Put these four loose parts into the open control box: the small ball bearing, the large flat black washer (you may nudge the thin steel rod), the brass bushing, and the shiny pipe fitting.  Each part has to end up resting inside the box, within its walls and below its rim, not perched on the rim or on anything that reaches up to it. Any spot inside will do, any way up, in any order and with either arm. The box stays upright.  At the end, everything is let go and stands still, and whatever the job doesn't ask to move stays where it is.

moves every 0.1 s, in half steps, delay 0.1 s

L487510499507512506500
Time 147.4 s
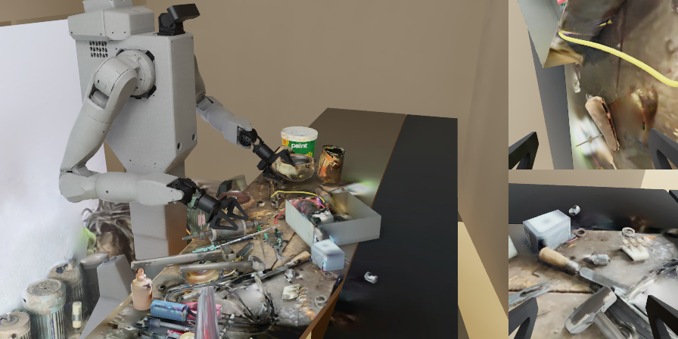C520 R488681630587537466465496406089e341670691 L532684749573563474440577522089e438644857

L468522501516524513500
L465526504521532516500
L472518504520532514500e525464522
L475514503520532514500e525472516
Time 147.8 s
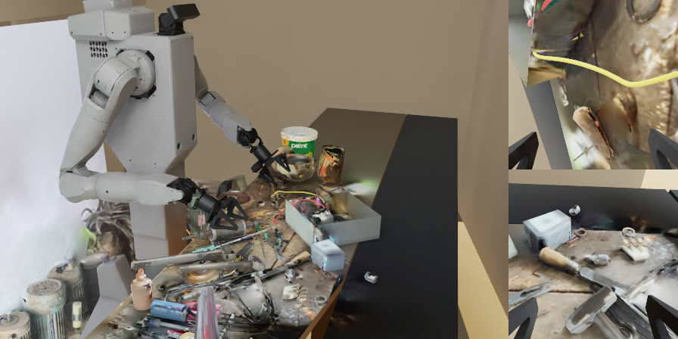C520 R488681630587537466465496406089e341670691 L527688749562572470439569539089e442639861

L475516501518532515500
L474516499518532515500
L478516504521530516500
L482514504520530514491
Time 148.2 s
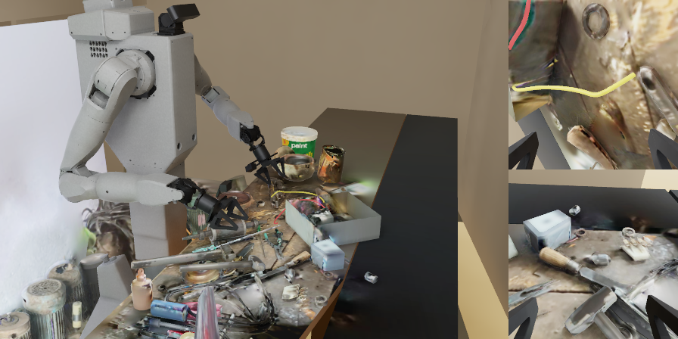C520 R488681630587537466465496406089e341670691 L521691748547582468444556561089e448634863

L484514502518530515491
L482518504518532515489
L482518503518532515495
L484518504520530514491
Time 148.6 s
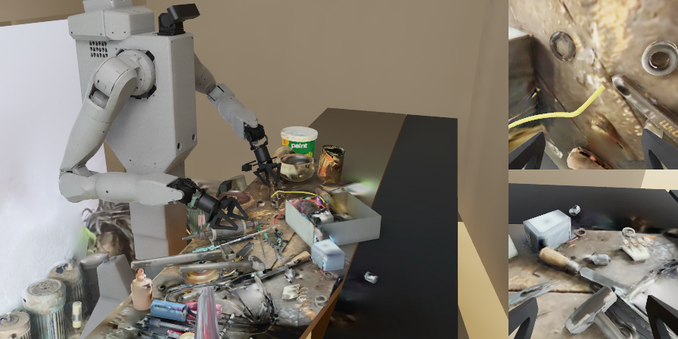C520 R488681630587537466465496406089e341670691 L517695748532590470455542579076e454632863

L484518502520530514495
L487518499518530515491
L484520497516530515494
L483524496516530515492
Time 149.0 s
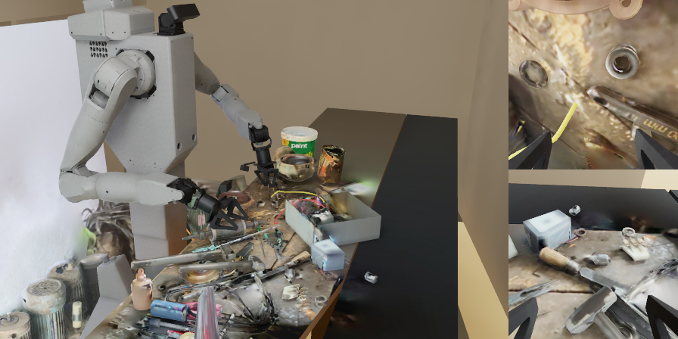C520 R488681630587537466465496406089e341670691 L513699750517596479471525592065e459633860

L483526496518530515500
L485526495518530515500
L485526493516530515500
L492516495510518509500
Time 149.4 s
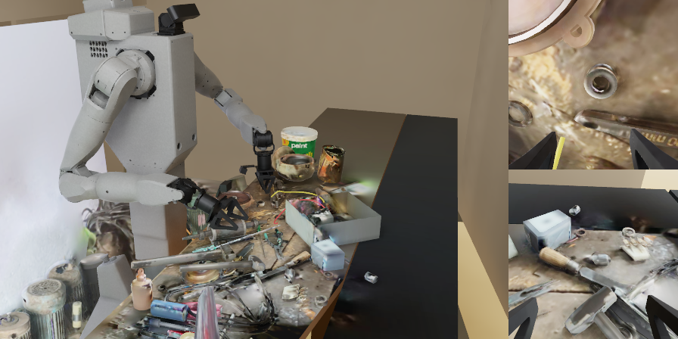C520 R488681630587537466465496406089e341670691 L510704750503599490490510599059e463636855

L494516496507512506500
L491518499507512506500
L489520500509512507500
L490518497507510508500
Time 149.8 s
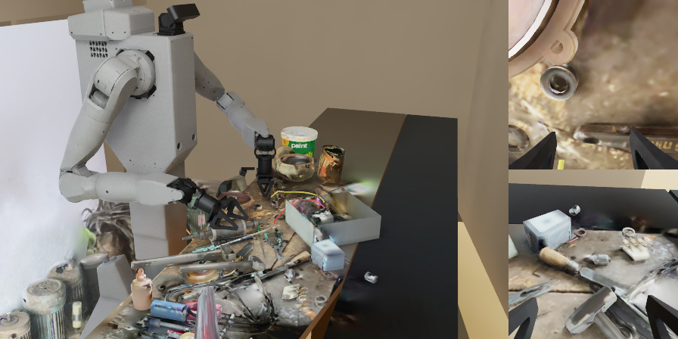C520 R488681630587537466465496406089e341670691 L509708751498600497500503600059e466639851

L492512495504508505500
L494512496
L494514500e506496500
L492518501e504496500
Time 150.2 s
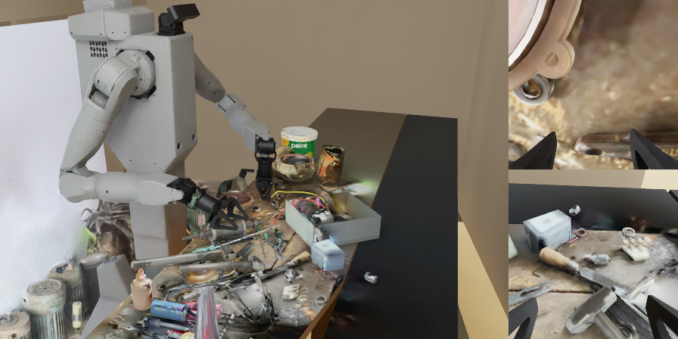C520 R488681630587537466465496406089e341670691 L507710750496600499504501600059e466641849

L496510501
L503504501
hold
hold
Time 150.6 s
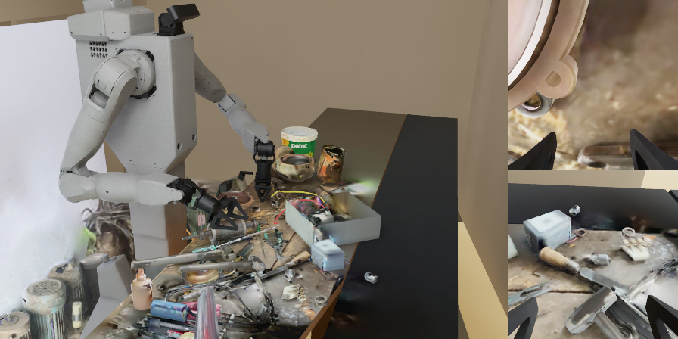C520 R488681630587537466465496406089e341670691 L506712749495600499505501600059e467641848

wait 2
L499498492500490511500
L497494482501480519500
L500492472500476523500
L499490462498476524500
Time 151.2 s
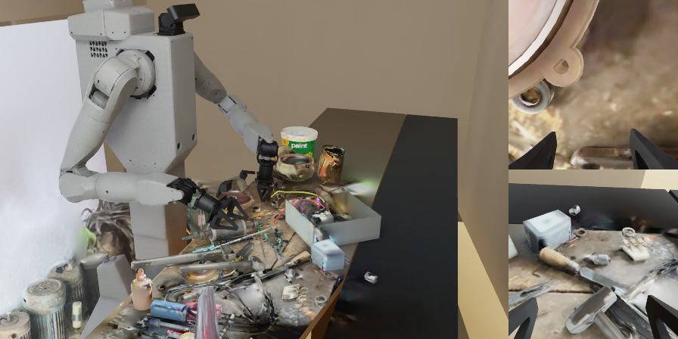C520 R488681630587537466465496406089e341670691 L506712749487599500495500600059e468642847

L496490465498476524500e528506472
L500492472500476522500e533496479
L504492482500486513500
L510492488500488511500
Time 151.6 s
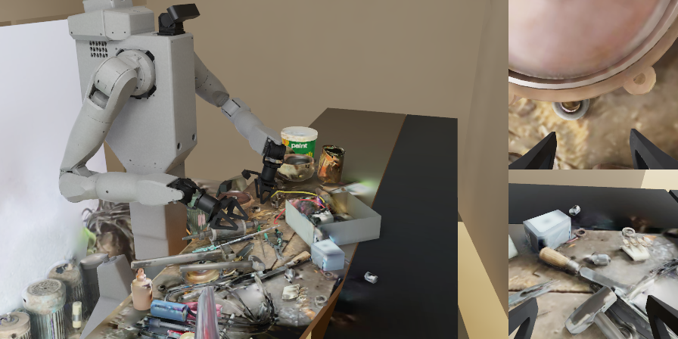C520 R488681630587537466465496406089e341670691 L505710742472596495480499598059e472644841

L499494485500488513500
L496496484499486515500e524490491
L496496482500490511500e528482496
L504492488499490509500
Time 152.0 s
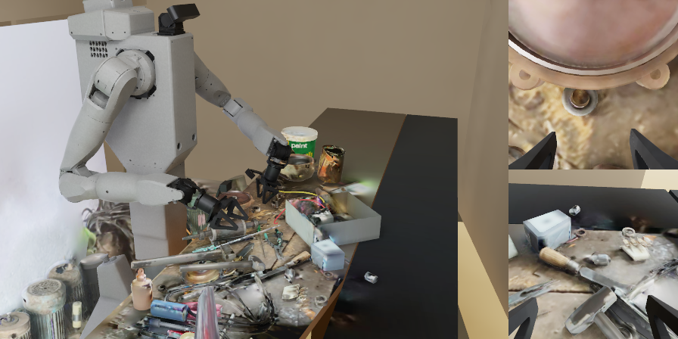C520 R488681630587537466465496406089e341670691 L504710740464593493472496596059e475644839

L513490489502486510500
L506496493502490510500
L498500494e515490499
L492500495e512488504
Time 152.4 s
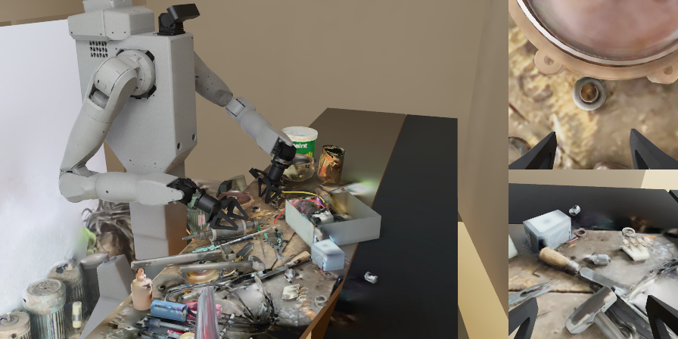C520 R488681630587537466465496406089e341670691 L506709739460591492465493593059e477643838

L499496496
L506494498
L503496501
hold
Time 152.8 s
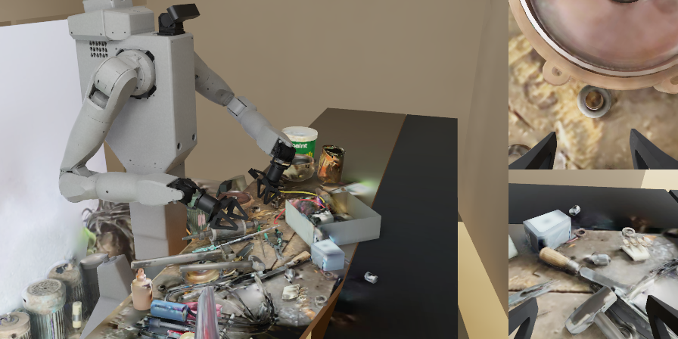C520 R488681630587537466465496406089e341670691 L506709737459591491465494594059e479642838

L496502501
hold
hold
hold
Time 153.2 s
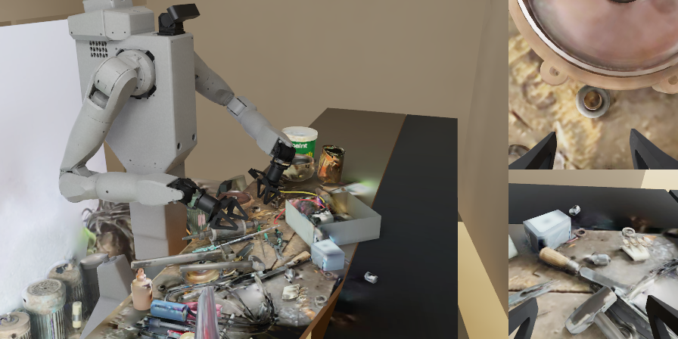C520 R488681630587537466465496406089e341670691 L506709738459591491465494594059e479642838

hold
L489510498
L479522495
L476526494
L479524495e503496503
L482522498e506492504
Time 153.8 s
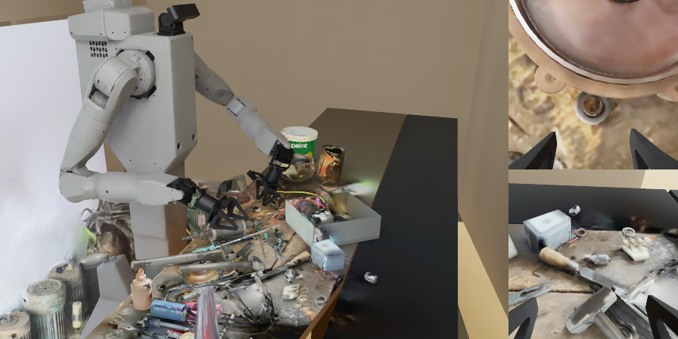C520 R488681630587537466465496406089e341670691 L502712737459591491465494593059e478642838

L487518499
L505502496
L503504497
L497512499
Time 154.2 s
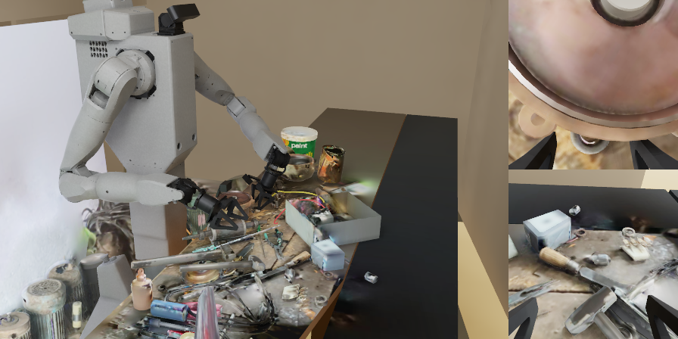C520 R488681630587537466465496406089e341670691 L500714736458590491466494594059e479642838

L496514500
L494514500e505494502
L491514499e507494502
L494512500
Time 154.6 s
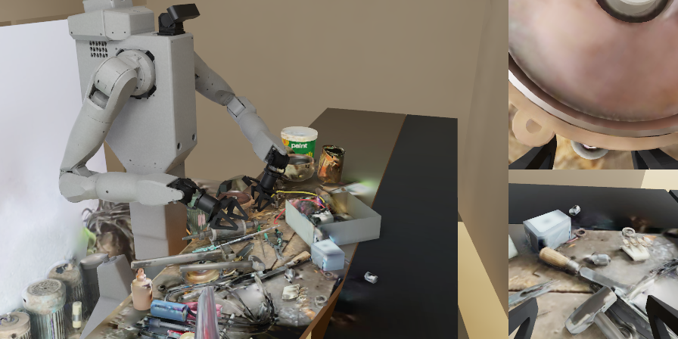C520 R488681630587537466465496406089e341670691 L498717736459591491466494594059e479642838

L505502496
L504500499
hold
hold
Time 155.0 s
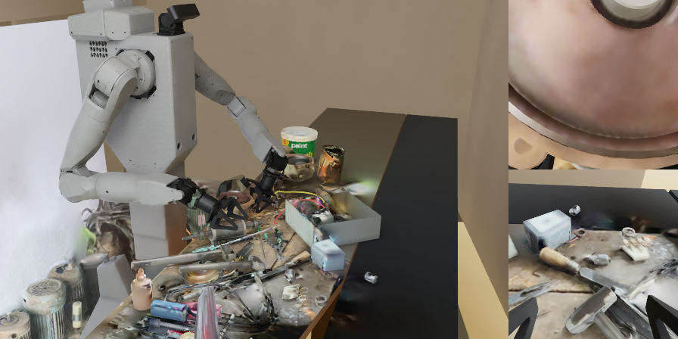C520 R488681630587537466465496406089e341670691 L498718736458591491466493594059e479642838

L502500499499500498495
L502500499499500498495
L500500500500500500490
L500502500500500500490
L500500500500500500490
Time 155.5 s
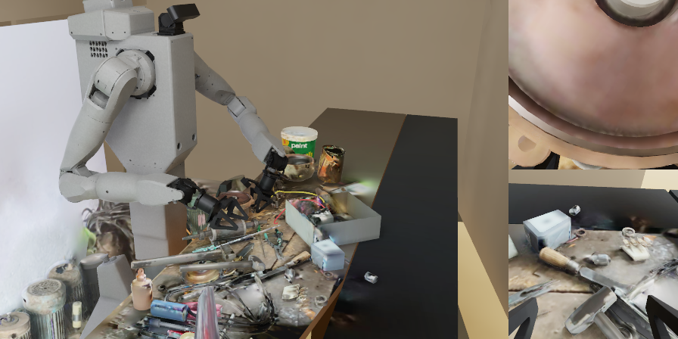C520 R488681630587537466465496406089e341670691 L498718736459591491466494594048e479642838

L498500501500500500490
L498500501500500500490
L500502500500500500490
L500500500500500500490
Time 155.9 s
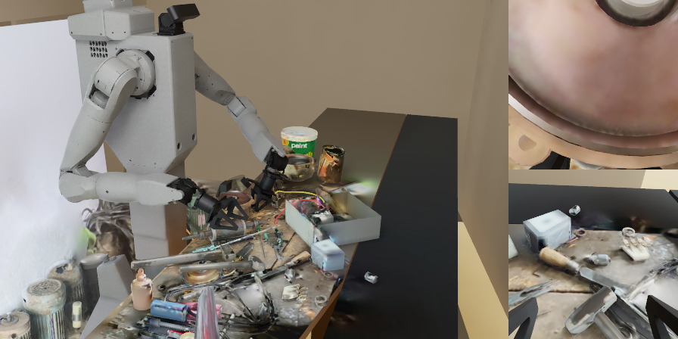C520 R488681630587537466465496406089e341670691 L498718736459591491466494594034e479642838

L500500500500500500495
L501500502500500500495
L503494501500500500495
L506486500500500500505
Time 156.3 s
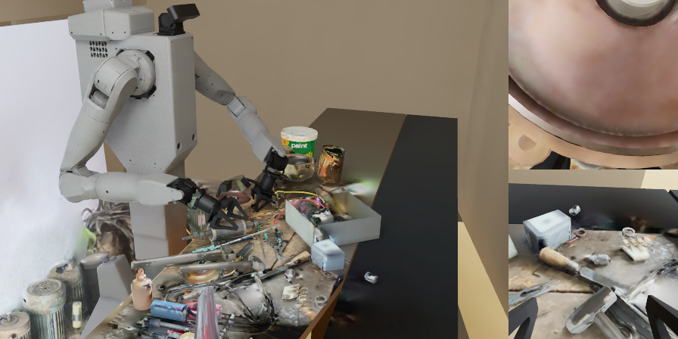C520 R488681630587537466465496406089e341670691 L498718736459591491465494594034e479642838

L507480502
L507474502
L513468500
L517466500
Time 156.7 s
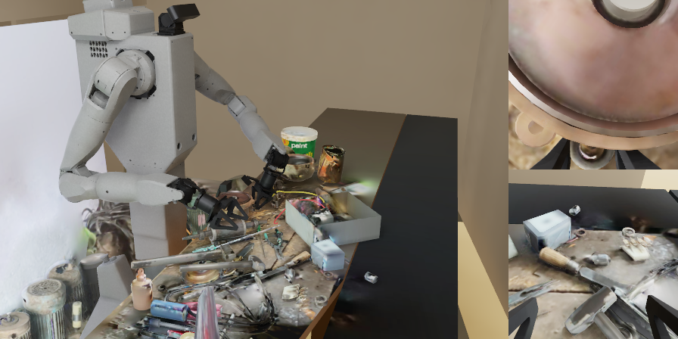C520 R488681630587537466465496406089e341670691 L499715736459591491465494594034e480640838

L521462499e521476505
L522460500e524472506
L518472502
L511486500
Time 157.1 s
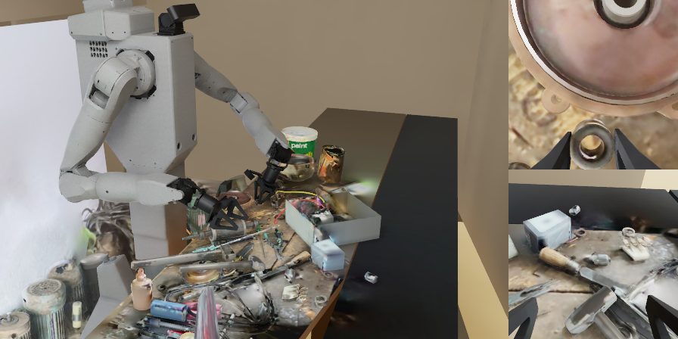C520 R488681630587537466465496406089e341670691 L502709736459591491465494594034e483637839

hold
hold
hold
hold
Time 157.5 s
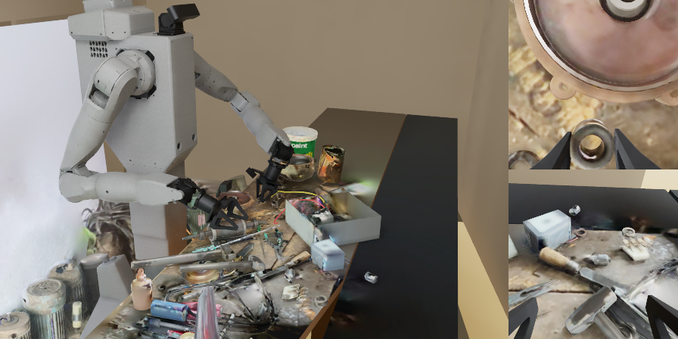C520 R488681630587537466465496406089e341670691 L504707736459591490465494594034e484636839

hold
L514484493
L529470485
L559450469
L588436456
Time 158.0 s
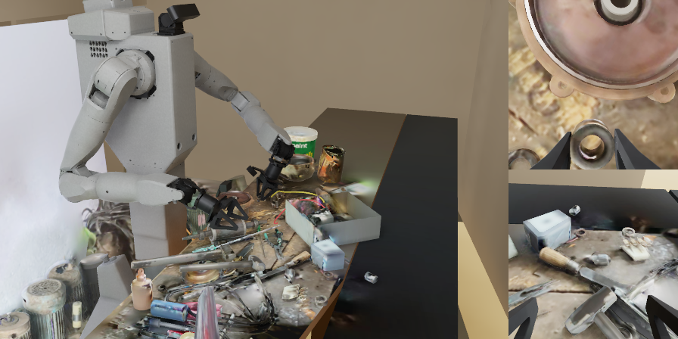C520 R488681630587537466465496406089e341670691 L505704736458590492466492594034e485636838

L588440450495498493500e557476457
L575450455495498493500e553470465
L568456466497496493500
L552468479498496494500
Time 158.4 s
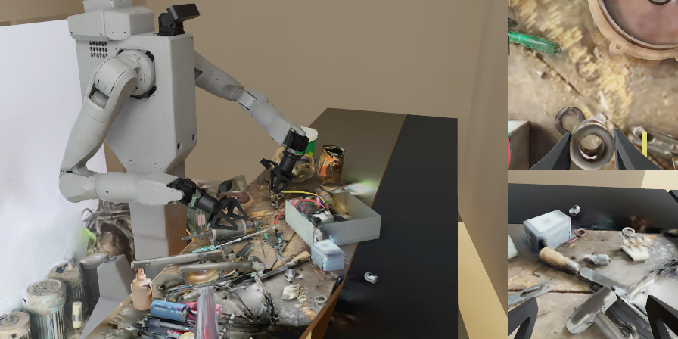C520 R488681630587537466465496406089e341670691 L519694727460591490464495593034e494633830

L551478481499498496500
L556478479500498496500e535474474
L568472470498496494500e542468469
L557470476497496493500
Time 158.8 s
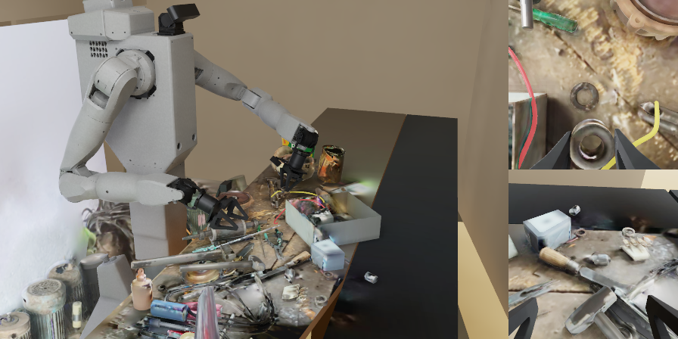C520 R488681630587537466465496406089e341670691 L528692726462592490462494592034e498630827

L564468476495496491500
L565482480498496494500
L573488479498496494500e534476464
L549490482e528472477
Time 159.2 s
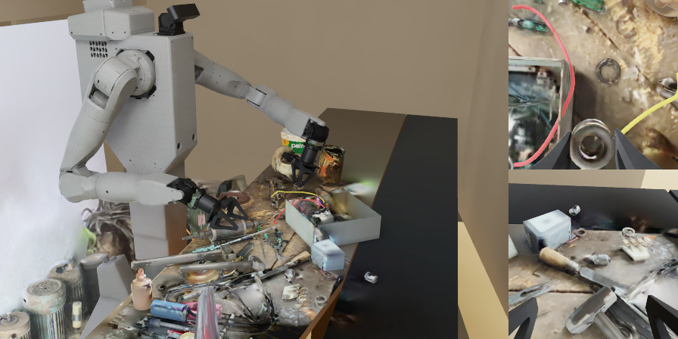C520 R488681630587537466465496406089e341670691 L540687722466593487458498591034e504626822

L557484481498498494500
L573482477497496493500
L583492475498494494500
L549498484
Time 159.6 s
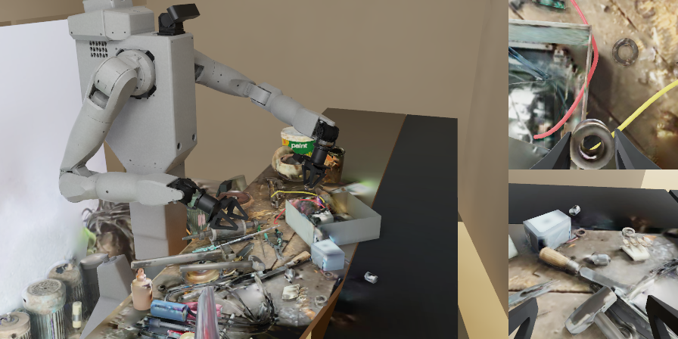C520 R488681630587537466465496406089e341670691 L551686719469594485456499590034e508623817

L549504482499498496500e520484469
L558512478498498494500e523484459
L581512478500494494500
L554500480498496494500
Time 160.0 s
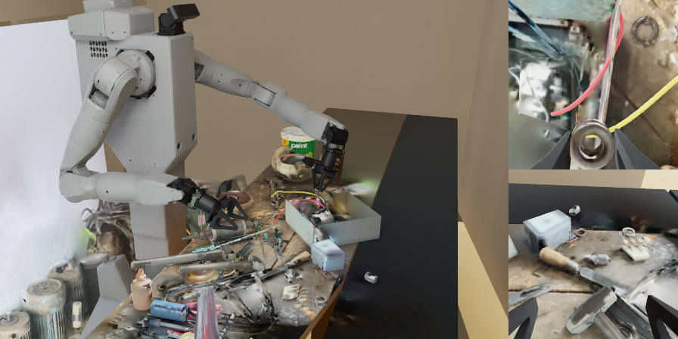C520 R488681630587537466465496406089e341670691 L562689717470594485454500589034e511622810

L543514473
L541534467497500497500
L556548468499496496500
L540554464
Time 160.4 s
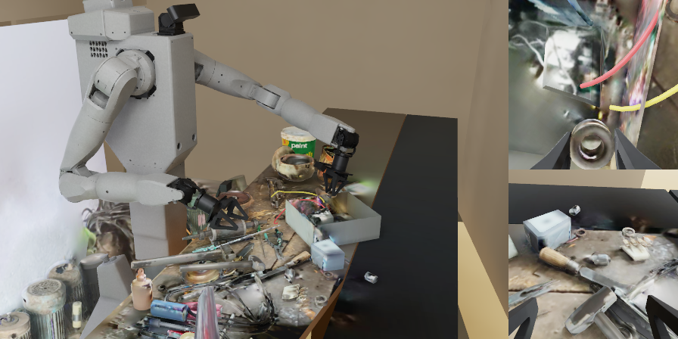C520 R488681630587537466465496406089e341670691 L572693713473595483451502587034e513623801

L530558459
L520550463
L512546470
L508542476
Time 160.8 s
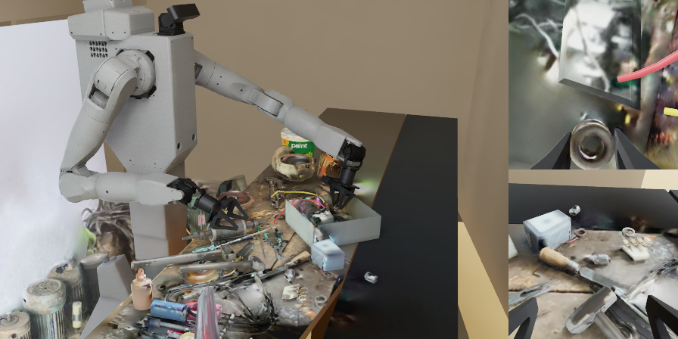C520 R488681630587537466465496406089e341670691 L577704707474595483451503587034e514626788

L504538477
L504526488
L503522490
L501522491
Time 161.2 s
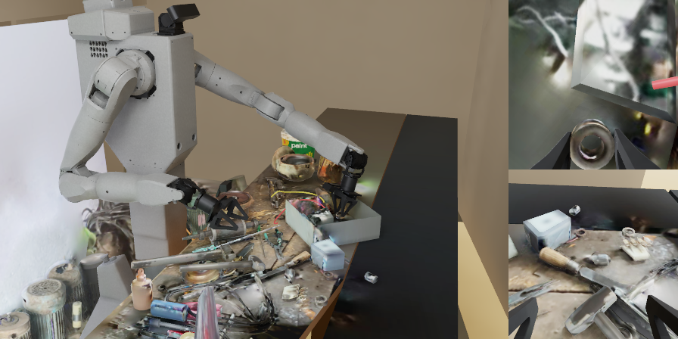C520 R488681630587537466465496406089e341670691 L579709704474595482451503587034e513627781

L500522489
L498520490
L497518493
L498516494
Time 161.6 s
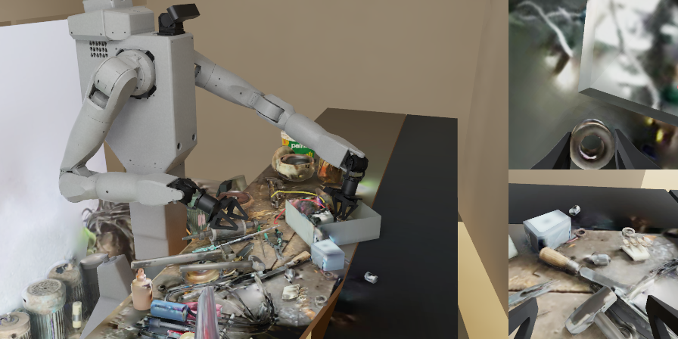C520 R488681630587537466465496406089e341670691 L579712702474595482451503587034e513628777

L500516496
L500518496
L499512496500502500514
L497506497500502500514
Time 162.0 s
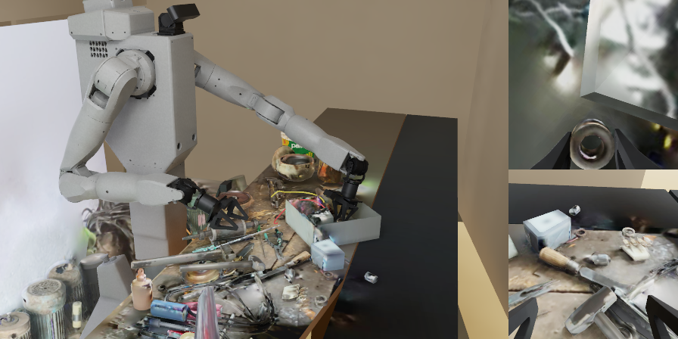C520 R488681630587537466465496406089e341670691 L579715701474595482451503587035e512628775

L500502500502500499511
hold
hold
hold
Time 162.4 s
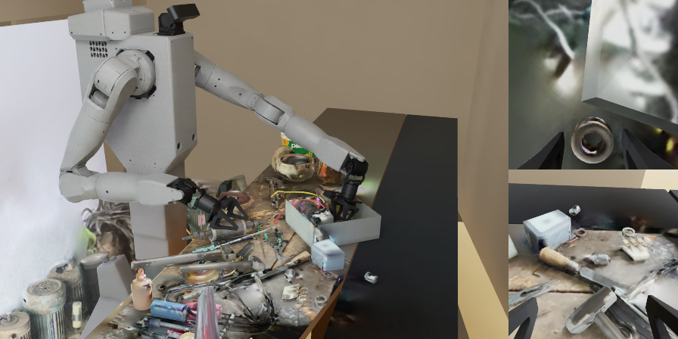C520 R488681630587537466465496406089e341670691 L579715701474595482451503587046e512629775

hold
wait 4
L500476504499504498500
L499450509499506498500
L486418514498518494500
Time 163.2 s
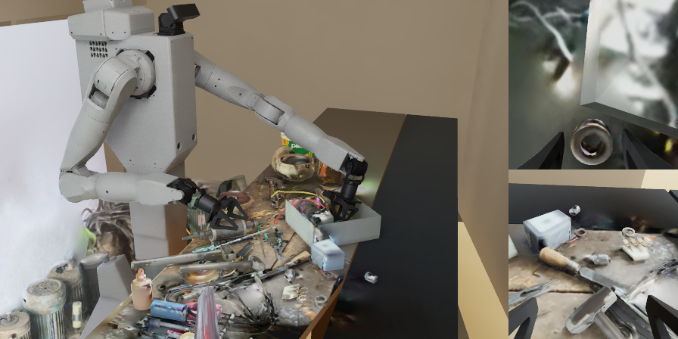C520 R488681630587537466465496406089e341670691 L577713700474595484455503589046e513627779

L483402530499524492500
L470398541500530489500
L457408540500532487500
L437430536500536487500
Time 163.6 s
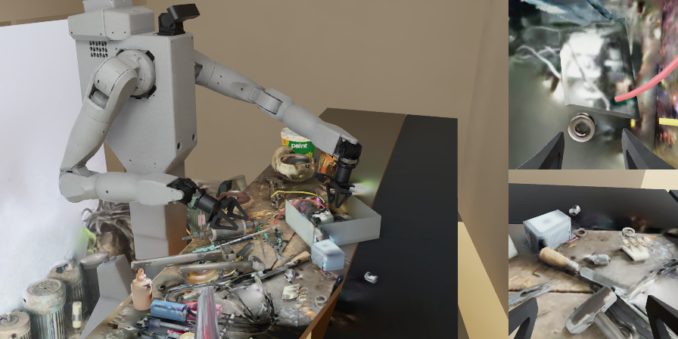C520 R488681630587537466465496406089e341670691 L572697704477596488470505595046e514623791

L430448535500536487500
L430464535500534489507
L431472532500532489507
L454482526500522494504
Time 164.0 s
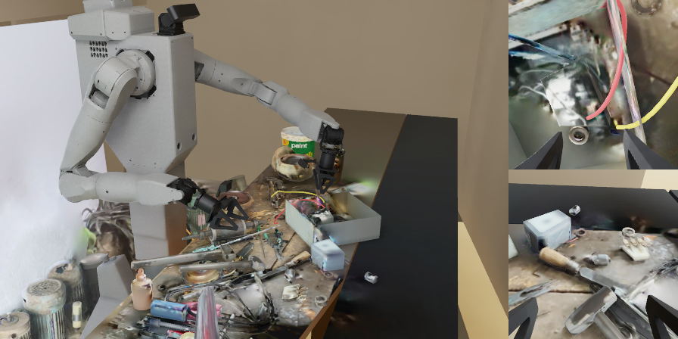C520 R488681630587537466465496406089e341670691 L559686709483598492494507600050e514619806

L450488525500524494500
L442490528500528489500
L446492520499522492500
L446500520500522494507
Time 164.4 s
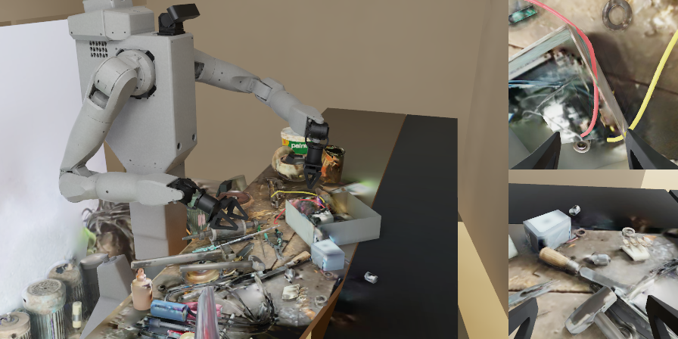C520 R488681630587537466465496406089e341670691 L549683713488599495512507599052e512617815

L443504525501526491507e488488541
L448502521500522494505e490488536
L448512521500522494500
L453518522498526488500
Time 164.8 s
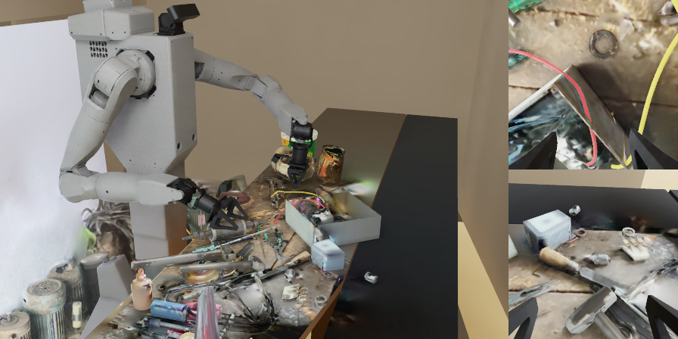C520 R488681630587537466465496406089e341670691 L538685717492600497528505596058e509616822

L452518520499522492500
L448538521500520496500
L455554521502522493500
L461546517500520494500
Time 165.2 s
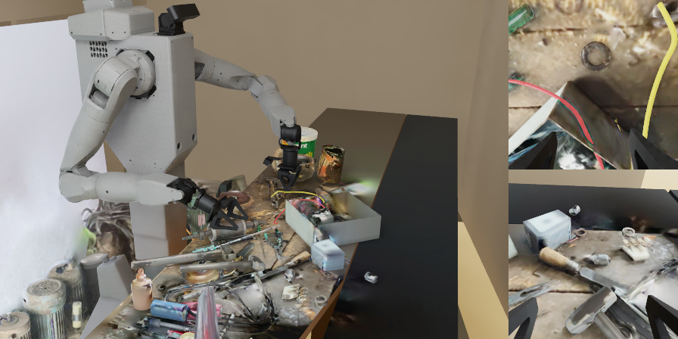C520 R488681630587537466465496406089e341670691 L530690720501600497545502589058e506618826

L463544514500516496500
L476538511500514496500
L480536510500512496500
L485522506499506498500e501494504
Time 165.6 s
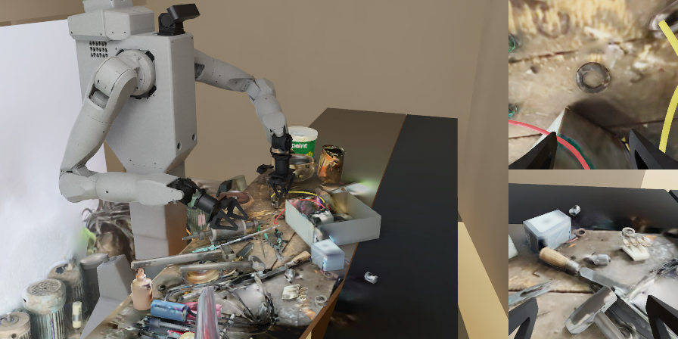C520 R488681630587537466465496406089e341670691 L526697722504600497553500585058e504620828

L488520507500504500500e505490502
L493516505500504500500
L508506499499504496500
L504508499
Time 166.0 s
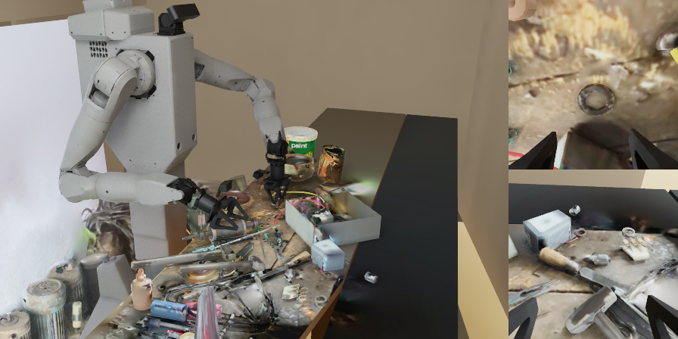C520 R488681630587537466465496406089e341670691 L522703723504600497556500583058e503621829

L498510501499504498500
L497514503
L495516504
L493516505
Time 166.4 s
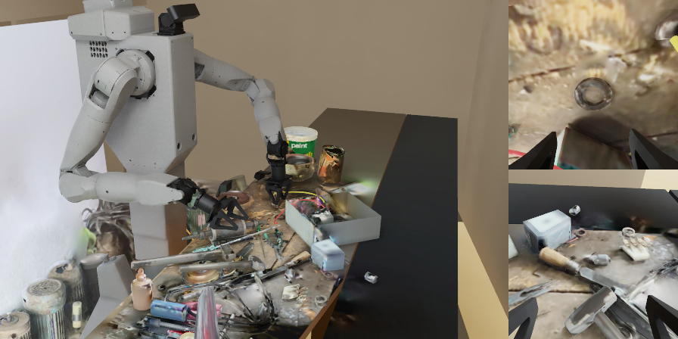C520 R488681630587537466465496406089e341670691 L523704723507600496557500582058e503621829

L495510504
L498504501
hold
hold
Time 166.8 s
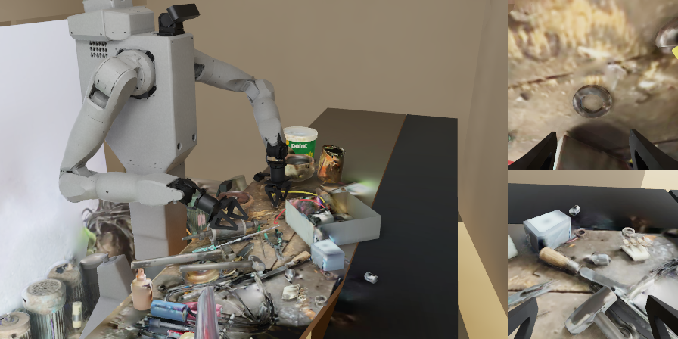C520 R488681630587537466465496406089e341670691 L523706724506600496557499582058e503622829

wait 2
L500516500
L499532498
L500540500
L493538498
L495524498
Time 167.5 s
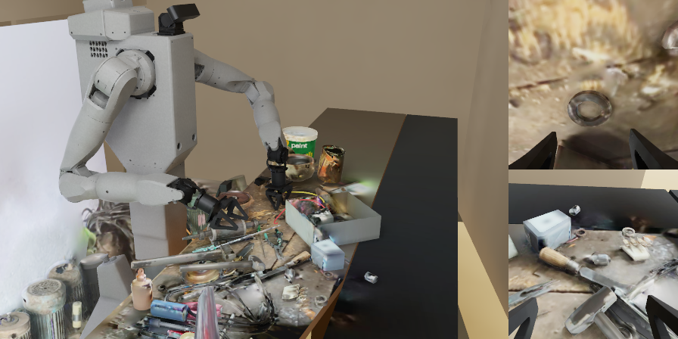C520 R488681630587537466465496406089e341670691 L523711724506600496557499582058e502623828

L499518496
L501518497
L501518497
L497518499
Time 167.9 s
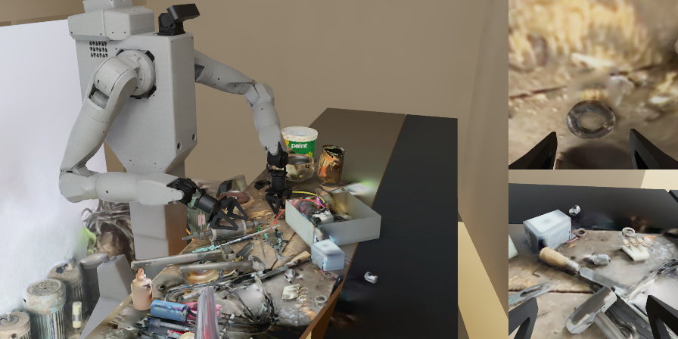C520 R488681630587537466465496406089e341670691 L523715723506600496558499582058e502625827

L497518499
L499516498
L499516498
L499510498
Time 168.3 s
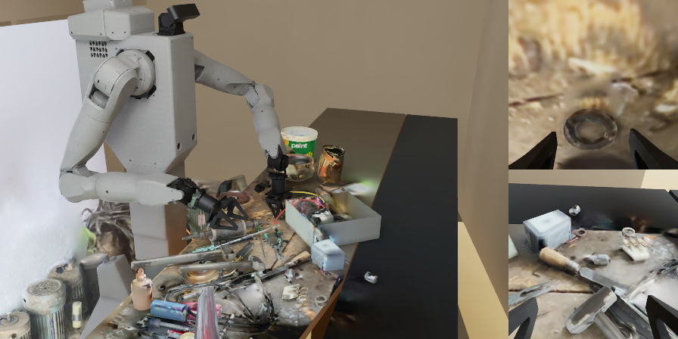C520 R488681630587537466465496406089e341670691 L524718723506600496558499582058e502626826

L497504499
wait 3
L499502496
L500504494
L499506496
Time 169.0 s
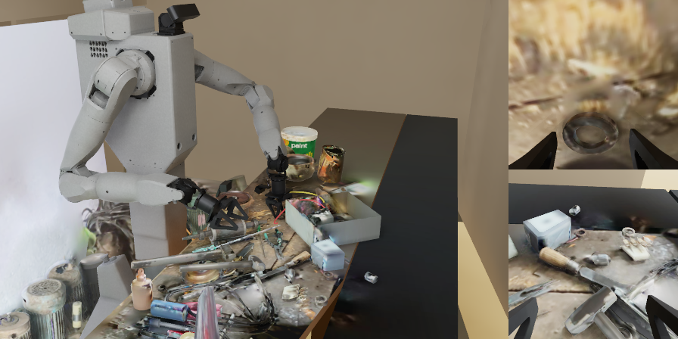C520 R488681630587537466465496406089e341670691 L524719723506600496557499582058e501627826

L497506499
L498506501
L501506502
L500506500
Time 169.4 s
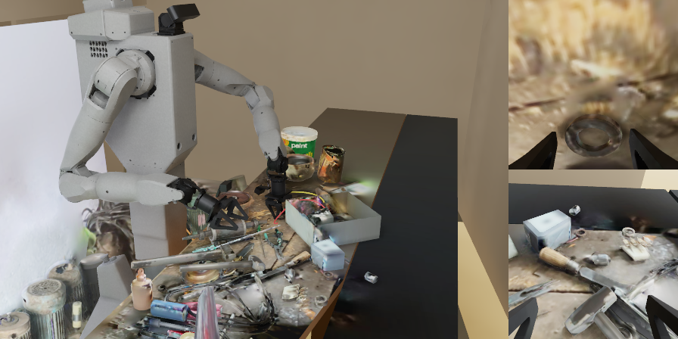C520 R488681630587537466465496406089e341670691 L523719723506600496557500582058e501627825

L500506500
L497508499
L497508499
L500500500
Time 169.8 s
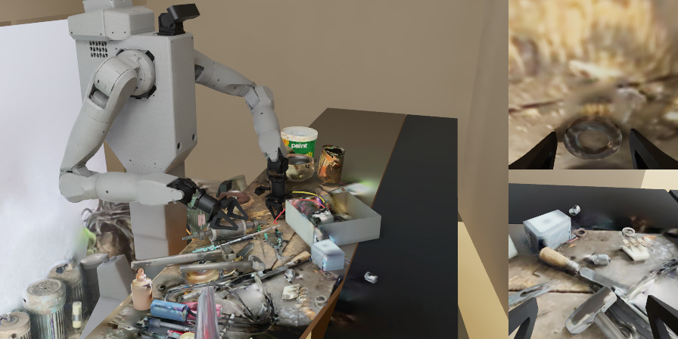C520 R488681630587537466465496406089e341670691 L524720723506600496557500582058e501627825

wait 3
L500500500500500500495
L500500500500500500495
L500500500500500500490
L500500500500500500490
L500500500500500500490
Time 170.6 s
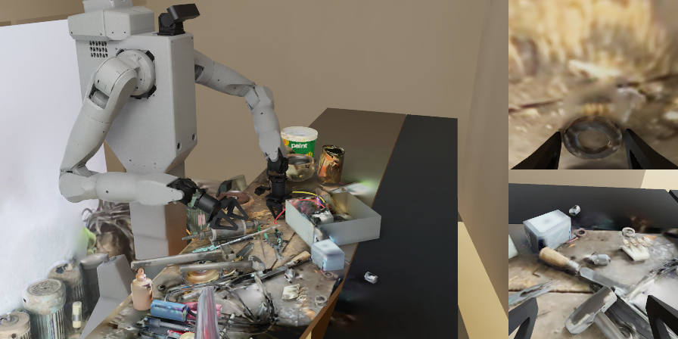C520 R488681630587537466465496406089e341670691 L524720722506600496557500582049e501627825

L500500500500500500490
L500500500500500500495
L501500502500500500495
L500494500500500500495
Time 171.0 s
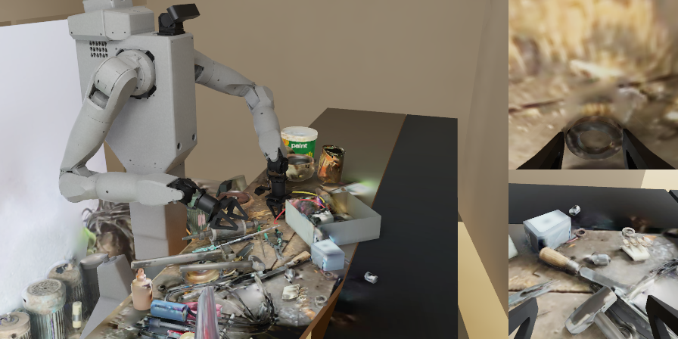C520 R488681630587537466465496406089e341670691 L524720722506600496558500582046e501627825

L500486500500500500505
L502480499
L501474497
L501470497
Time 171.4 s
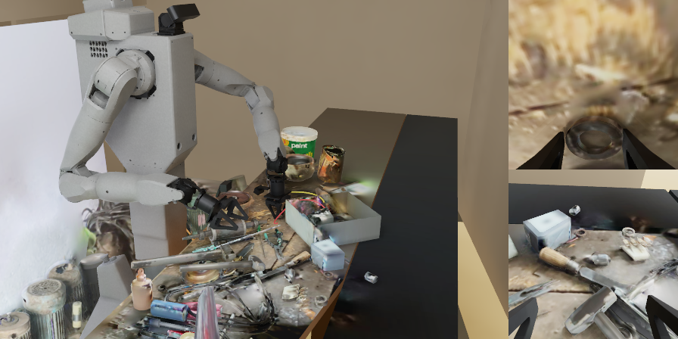C520 R488681630587537466465496406089e341670691 L522719722505600497558500582046e502627825

L507464497
L510460498
L508458499
L506470498
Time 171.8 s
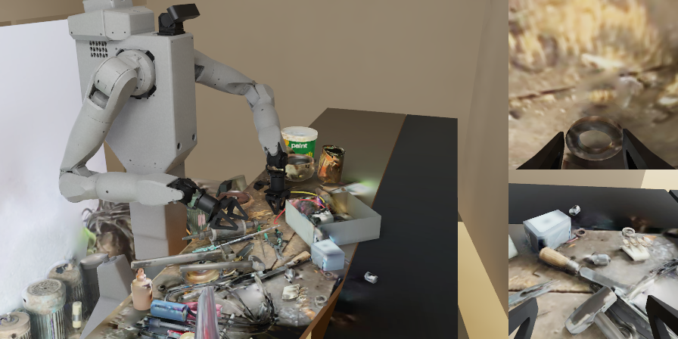C520 R488681630587537466465496406089e341670691 L522713722505600497557500582046e502625826

L504484499
L503496501
hold
hold
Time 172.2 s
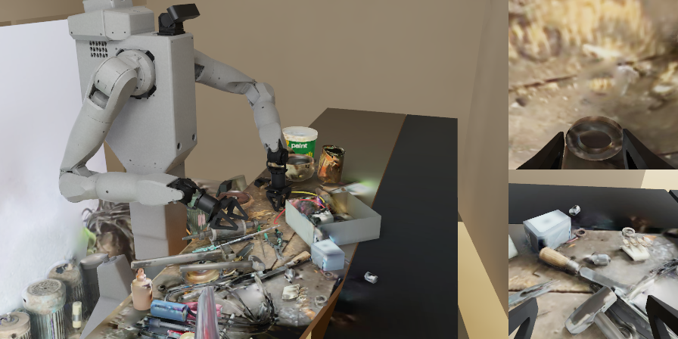C520 R488681630587537466465496406089e341670691 L523711721506600496558500582046e503624826

hold
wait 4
L504474499
L507448497
L528414494499496498500
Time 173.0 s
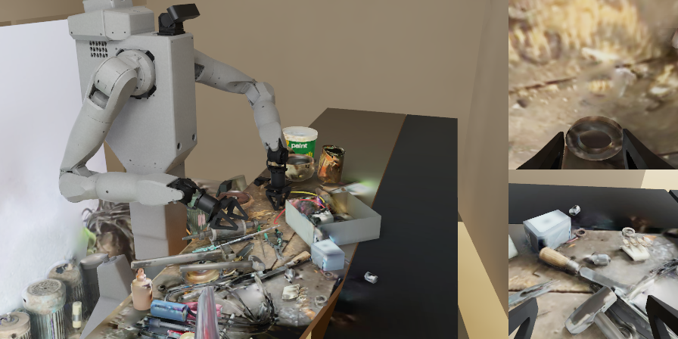C520 R488681630587537466465496406089e341670691 L522709722504600497558500582046e503623827

L548394491499492496500
L577402482499484498500
L593418474499476498500
L594456471501474497500
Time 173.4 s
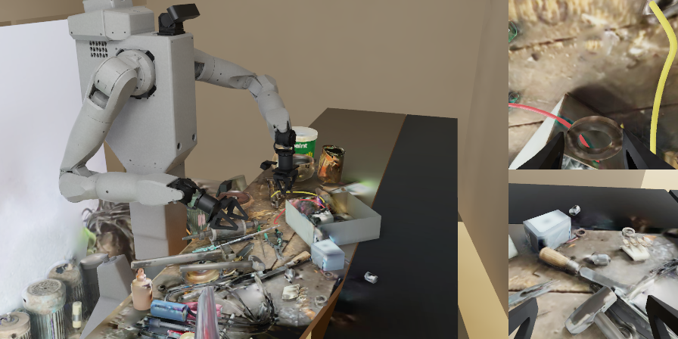C520 R488681630587537466465496406089e341670691 L532691721504600497551500586046e507616826

L578484464501476497500e529488451
L566498460500478500500e527496447
L543500473500486500500
L546506474499484498500
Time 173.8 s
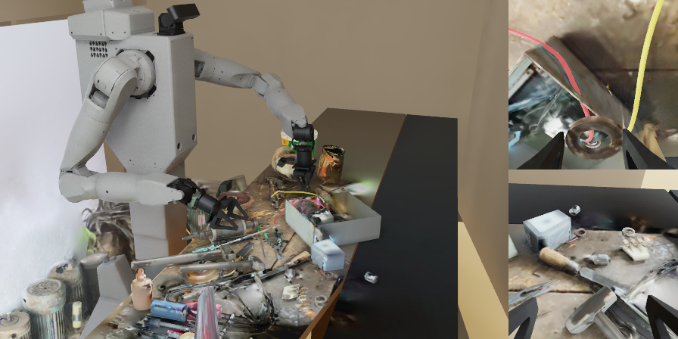C520 R488681630587537466465496406089e341670691 L548686715506600498536499593046e512613818

L550516468499478498500
L568520466501474497500
L545514471502484499500
L537518467499484498500
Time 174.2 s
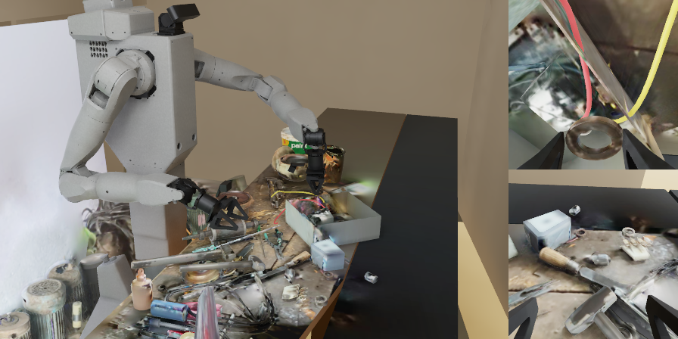C520 R488681630587537466465496406089e341670691 L559689712507600500523498597046e514615811

L546522464499478496500
L563530464499474496500
L541522472499484498500
L536526470499484496500
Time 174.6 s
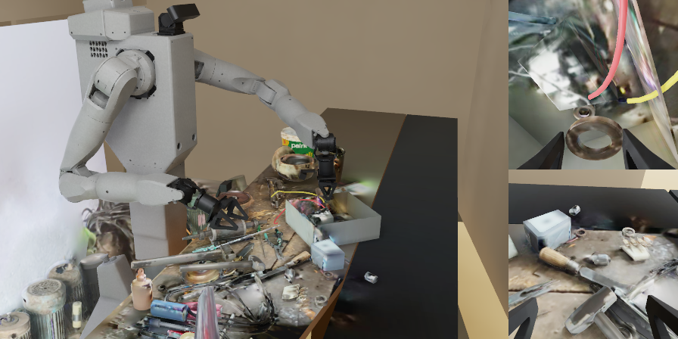C520 R488681630587537466465496406089e341670691 L569692706509600501509499600046e516617801

L543532467499480496500
L558544468500476494500
L533534473501486497500
L526538471499486498500
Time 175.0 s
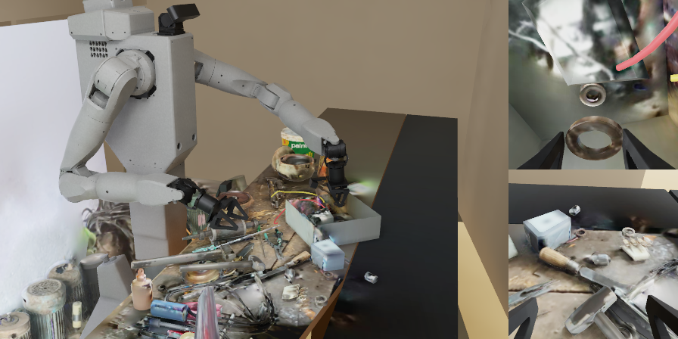C520 R488681630587537466465496406089e341670691 L578698701512599501496499600046e516620791

L535544468497482497500
L543550473498480494500
L531552475500486496500
L523548476499488498500
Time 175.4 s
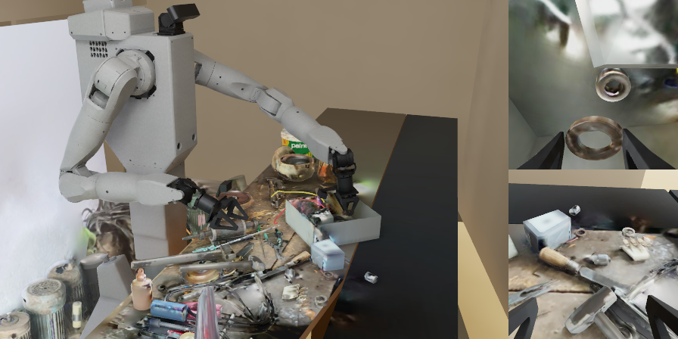C520 R488681630587537466465496406089e341670691 L586705697515599501484501599046e516623781

L517542477499490498500
L510530486501494497500
L507526491501496497500
L508524493500496500500
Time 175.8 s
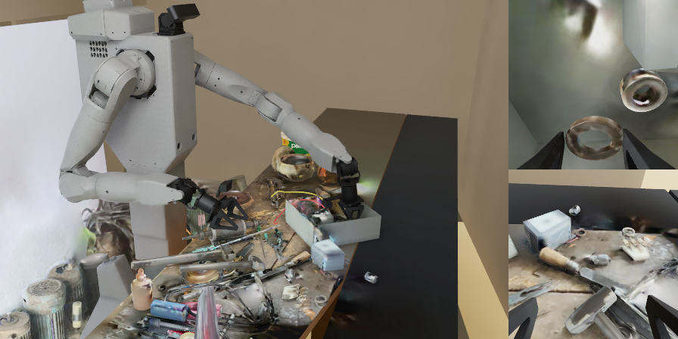C520 R488681630587537466465496406089e341670691 L590711693516599501479503598046e514625772

L509524495
L504524494500496500500
L501520491e488516479
L500520494
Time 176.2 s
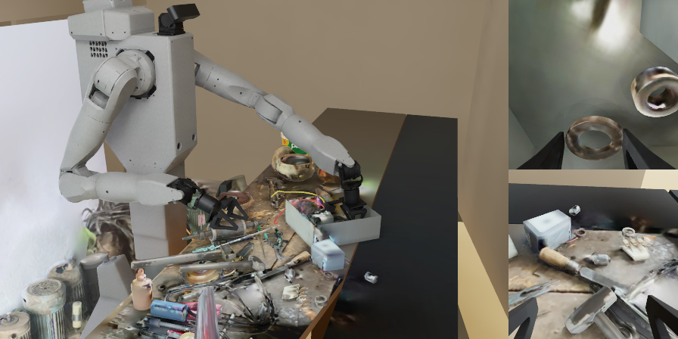C520 R488681630587537466465496406089e341670691 L593714692516599501476503597046e513626768

L497524497
L497524497
L497516497
L497510497502500499514
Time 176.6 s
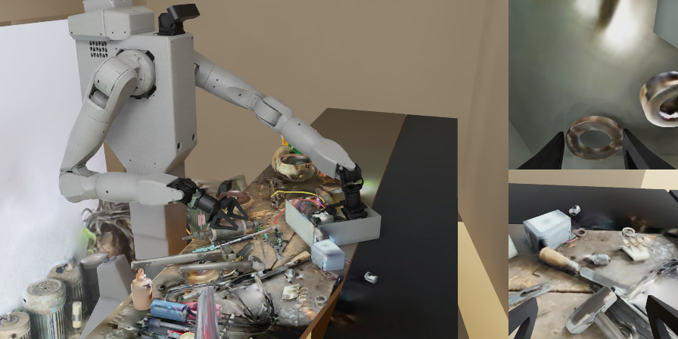C520 R488681630587537466465496406089e341670691 L593717692516599501475503597046e512627765

L497506497502500499514
L497506499502502499510
L498506501
L498504501
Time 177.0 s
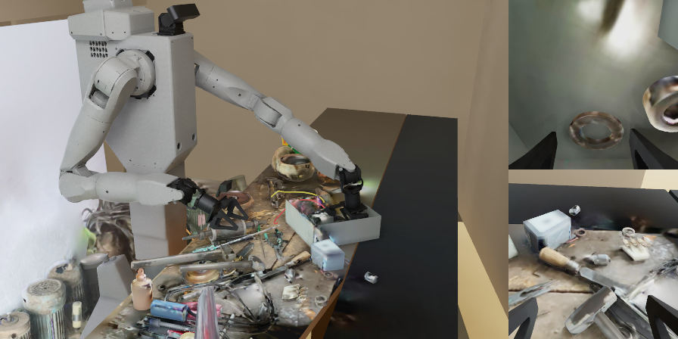C520 R488681630587537466465496406089e341670691 L593717692516599501476503597058e511628764

L497504499
L497502499
L497502499
hold
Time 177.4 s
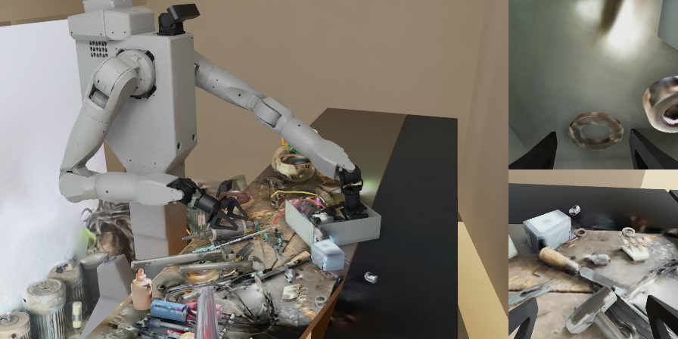C520 R488681630587537466465496406089e340670690 L593718692516599502476502597058e512627765

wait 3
R495504526498490505500 L495480510
R487508552493482509500 L490462519
R483510564490476512500 L485444529
R480514555490476514500 L493438550
R483510547492476514500 L496440559
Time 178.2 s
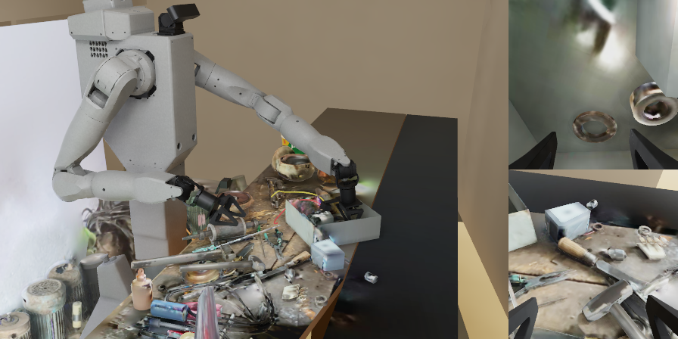C520 R486682639588541475476491403089e336668687 L588711692516599501479502598058e513627773

R488506541492478512500 L493442556
R488504541490476512500 L487440552
R488506543490476512500 L486436548
R487506539490476512500 L487438552497498497500
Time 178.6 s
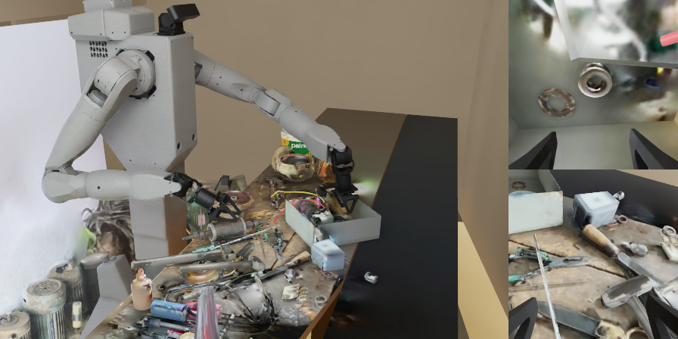C520 R484684649587548488495483402089e330665676 L584700704515599502478501597058e515623791

R488506537492478512500 L488440558498498494500
R487506535492478512500 L486446565
R489506534490476512494 L483454568500498494500
R491504533490476512494 L483456568496498491500e479490587
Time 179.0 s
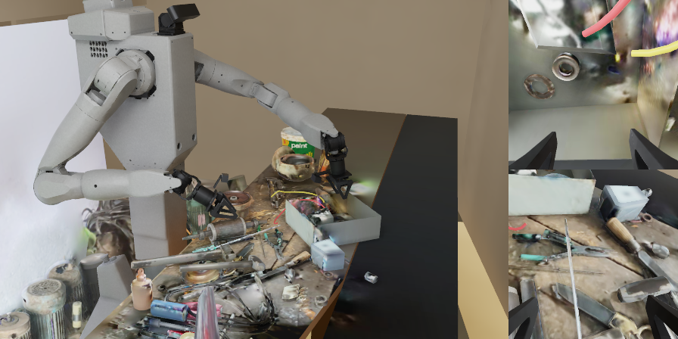C520 R481685656584554497510479403088e328663667 L581691713518598501477503597058e514620804

R492502529489476511500 L480460572498500488500e475490588
R495500527491476510495 L479470576498498488500
R493502528489476511495 L470486580500498489500
R495502526489478511500 L470486580498498490500
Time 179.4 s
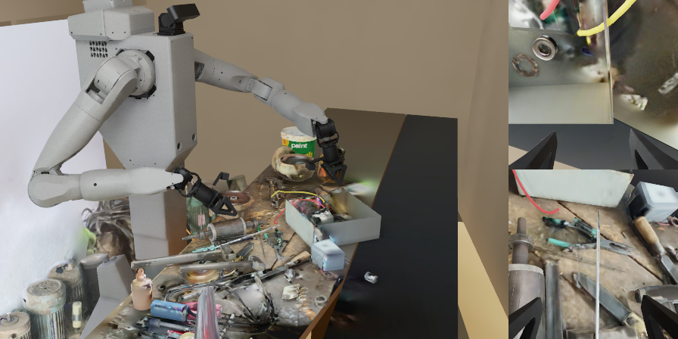C520 R479687662579561507528475407080e328661655 L578682725527596499478507597058e510617820

R493502528489476511495 L473478576498500488500
R493504528490474512495 L475474576498498488500
R496502523491478510500 L478474568500498489500
R496502523487474511495e530492444 L479474559500498494500
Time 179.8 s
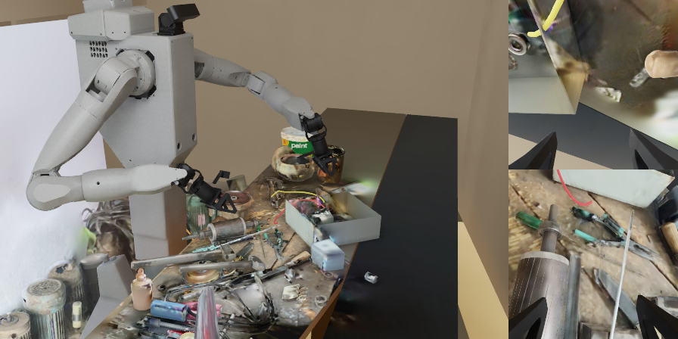C520 R477688670571568517547473416073e332658642 L572678740535594498478510597058e503612836

R492504531486470514495e540492436 L482472554
R492506537487466516493 L489480534
R495504527484466514500 L497490514
R498506522484466514493
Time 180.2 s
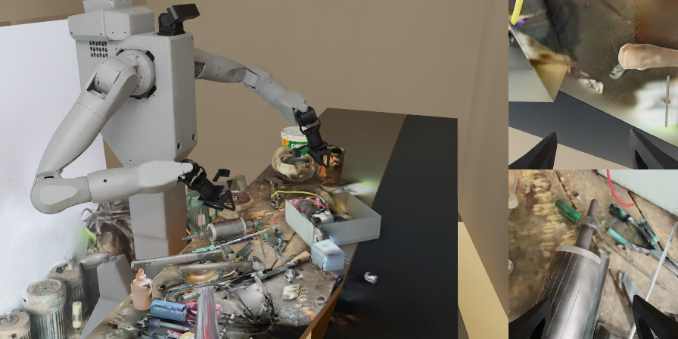C520 R474690678559576526565474429066e339657631 L569675747536593498478510597058e499609843

R498506524484468514495e566492441
R498510522484468514493e566496454
R500510523486468514500
R500512528486468514500
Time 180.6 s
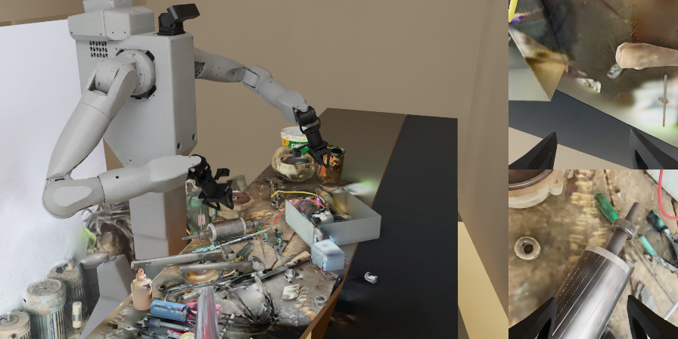C520 R471693686541586532585478451056e353655619 L569675748536593498478510597058e499609844

R501514521483466513500
R500518523484464514500
R499522526485464516500e576510491
R500526528483462517500e576518504
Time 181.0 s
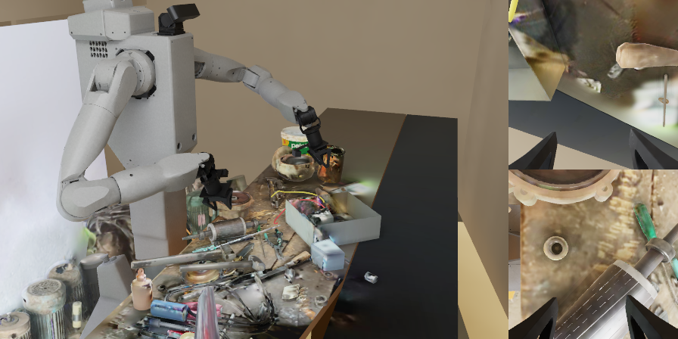C520 R468697690526592531594483471056e365655614 L569675748536593498478510597058e499609844

R506526532486466514500
R503526537490468512500
R505526526489472511500
R507518514492480507500e537514518
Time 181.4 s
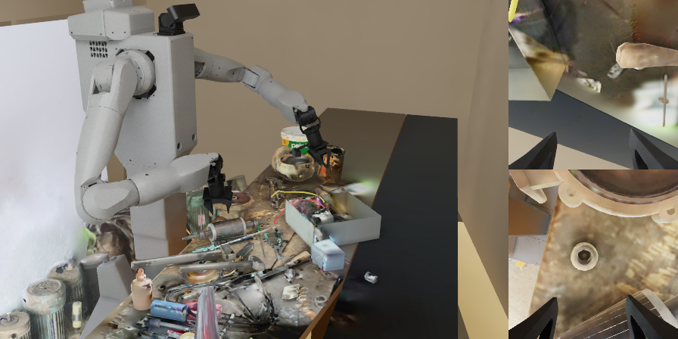C520 R466704697507596526600494496056e378658614 L569675748536593498478510597058e499609844

R505514513495486504500e522516519
R500518517498488505500
R490522519496488508500
R500514511497492503500
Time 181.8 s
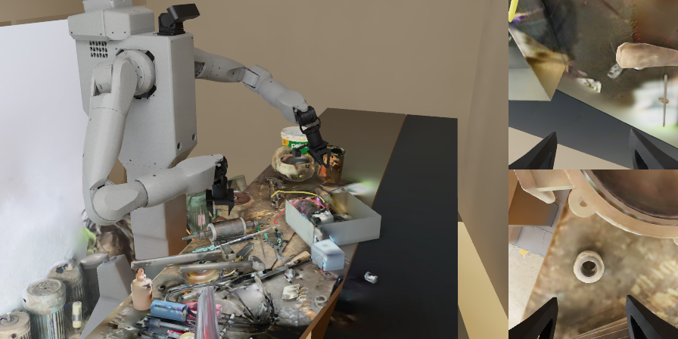C520 R465708699500597523600499506056e383660617 L569675748536593498478510597058e499609844

R507508506496492501500
R502510506
R500512506
R500512506
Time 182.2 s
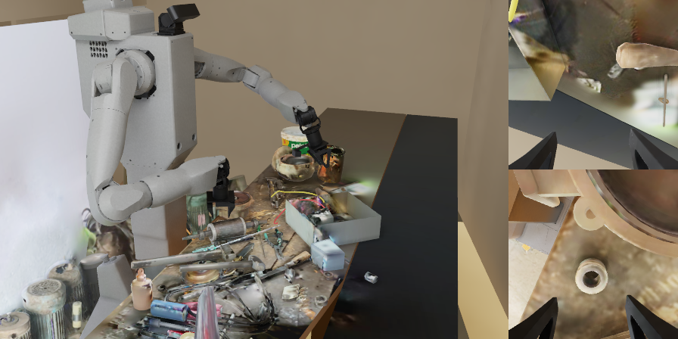C520 R466709701497598521599501511056e386660618 L569675748536593498478510597058e499609844

R500510504
R498506505
R497502503
hold
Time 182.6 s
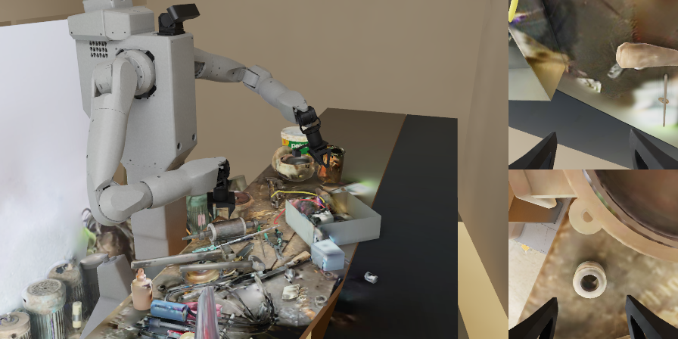C520 R466711701497598521599500511056e386661619 L569675748536593498478510597058e499609844

hold
R496512508
R495520515
R494526517
R495528515
R499524509
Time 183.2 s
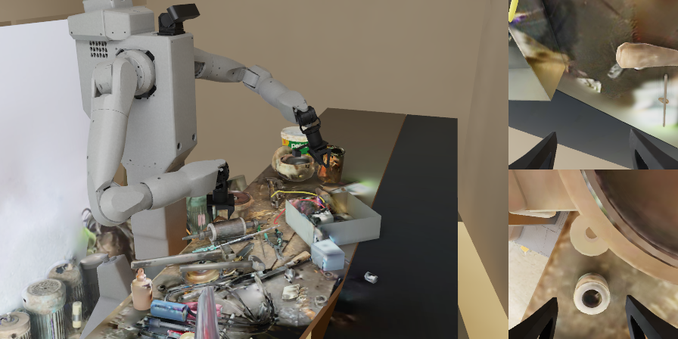C520 R465714703498598521599500511056e386662620 L569675748536593498478510597058e499609844

R500520504
R499510503500500500495
R498504501500500500495
R498500501502500499490
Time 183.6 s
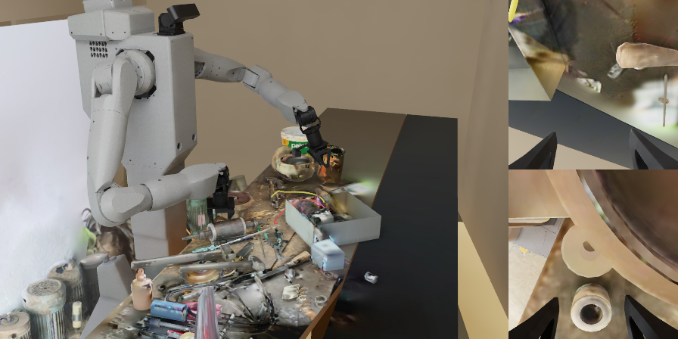C520 R465717704497598521599500511051e385663622 L569675748536593498478510597058e499609844

R500500500500500500490
R498500501500500500490
R502498499500502500490
R500500500500500500490
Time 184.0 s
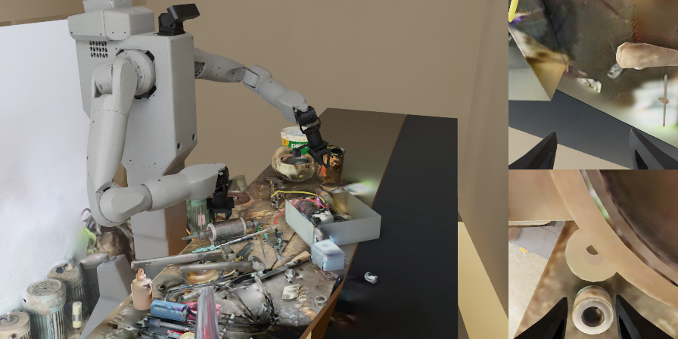C520 R465718704498598521599500511037e385663622 L569675748536593498478510597058e499609844

R500500500500500500490
R502500499500500500490
R500500500500500500495
R500500500500500500495
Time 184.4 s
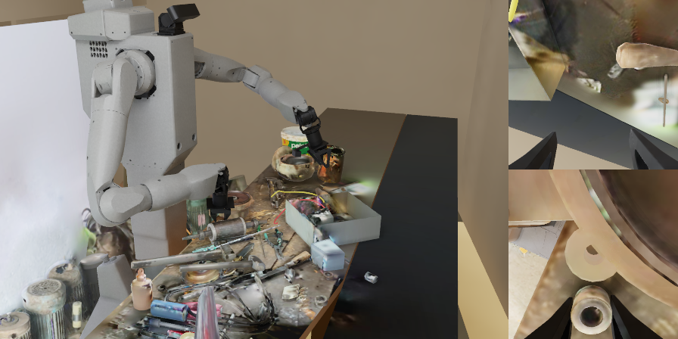C520 R465718704498598521599500511030e385663622 L569675748536593498478510597058e499609844

R500492500500500500495
R502486499500500500505
R502472499
R504460500
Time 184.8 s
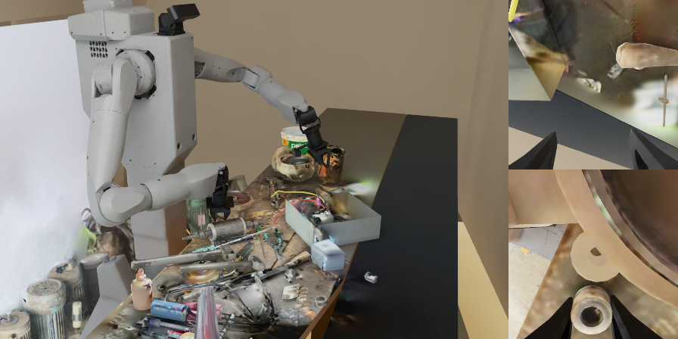C520 R464716705497598521599501511030e385663622 L569675748536593498478510597058e499609844

R508450499
R509450496
R509470495
R505488496
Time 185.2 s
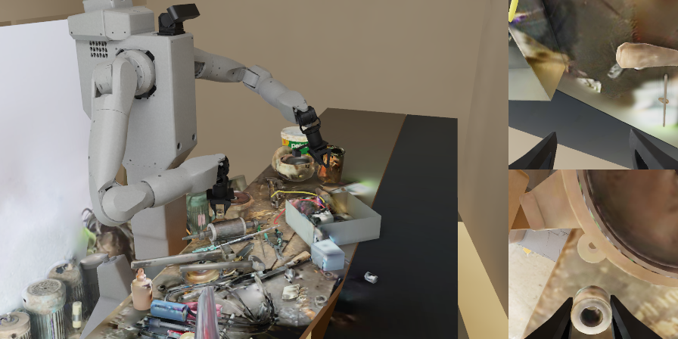C520 R465707705497598522599500511030e388662620 L569675748536593498478510597058e499609844

hold
hold
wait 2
R516490496
R531480493
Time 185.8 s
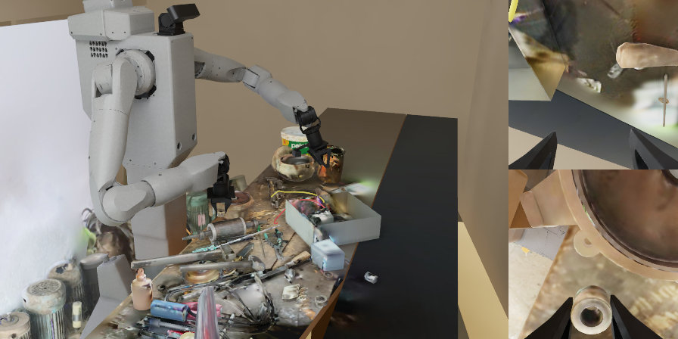C520 R466707705497598521599500511030e389662620 L569675748536593498478510597058e499609844

R556470490
R574464487
R574466492
R572468492501496497500e570480489
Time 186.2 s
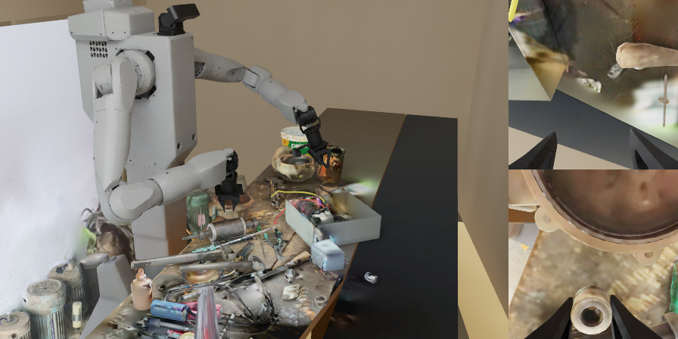C520 R477702701497598521599501510030e397660619 L569675748536593498478510597058e499609844

R571470490e575474485
R581466483499494498500
R565472484
R557476492501496497500
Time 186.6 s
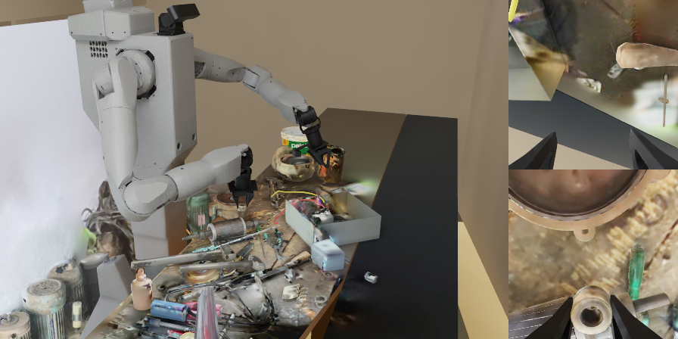C520 R488698699497598520599500512030e408657618 L569675748536593498478510597058e499609844

R552480496503492501500e560470488
R569476491503492501500e575458485
R563472485499494496500e563458481
R573466479498496494500
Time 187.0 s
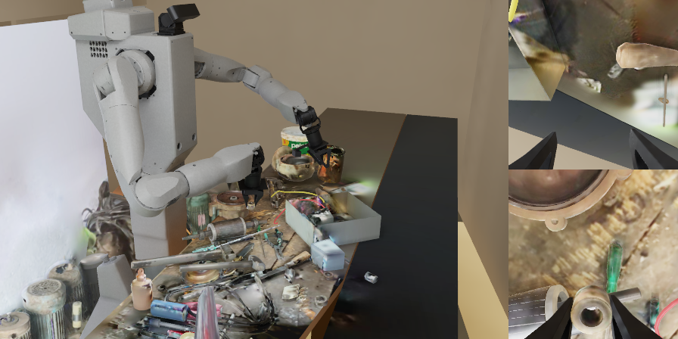C520 R496695698494597521599502517030e417653617 L569675748536593498478510597058e499609844

R570472487499492498500
R569480491501490502500e564464500
R550482496e552462489
R560474488499494496500
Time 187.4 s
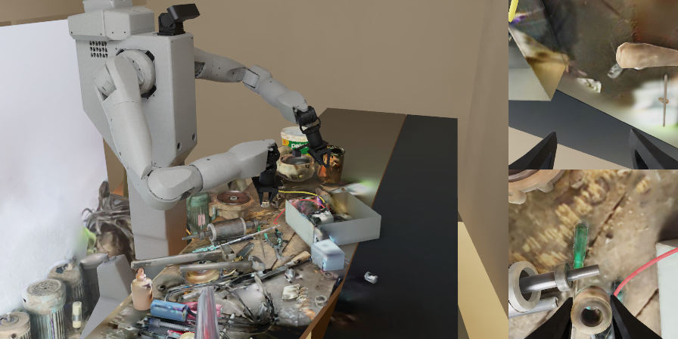C520 R508692695493598521598502521030e428647617 L569675748536593498478510597058e499609844

R571474484499492498500
R577480484500490500500
R552482496502494499500e548460497
R552484496501492497500e550454496
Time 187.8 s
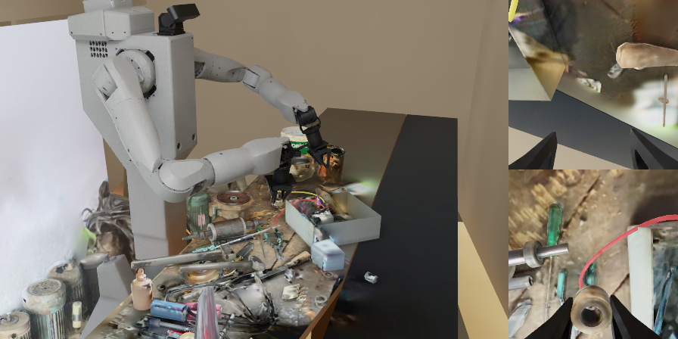C520 R521688692493598521596501526030e438641617 L569675748536593498478510597058e499609844

R565482486497488499500
R588480473497490499500
R558484489
R551492500502492499500e543466512
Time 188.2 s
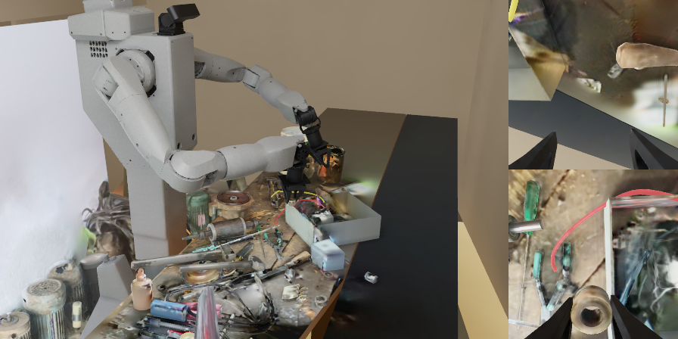C520 R532687687492598518595502531030e446635618 L569675748536593498478510597058e499609844

R556502496500488500500e549460518
R579504477496488500500
R562486488499494498500
R550504496500492500500
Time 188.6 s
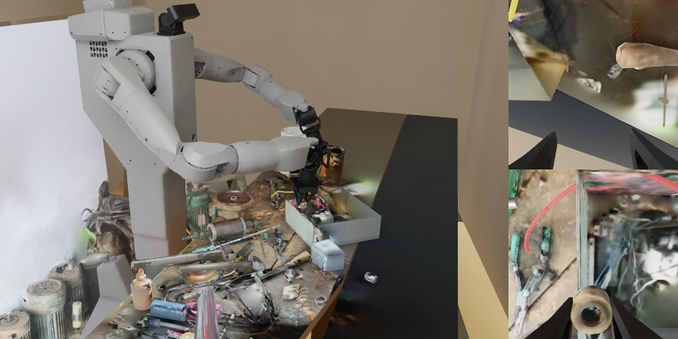C520 R542688684490598517592503538030e454629622 L569675748536593498478510597058e499609844

R547530495501488502500e538482533
R555548486499488503500e541482542
R544552488498490501500
R542550493499492498500
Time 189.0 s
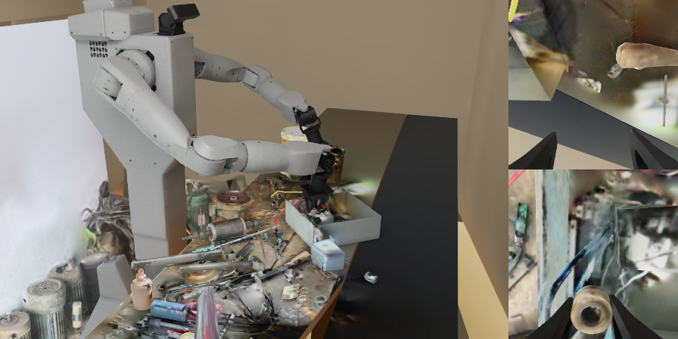C520 R551696681487598516590505544030e460627629 L569675748536593498478510597058e499609844

R526550497500492500500
R513552501501494502500
R506552500
R504546500
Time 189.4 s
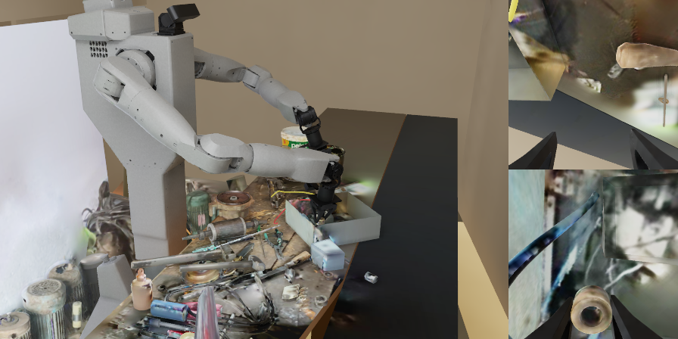C520 R557704679487598515588504548030e464628635 L569675748536593498478510597058e499609844

R501530504
R500522504
R500522504
R502520506
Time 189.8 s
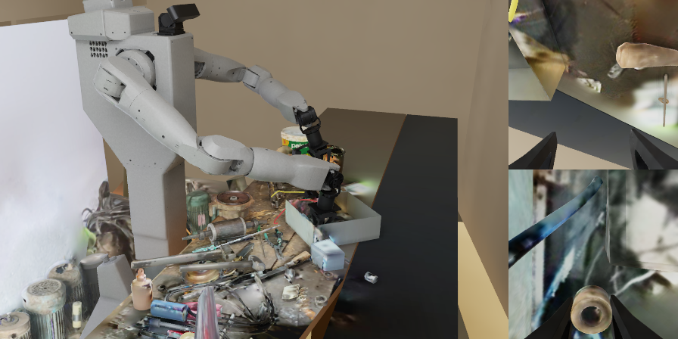C520 R557711678487598515588505548030e464630639 L569675748536593498478510597058e499609844

R501518504
R500516504
R498516505
R498516505
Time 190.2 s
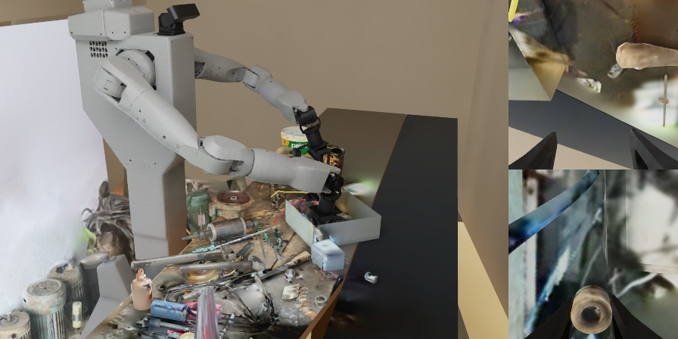C520 R557714678487598515588504548030e464631641 L569675748536593498478510597058e499609844

R498516507
R498510507500498500514
R498504507500498500514
R500500506500498500510
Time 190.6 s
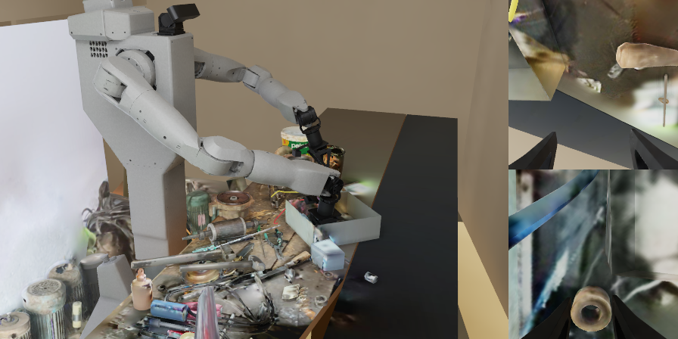C520 R557716678487598515588505548037e464631641 L569675748536593498478510597058e499609844

R501500504
R500500506
R500500504
hold
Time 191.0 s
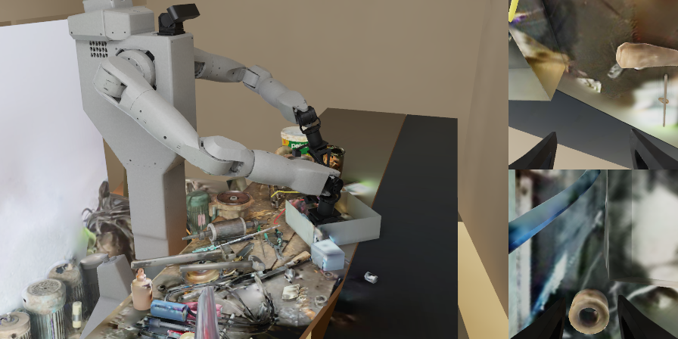C520 R557716679487598515587505549043e465631642 L569675748536593498478510597058e499609844

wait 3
R501478497
R504456492
R506420481499498498500
R512394463497498497500
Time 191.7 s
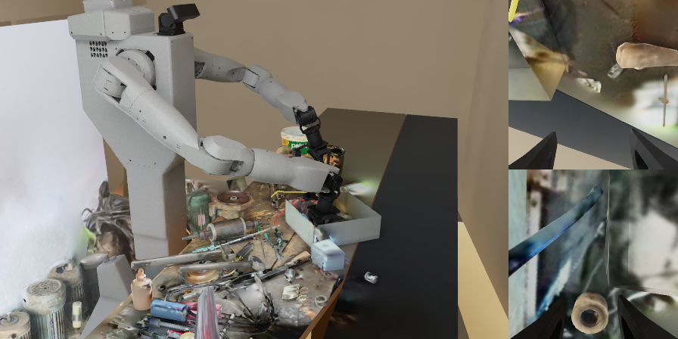C520 R556710680485598514586505551043e464629638 L569675748536593498478510597058e499609844

R503386439493492494500
R492392428491488493500
R471426423492486495508
R462458427493488494508
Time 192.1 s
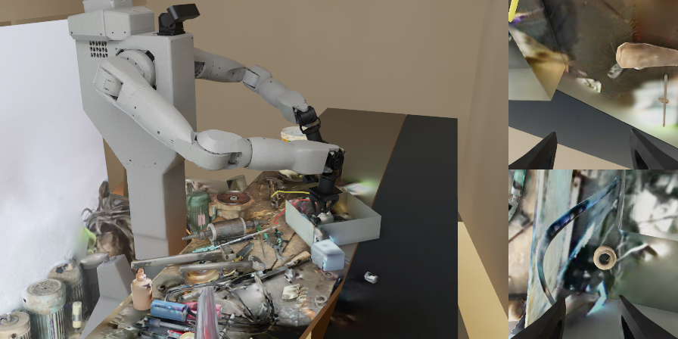C520 R555691671488599510583504556044e462623627 L569675748536593498478510597058e499609844

R454476428494488496505
R466490449495492498500e471474447
R468496450494490496509e472472448
R468494442493486494509
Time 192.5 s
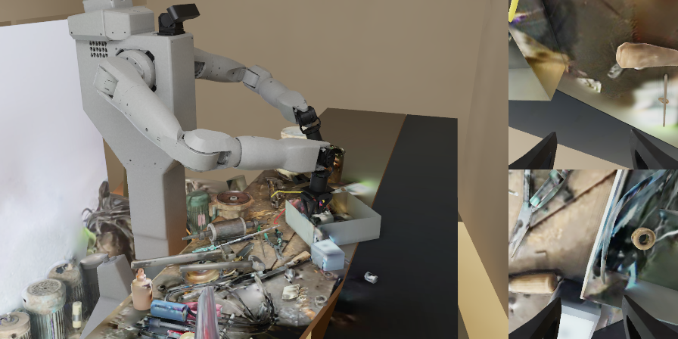C520 R547689658490599503578506563053e454618613 L569675748536593498478510597058e499609844

R460490438495482491505
R471498445496490495500
R468510442496490495509
R465518441495484491509
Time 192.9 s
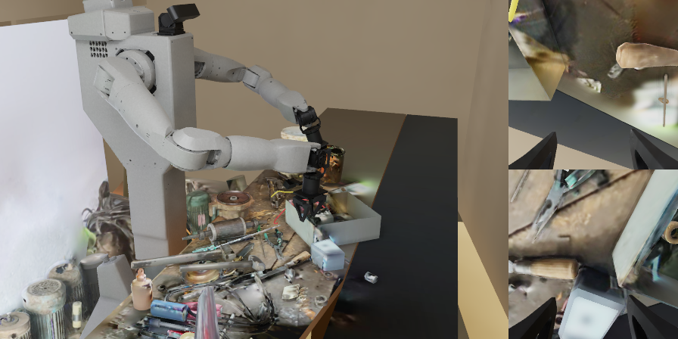C520 R542687650494600500572504570059e447615605 L569675748536593498478510597058e499609844

R457522441495480491506
R466518449496488495500
R468520444496488495506
R470522443496482491505
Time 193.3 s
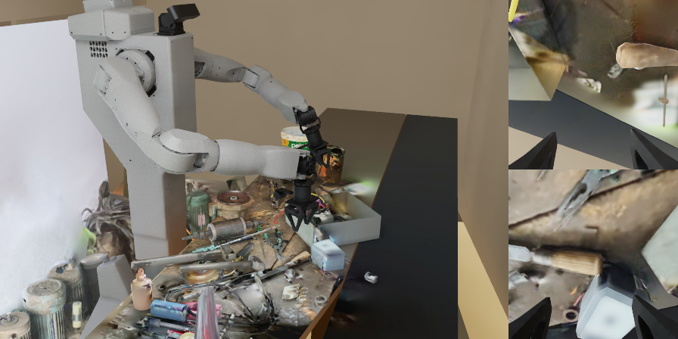C520 R536691640500600497563503578067e439615598 L569675748536593498478510597058e499609844

R464526437496480489500
R467524452496488495500
R467528446496490495500
R469528441497486493500
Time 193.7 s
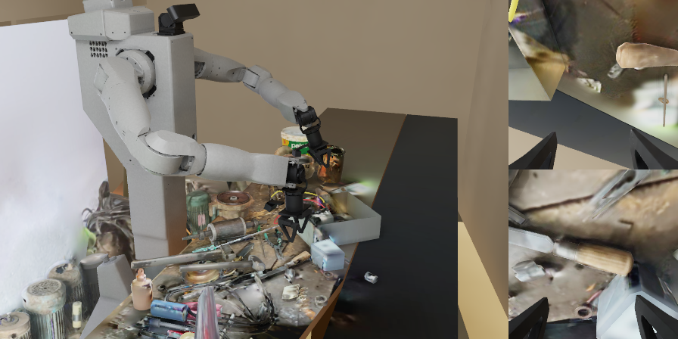C520 R531695630507600494553501585071e430614592 L569675748536593498478510597058e499609844

R468528444497484493500
R464532439496488495500
R468530444496492495500
R475524456499494496500
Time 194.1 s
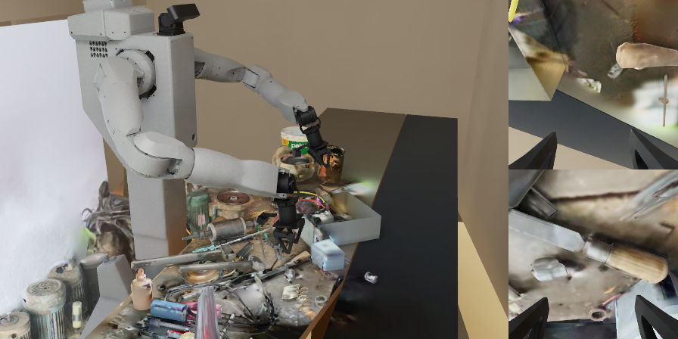C520 R527700621514599494544500590071e423613588 L569675748536593498478510597058e499609844

R484514474
R488512479
R490512480
R489514481
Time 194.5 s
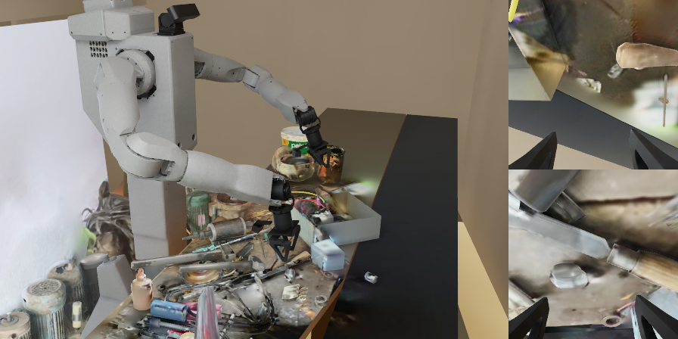C520 R524703616515599494541499591071e419613587 L569675748536593498478510597058e499609844

R488514479
R489512481
R491510482
R494512483
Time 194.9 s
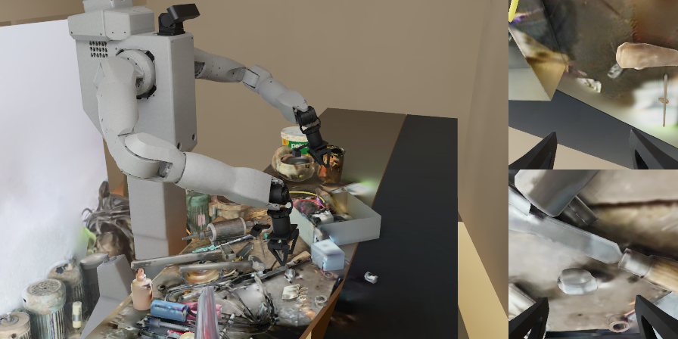C520 R523705614515599494541499591071e417613586 L569675748536593498478510597058e499609844

R494514483
R494510489
R495504493
R497500497
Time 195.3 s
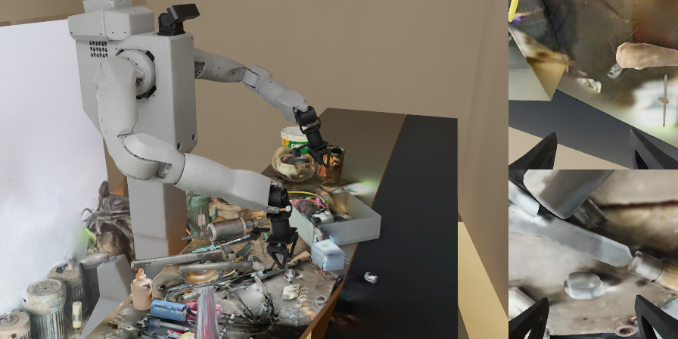C520 R522707612515599494541499591071e417614586 L569675748536593498478510597058e499609844

R497500497
R497500497
R499500496
hold
hold
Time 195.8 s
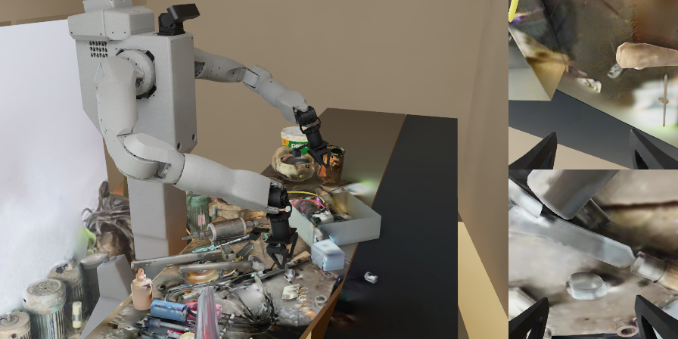C520 R522707611515599494541500591071e417614586 L569675748536593498478510597058e499609844

hold
R504512492
R508524486
R509530484
R509532490
R510532503
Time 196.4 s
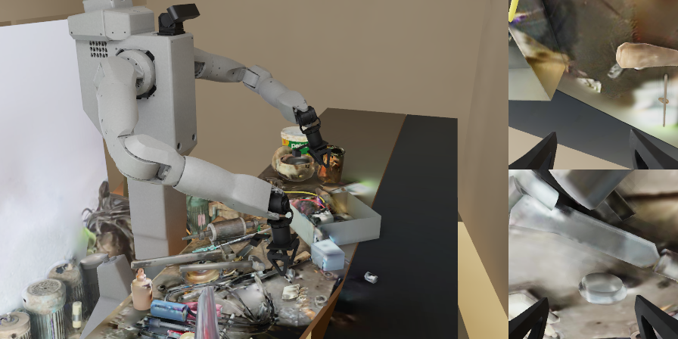C520 R523711607515599493543500590071e417615587 L569675748536593498478510597058e499609844

R510532505
R508528504
R505524502
R504512505498498501495
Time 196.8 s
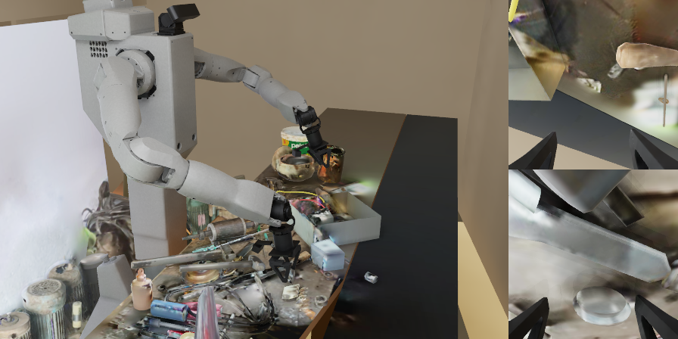C520 R524716607515599493542500591071e419617589 L569675748536593498478510597058e499609844

R502504506498498501495
R504500505499500498490
R503500503499500498490
R503500501500500500490
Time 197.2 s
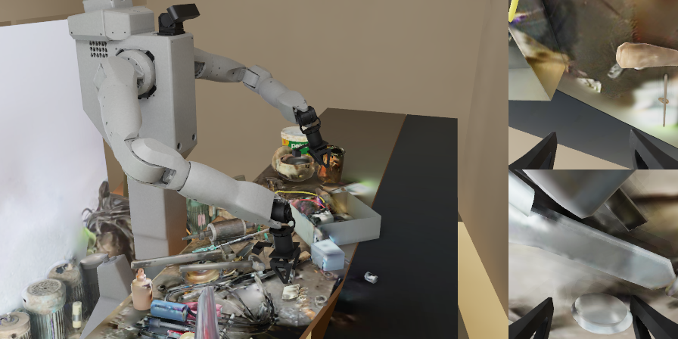C520 R524717607515599493542501591057e420618589 L569675748536593498478510597058e499609844

R501500504500500500490
R501500504500500500490
R501500502500500500490
R501500502500500500490
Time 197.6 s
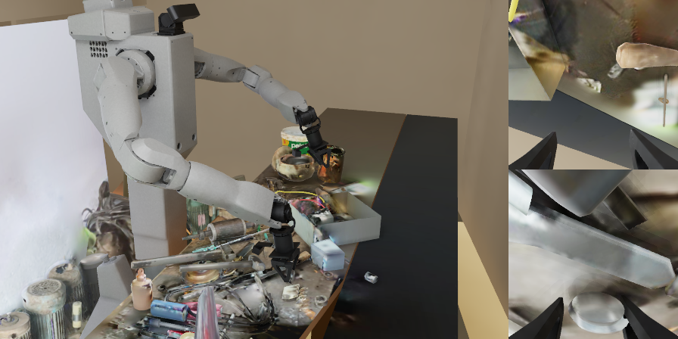C520 R524717607515599493542500591044e420618589 L569675748536593498478510597058e499609844

R500500500500500500490
R499500498500500500490
R500500500500500500490
R500500500500500500490
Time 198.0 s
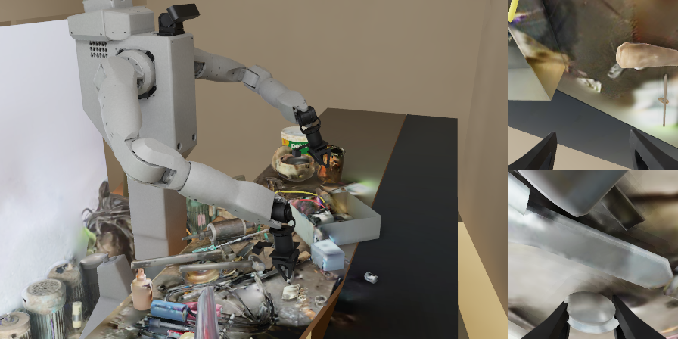C520 R524717607515599493541500591033e420618589 L569675748536593498478510597058e499609844

R499500498500500500495
R499500498500500500495
R502492499500500500495
R502486499500500500505
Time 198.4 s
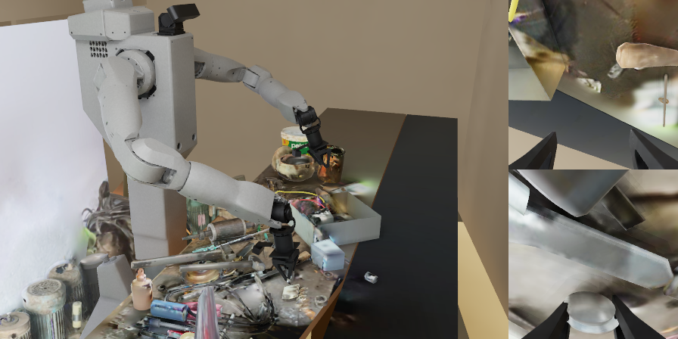C520 R524717607515599493542501591033e420618589 L569675748536593498478510597058e499609844

R504470499
R504458500
R509446496
R512440493
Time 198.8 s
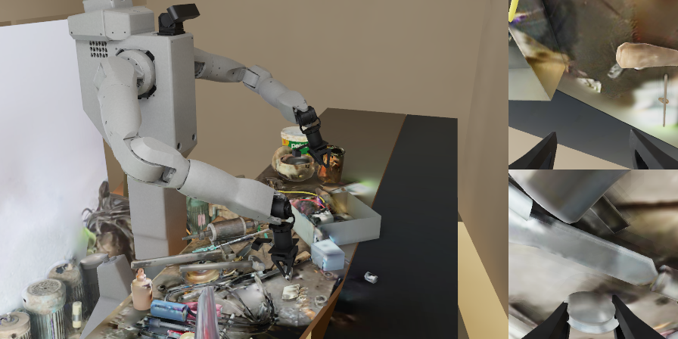C520 R523714609514599493541501591033e420616589 L569675748536593498478510597058e499609844

R509460495
R506482498
R501496497
hold
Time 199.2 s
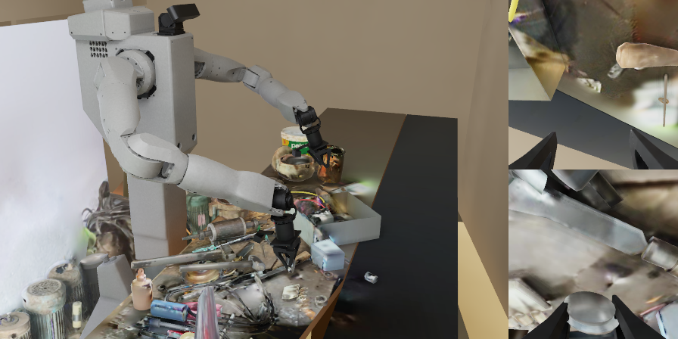C520 R525708608515599493541501591033e419614587 L569675748536593498478510597058e499609844

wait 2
R507488512
R512478527
R525464550
R538454561501502497500
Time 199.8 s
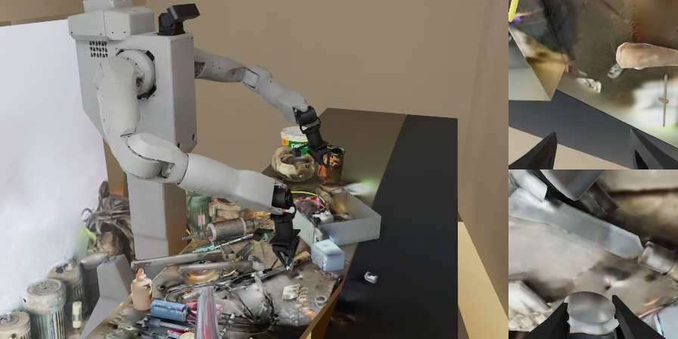C520 R524706611513599492542502591033e420614588 L569675748536593498478510597058e499609844

R543454569
R542458572500504496500
R536462568501508497500
R535464570501508497500
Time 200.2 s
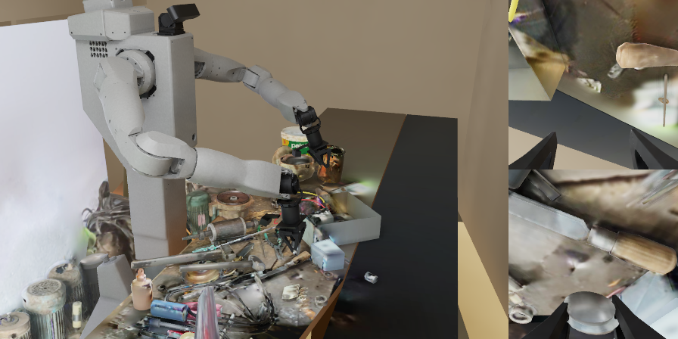C520 R531698623513599492546501589033e426614590 L569675748536593498478510597058e499609844

R527474550
R530474551501504497500
R529472555502510499500
R537466565501512497500
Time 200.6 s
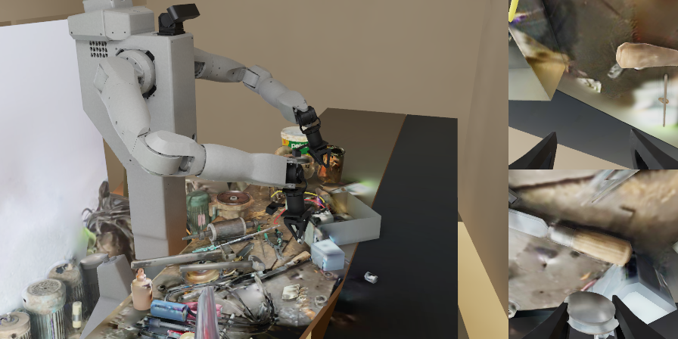C520 R535694631513599491549501587033e432614593 L569675748536593498478510597058e499609844

R530472553501506497500
R530476557501504497500
R531478559499508498500
R536476568501512497500e543518540
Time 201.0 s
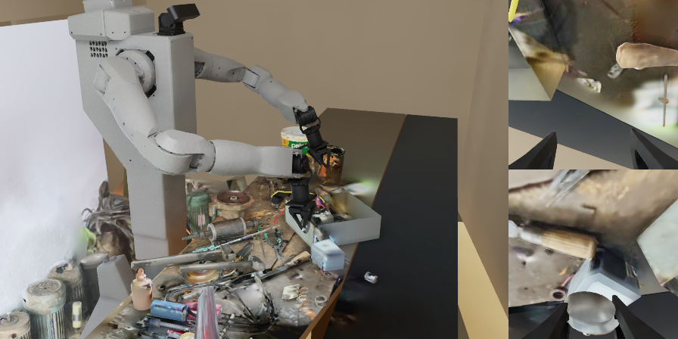C520 R539690642513599491555500584033e438615598 L569675748536593498478510597058e499609844

R531480555501506497500e533516532
R529488560504506499500
R528498562501508502500
R534496568501512502500
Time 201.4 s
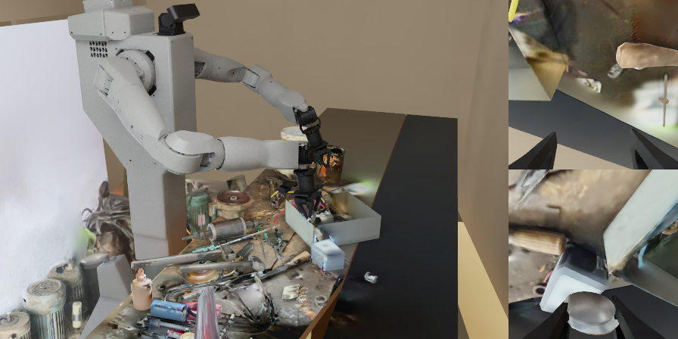C520 R545686652514599490560499580033e445617604 L569675748536593498478510597059e499609844

R527494556
R531500561502504499500
R537510559500508500500
R544516560498510501500
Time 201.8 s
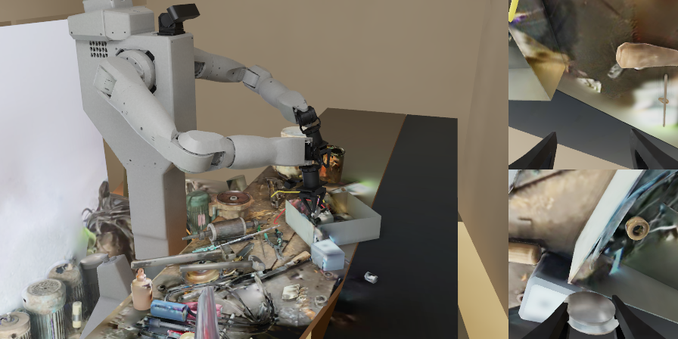C520 R551687662512599490564500576033e452619612 L569675748536593498478510597059e499609844

R528510552
R528520552502502499500
R536536546500506500500
R544552539498510501500
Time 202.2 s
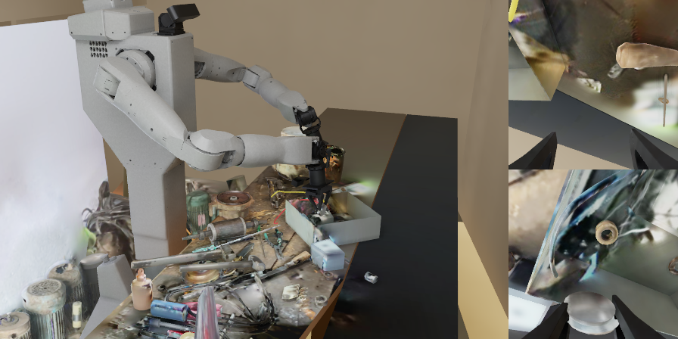C520 R558691671512599489569500573033e459622622 L569675748536593498478511597059e499609844

R527534533
R525536540
R531546531
R537550518
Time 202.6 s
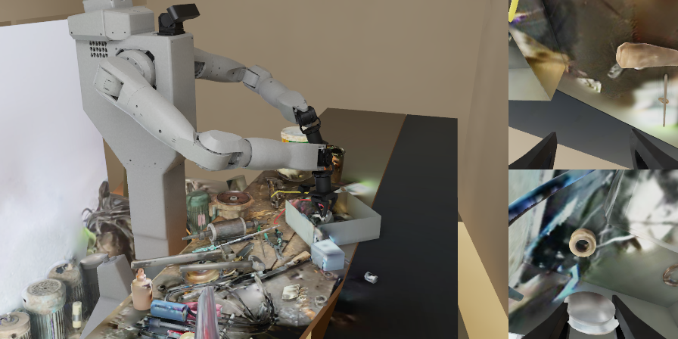C520 R563699676511599489570500571033e464624631 L569675748536593498478511597059e499609844

R529550519
R524546525
R521538522
R514522514
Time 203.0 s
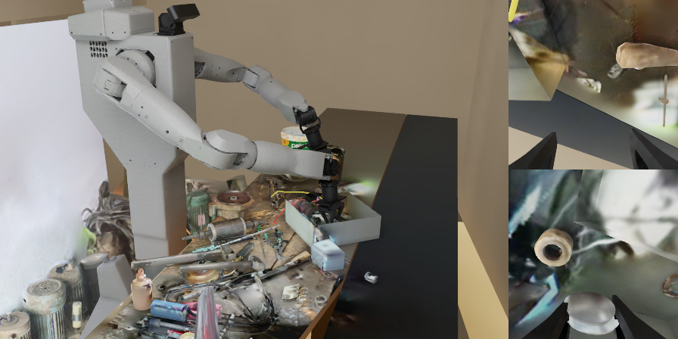C520 R569708678511599488570500571033e467627640 L569675748536593498478511597059e499609844

R512518508
R513516506
R512518504
R510516509
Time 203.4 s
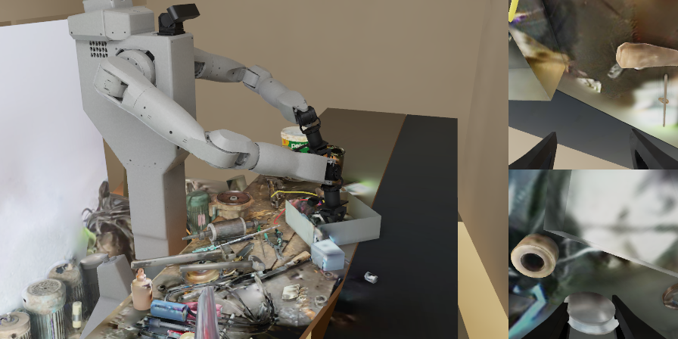C520 R571712678511599488571500571033e469628646 L569675748536593498478511597059e499609844

R508514510
R506512511
R507512508
R507514506
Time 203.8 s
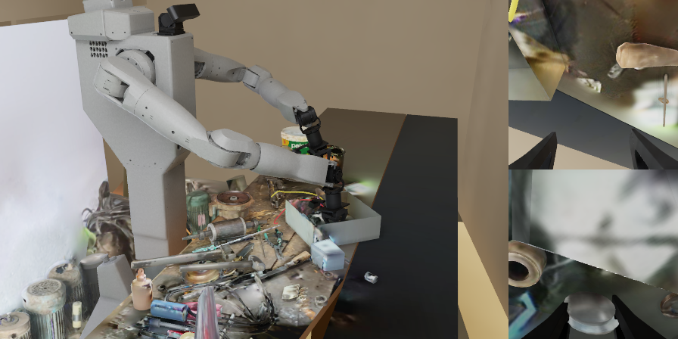C520 R572715680511599488570500571033e470628649 L569675748536593498478511597059e499609844

R504510505500500500518
R502502506500500500518
R501500504500500500513
hold
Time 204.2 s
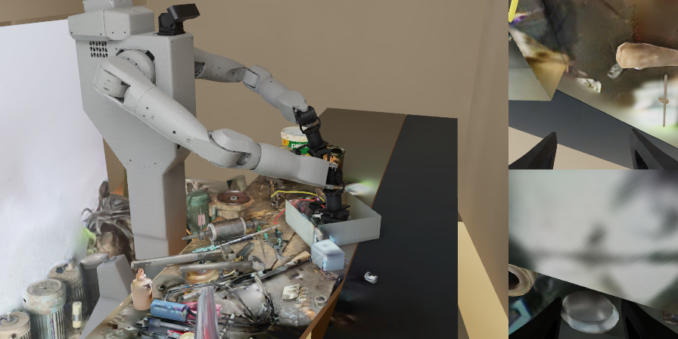C520 R573717680511599488571500571049e470629651 L569675748536593498478511597059e499609844

hold
hold
hold
hold
hold
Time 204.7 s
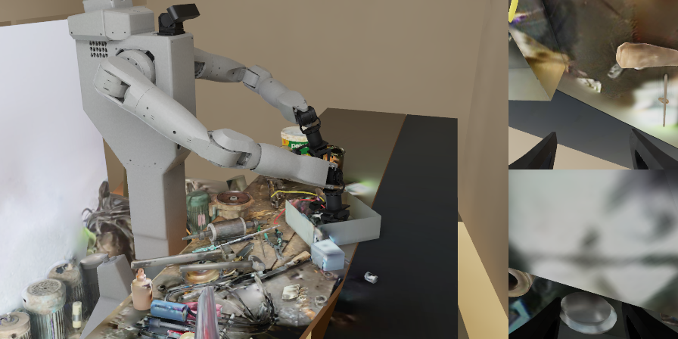C520 R573717680511599488571500571050e470629651 L569675748536593498478511597059e499609844

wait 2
R498486501
R497472503
R499456503
R503446497
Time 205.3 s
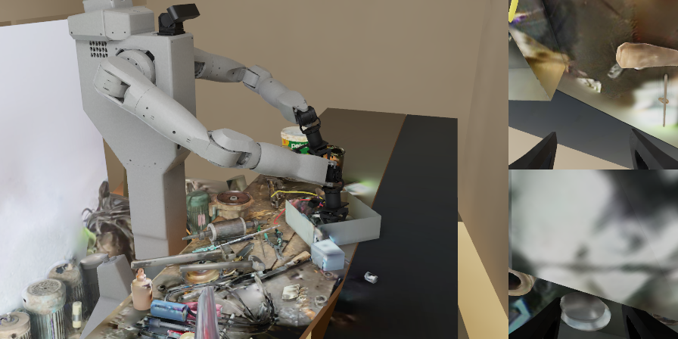C520 R572714682511599489570501572050e470628650 L569675748536593498478511597059e499609844

R503426490
R501410491
R494398483
R484394470
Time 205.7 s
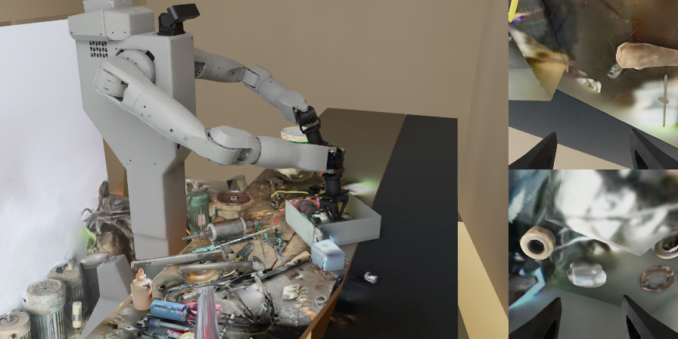C520 R571700683510599489570501572050e470624643 L569675748536593498478511597059e499609844

R475404456
R472414448
R477434455
R480446465
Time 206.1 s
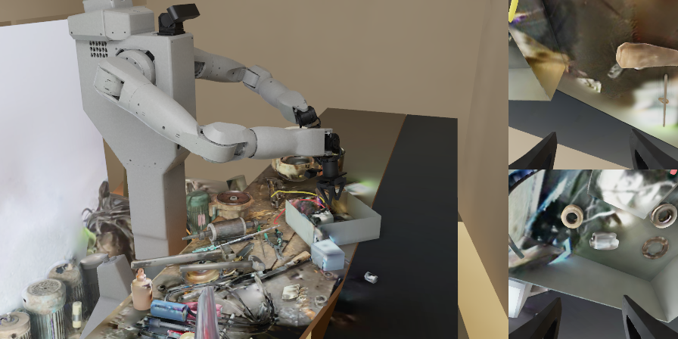C520 R567682676511599489570500572050e467618631 L569675748536593498478511597059e499609844

R489470481
R493488494
hold
hold
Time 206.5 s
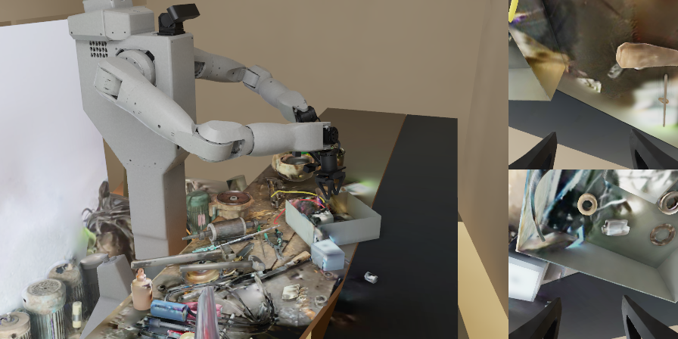C520 R565676672511599488570500571050e465616625 L569675748536593498478511597059e499609844

hold
hold
hold
hold
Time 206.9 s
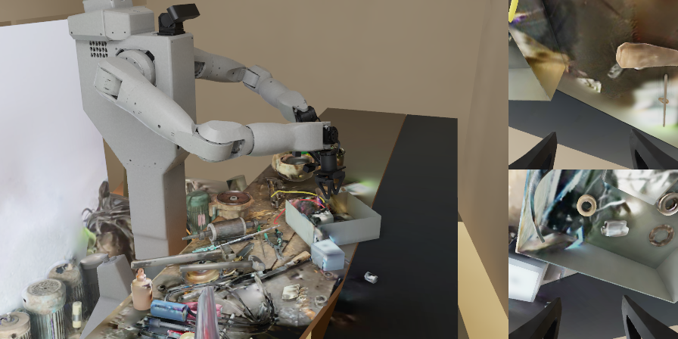C520 R565676672511599488570500571050e465616625 L569675748536593498478511597059e499609844

hold
hold
hold
hold
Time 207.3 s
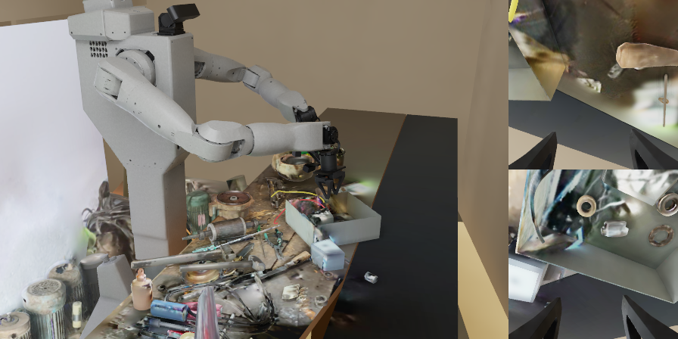C520 R565676673511599488570500571050e465616625 L569675748536593498478511597059e499609844

hold
hold
hold
hold
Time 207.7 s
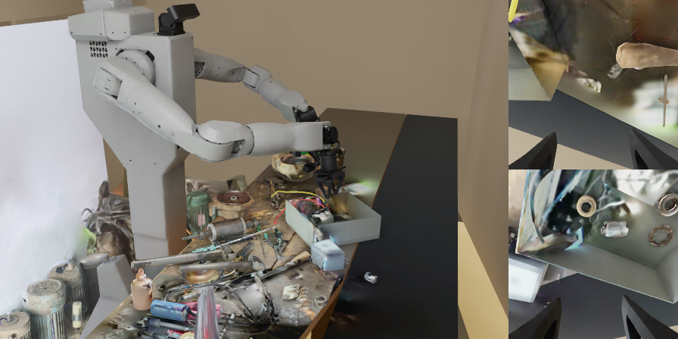C520 R565676673511599489570500571050e465616625 L569675748536593498478511597059e499609844

done
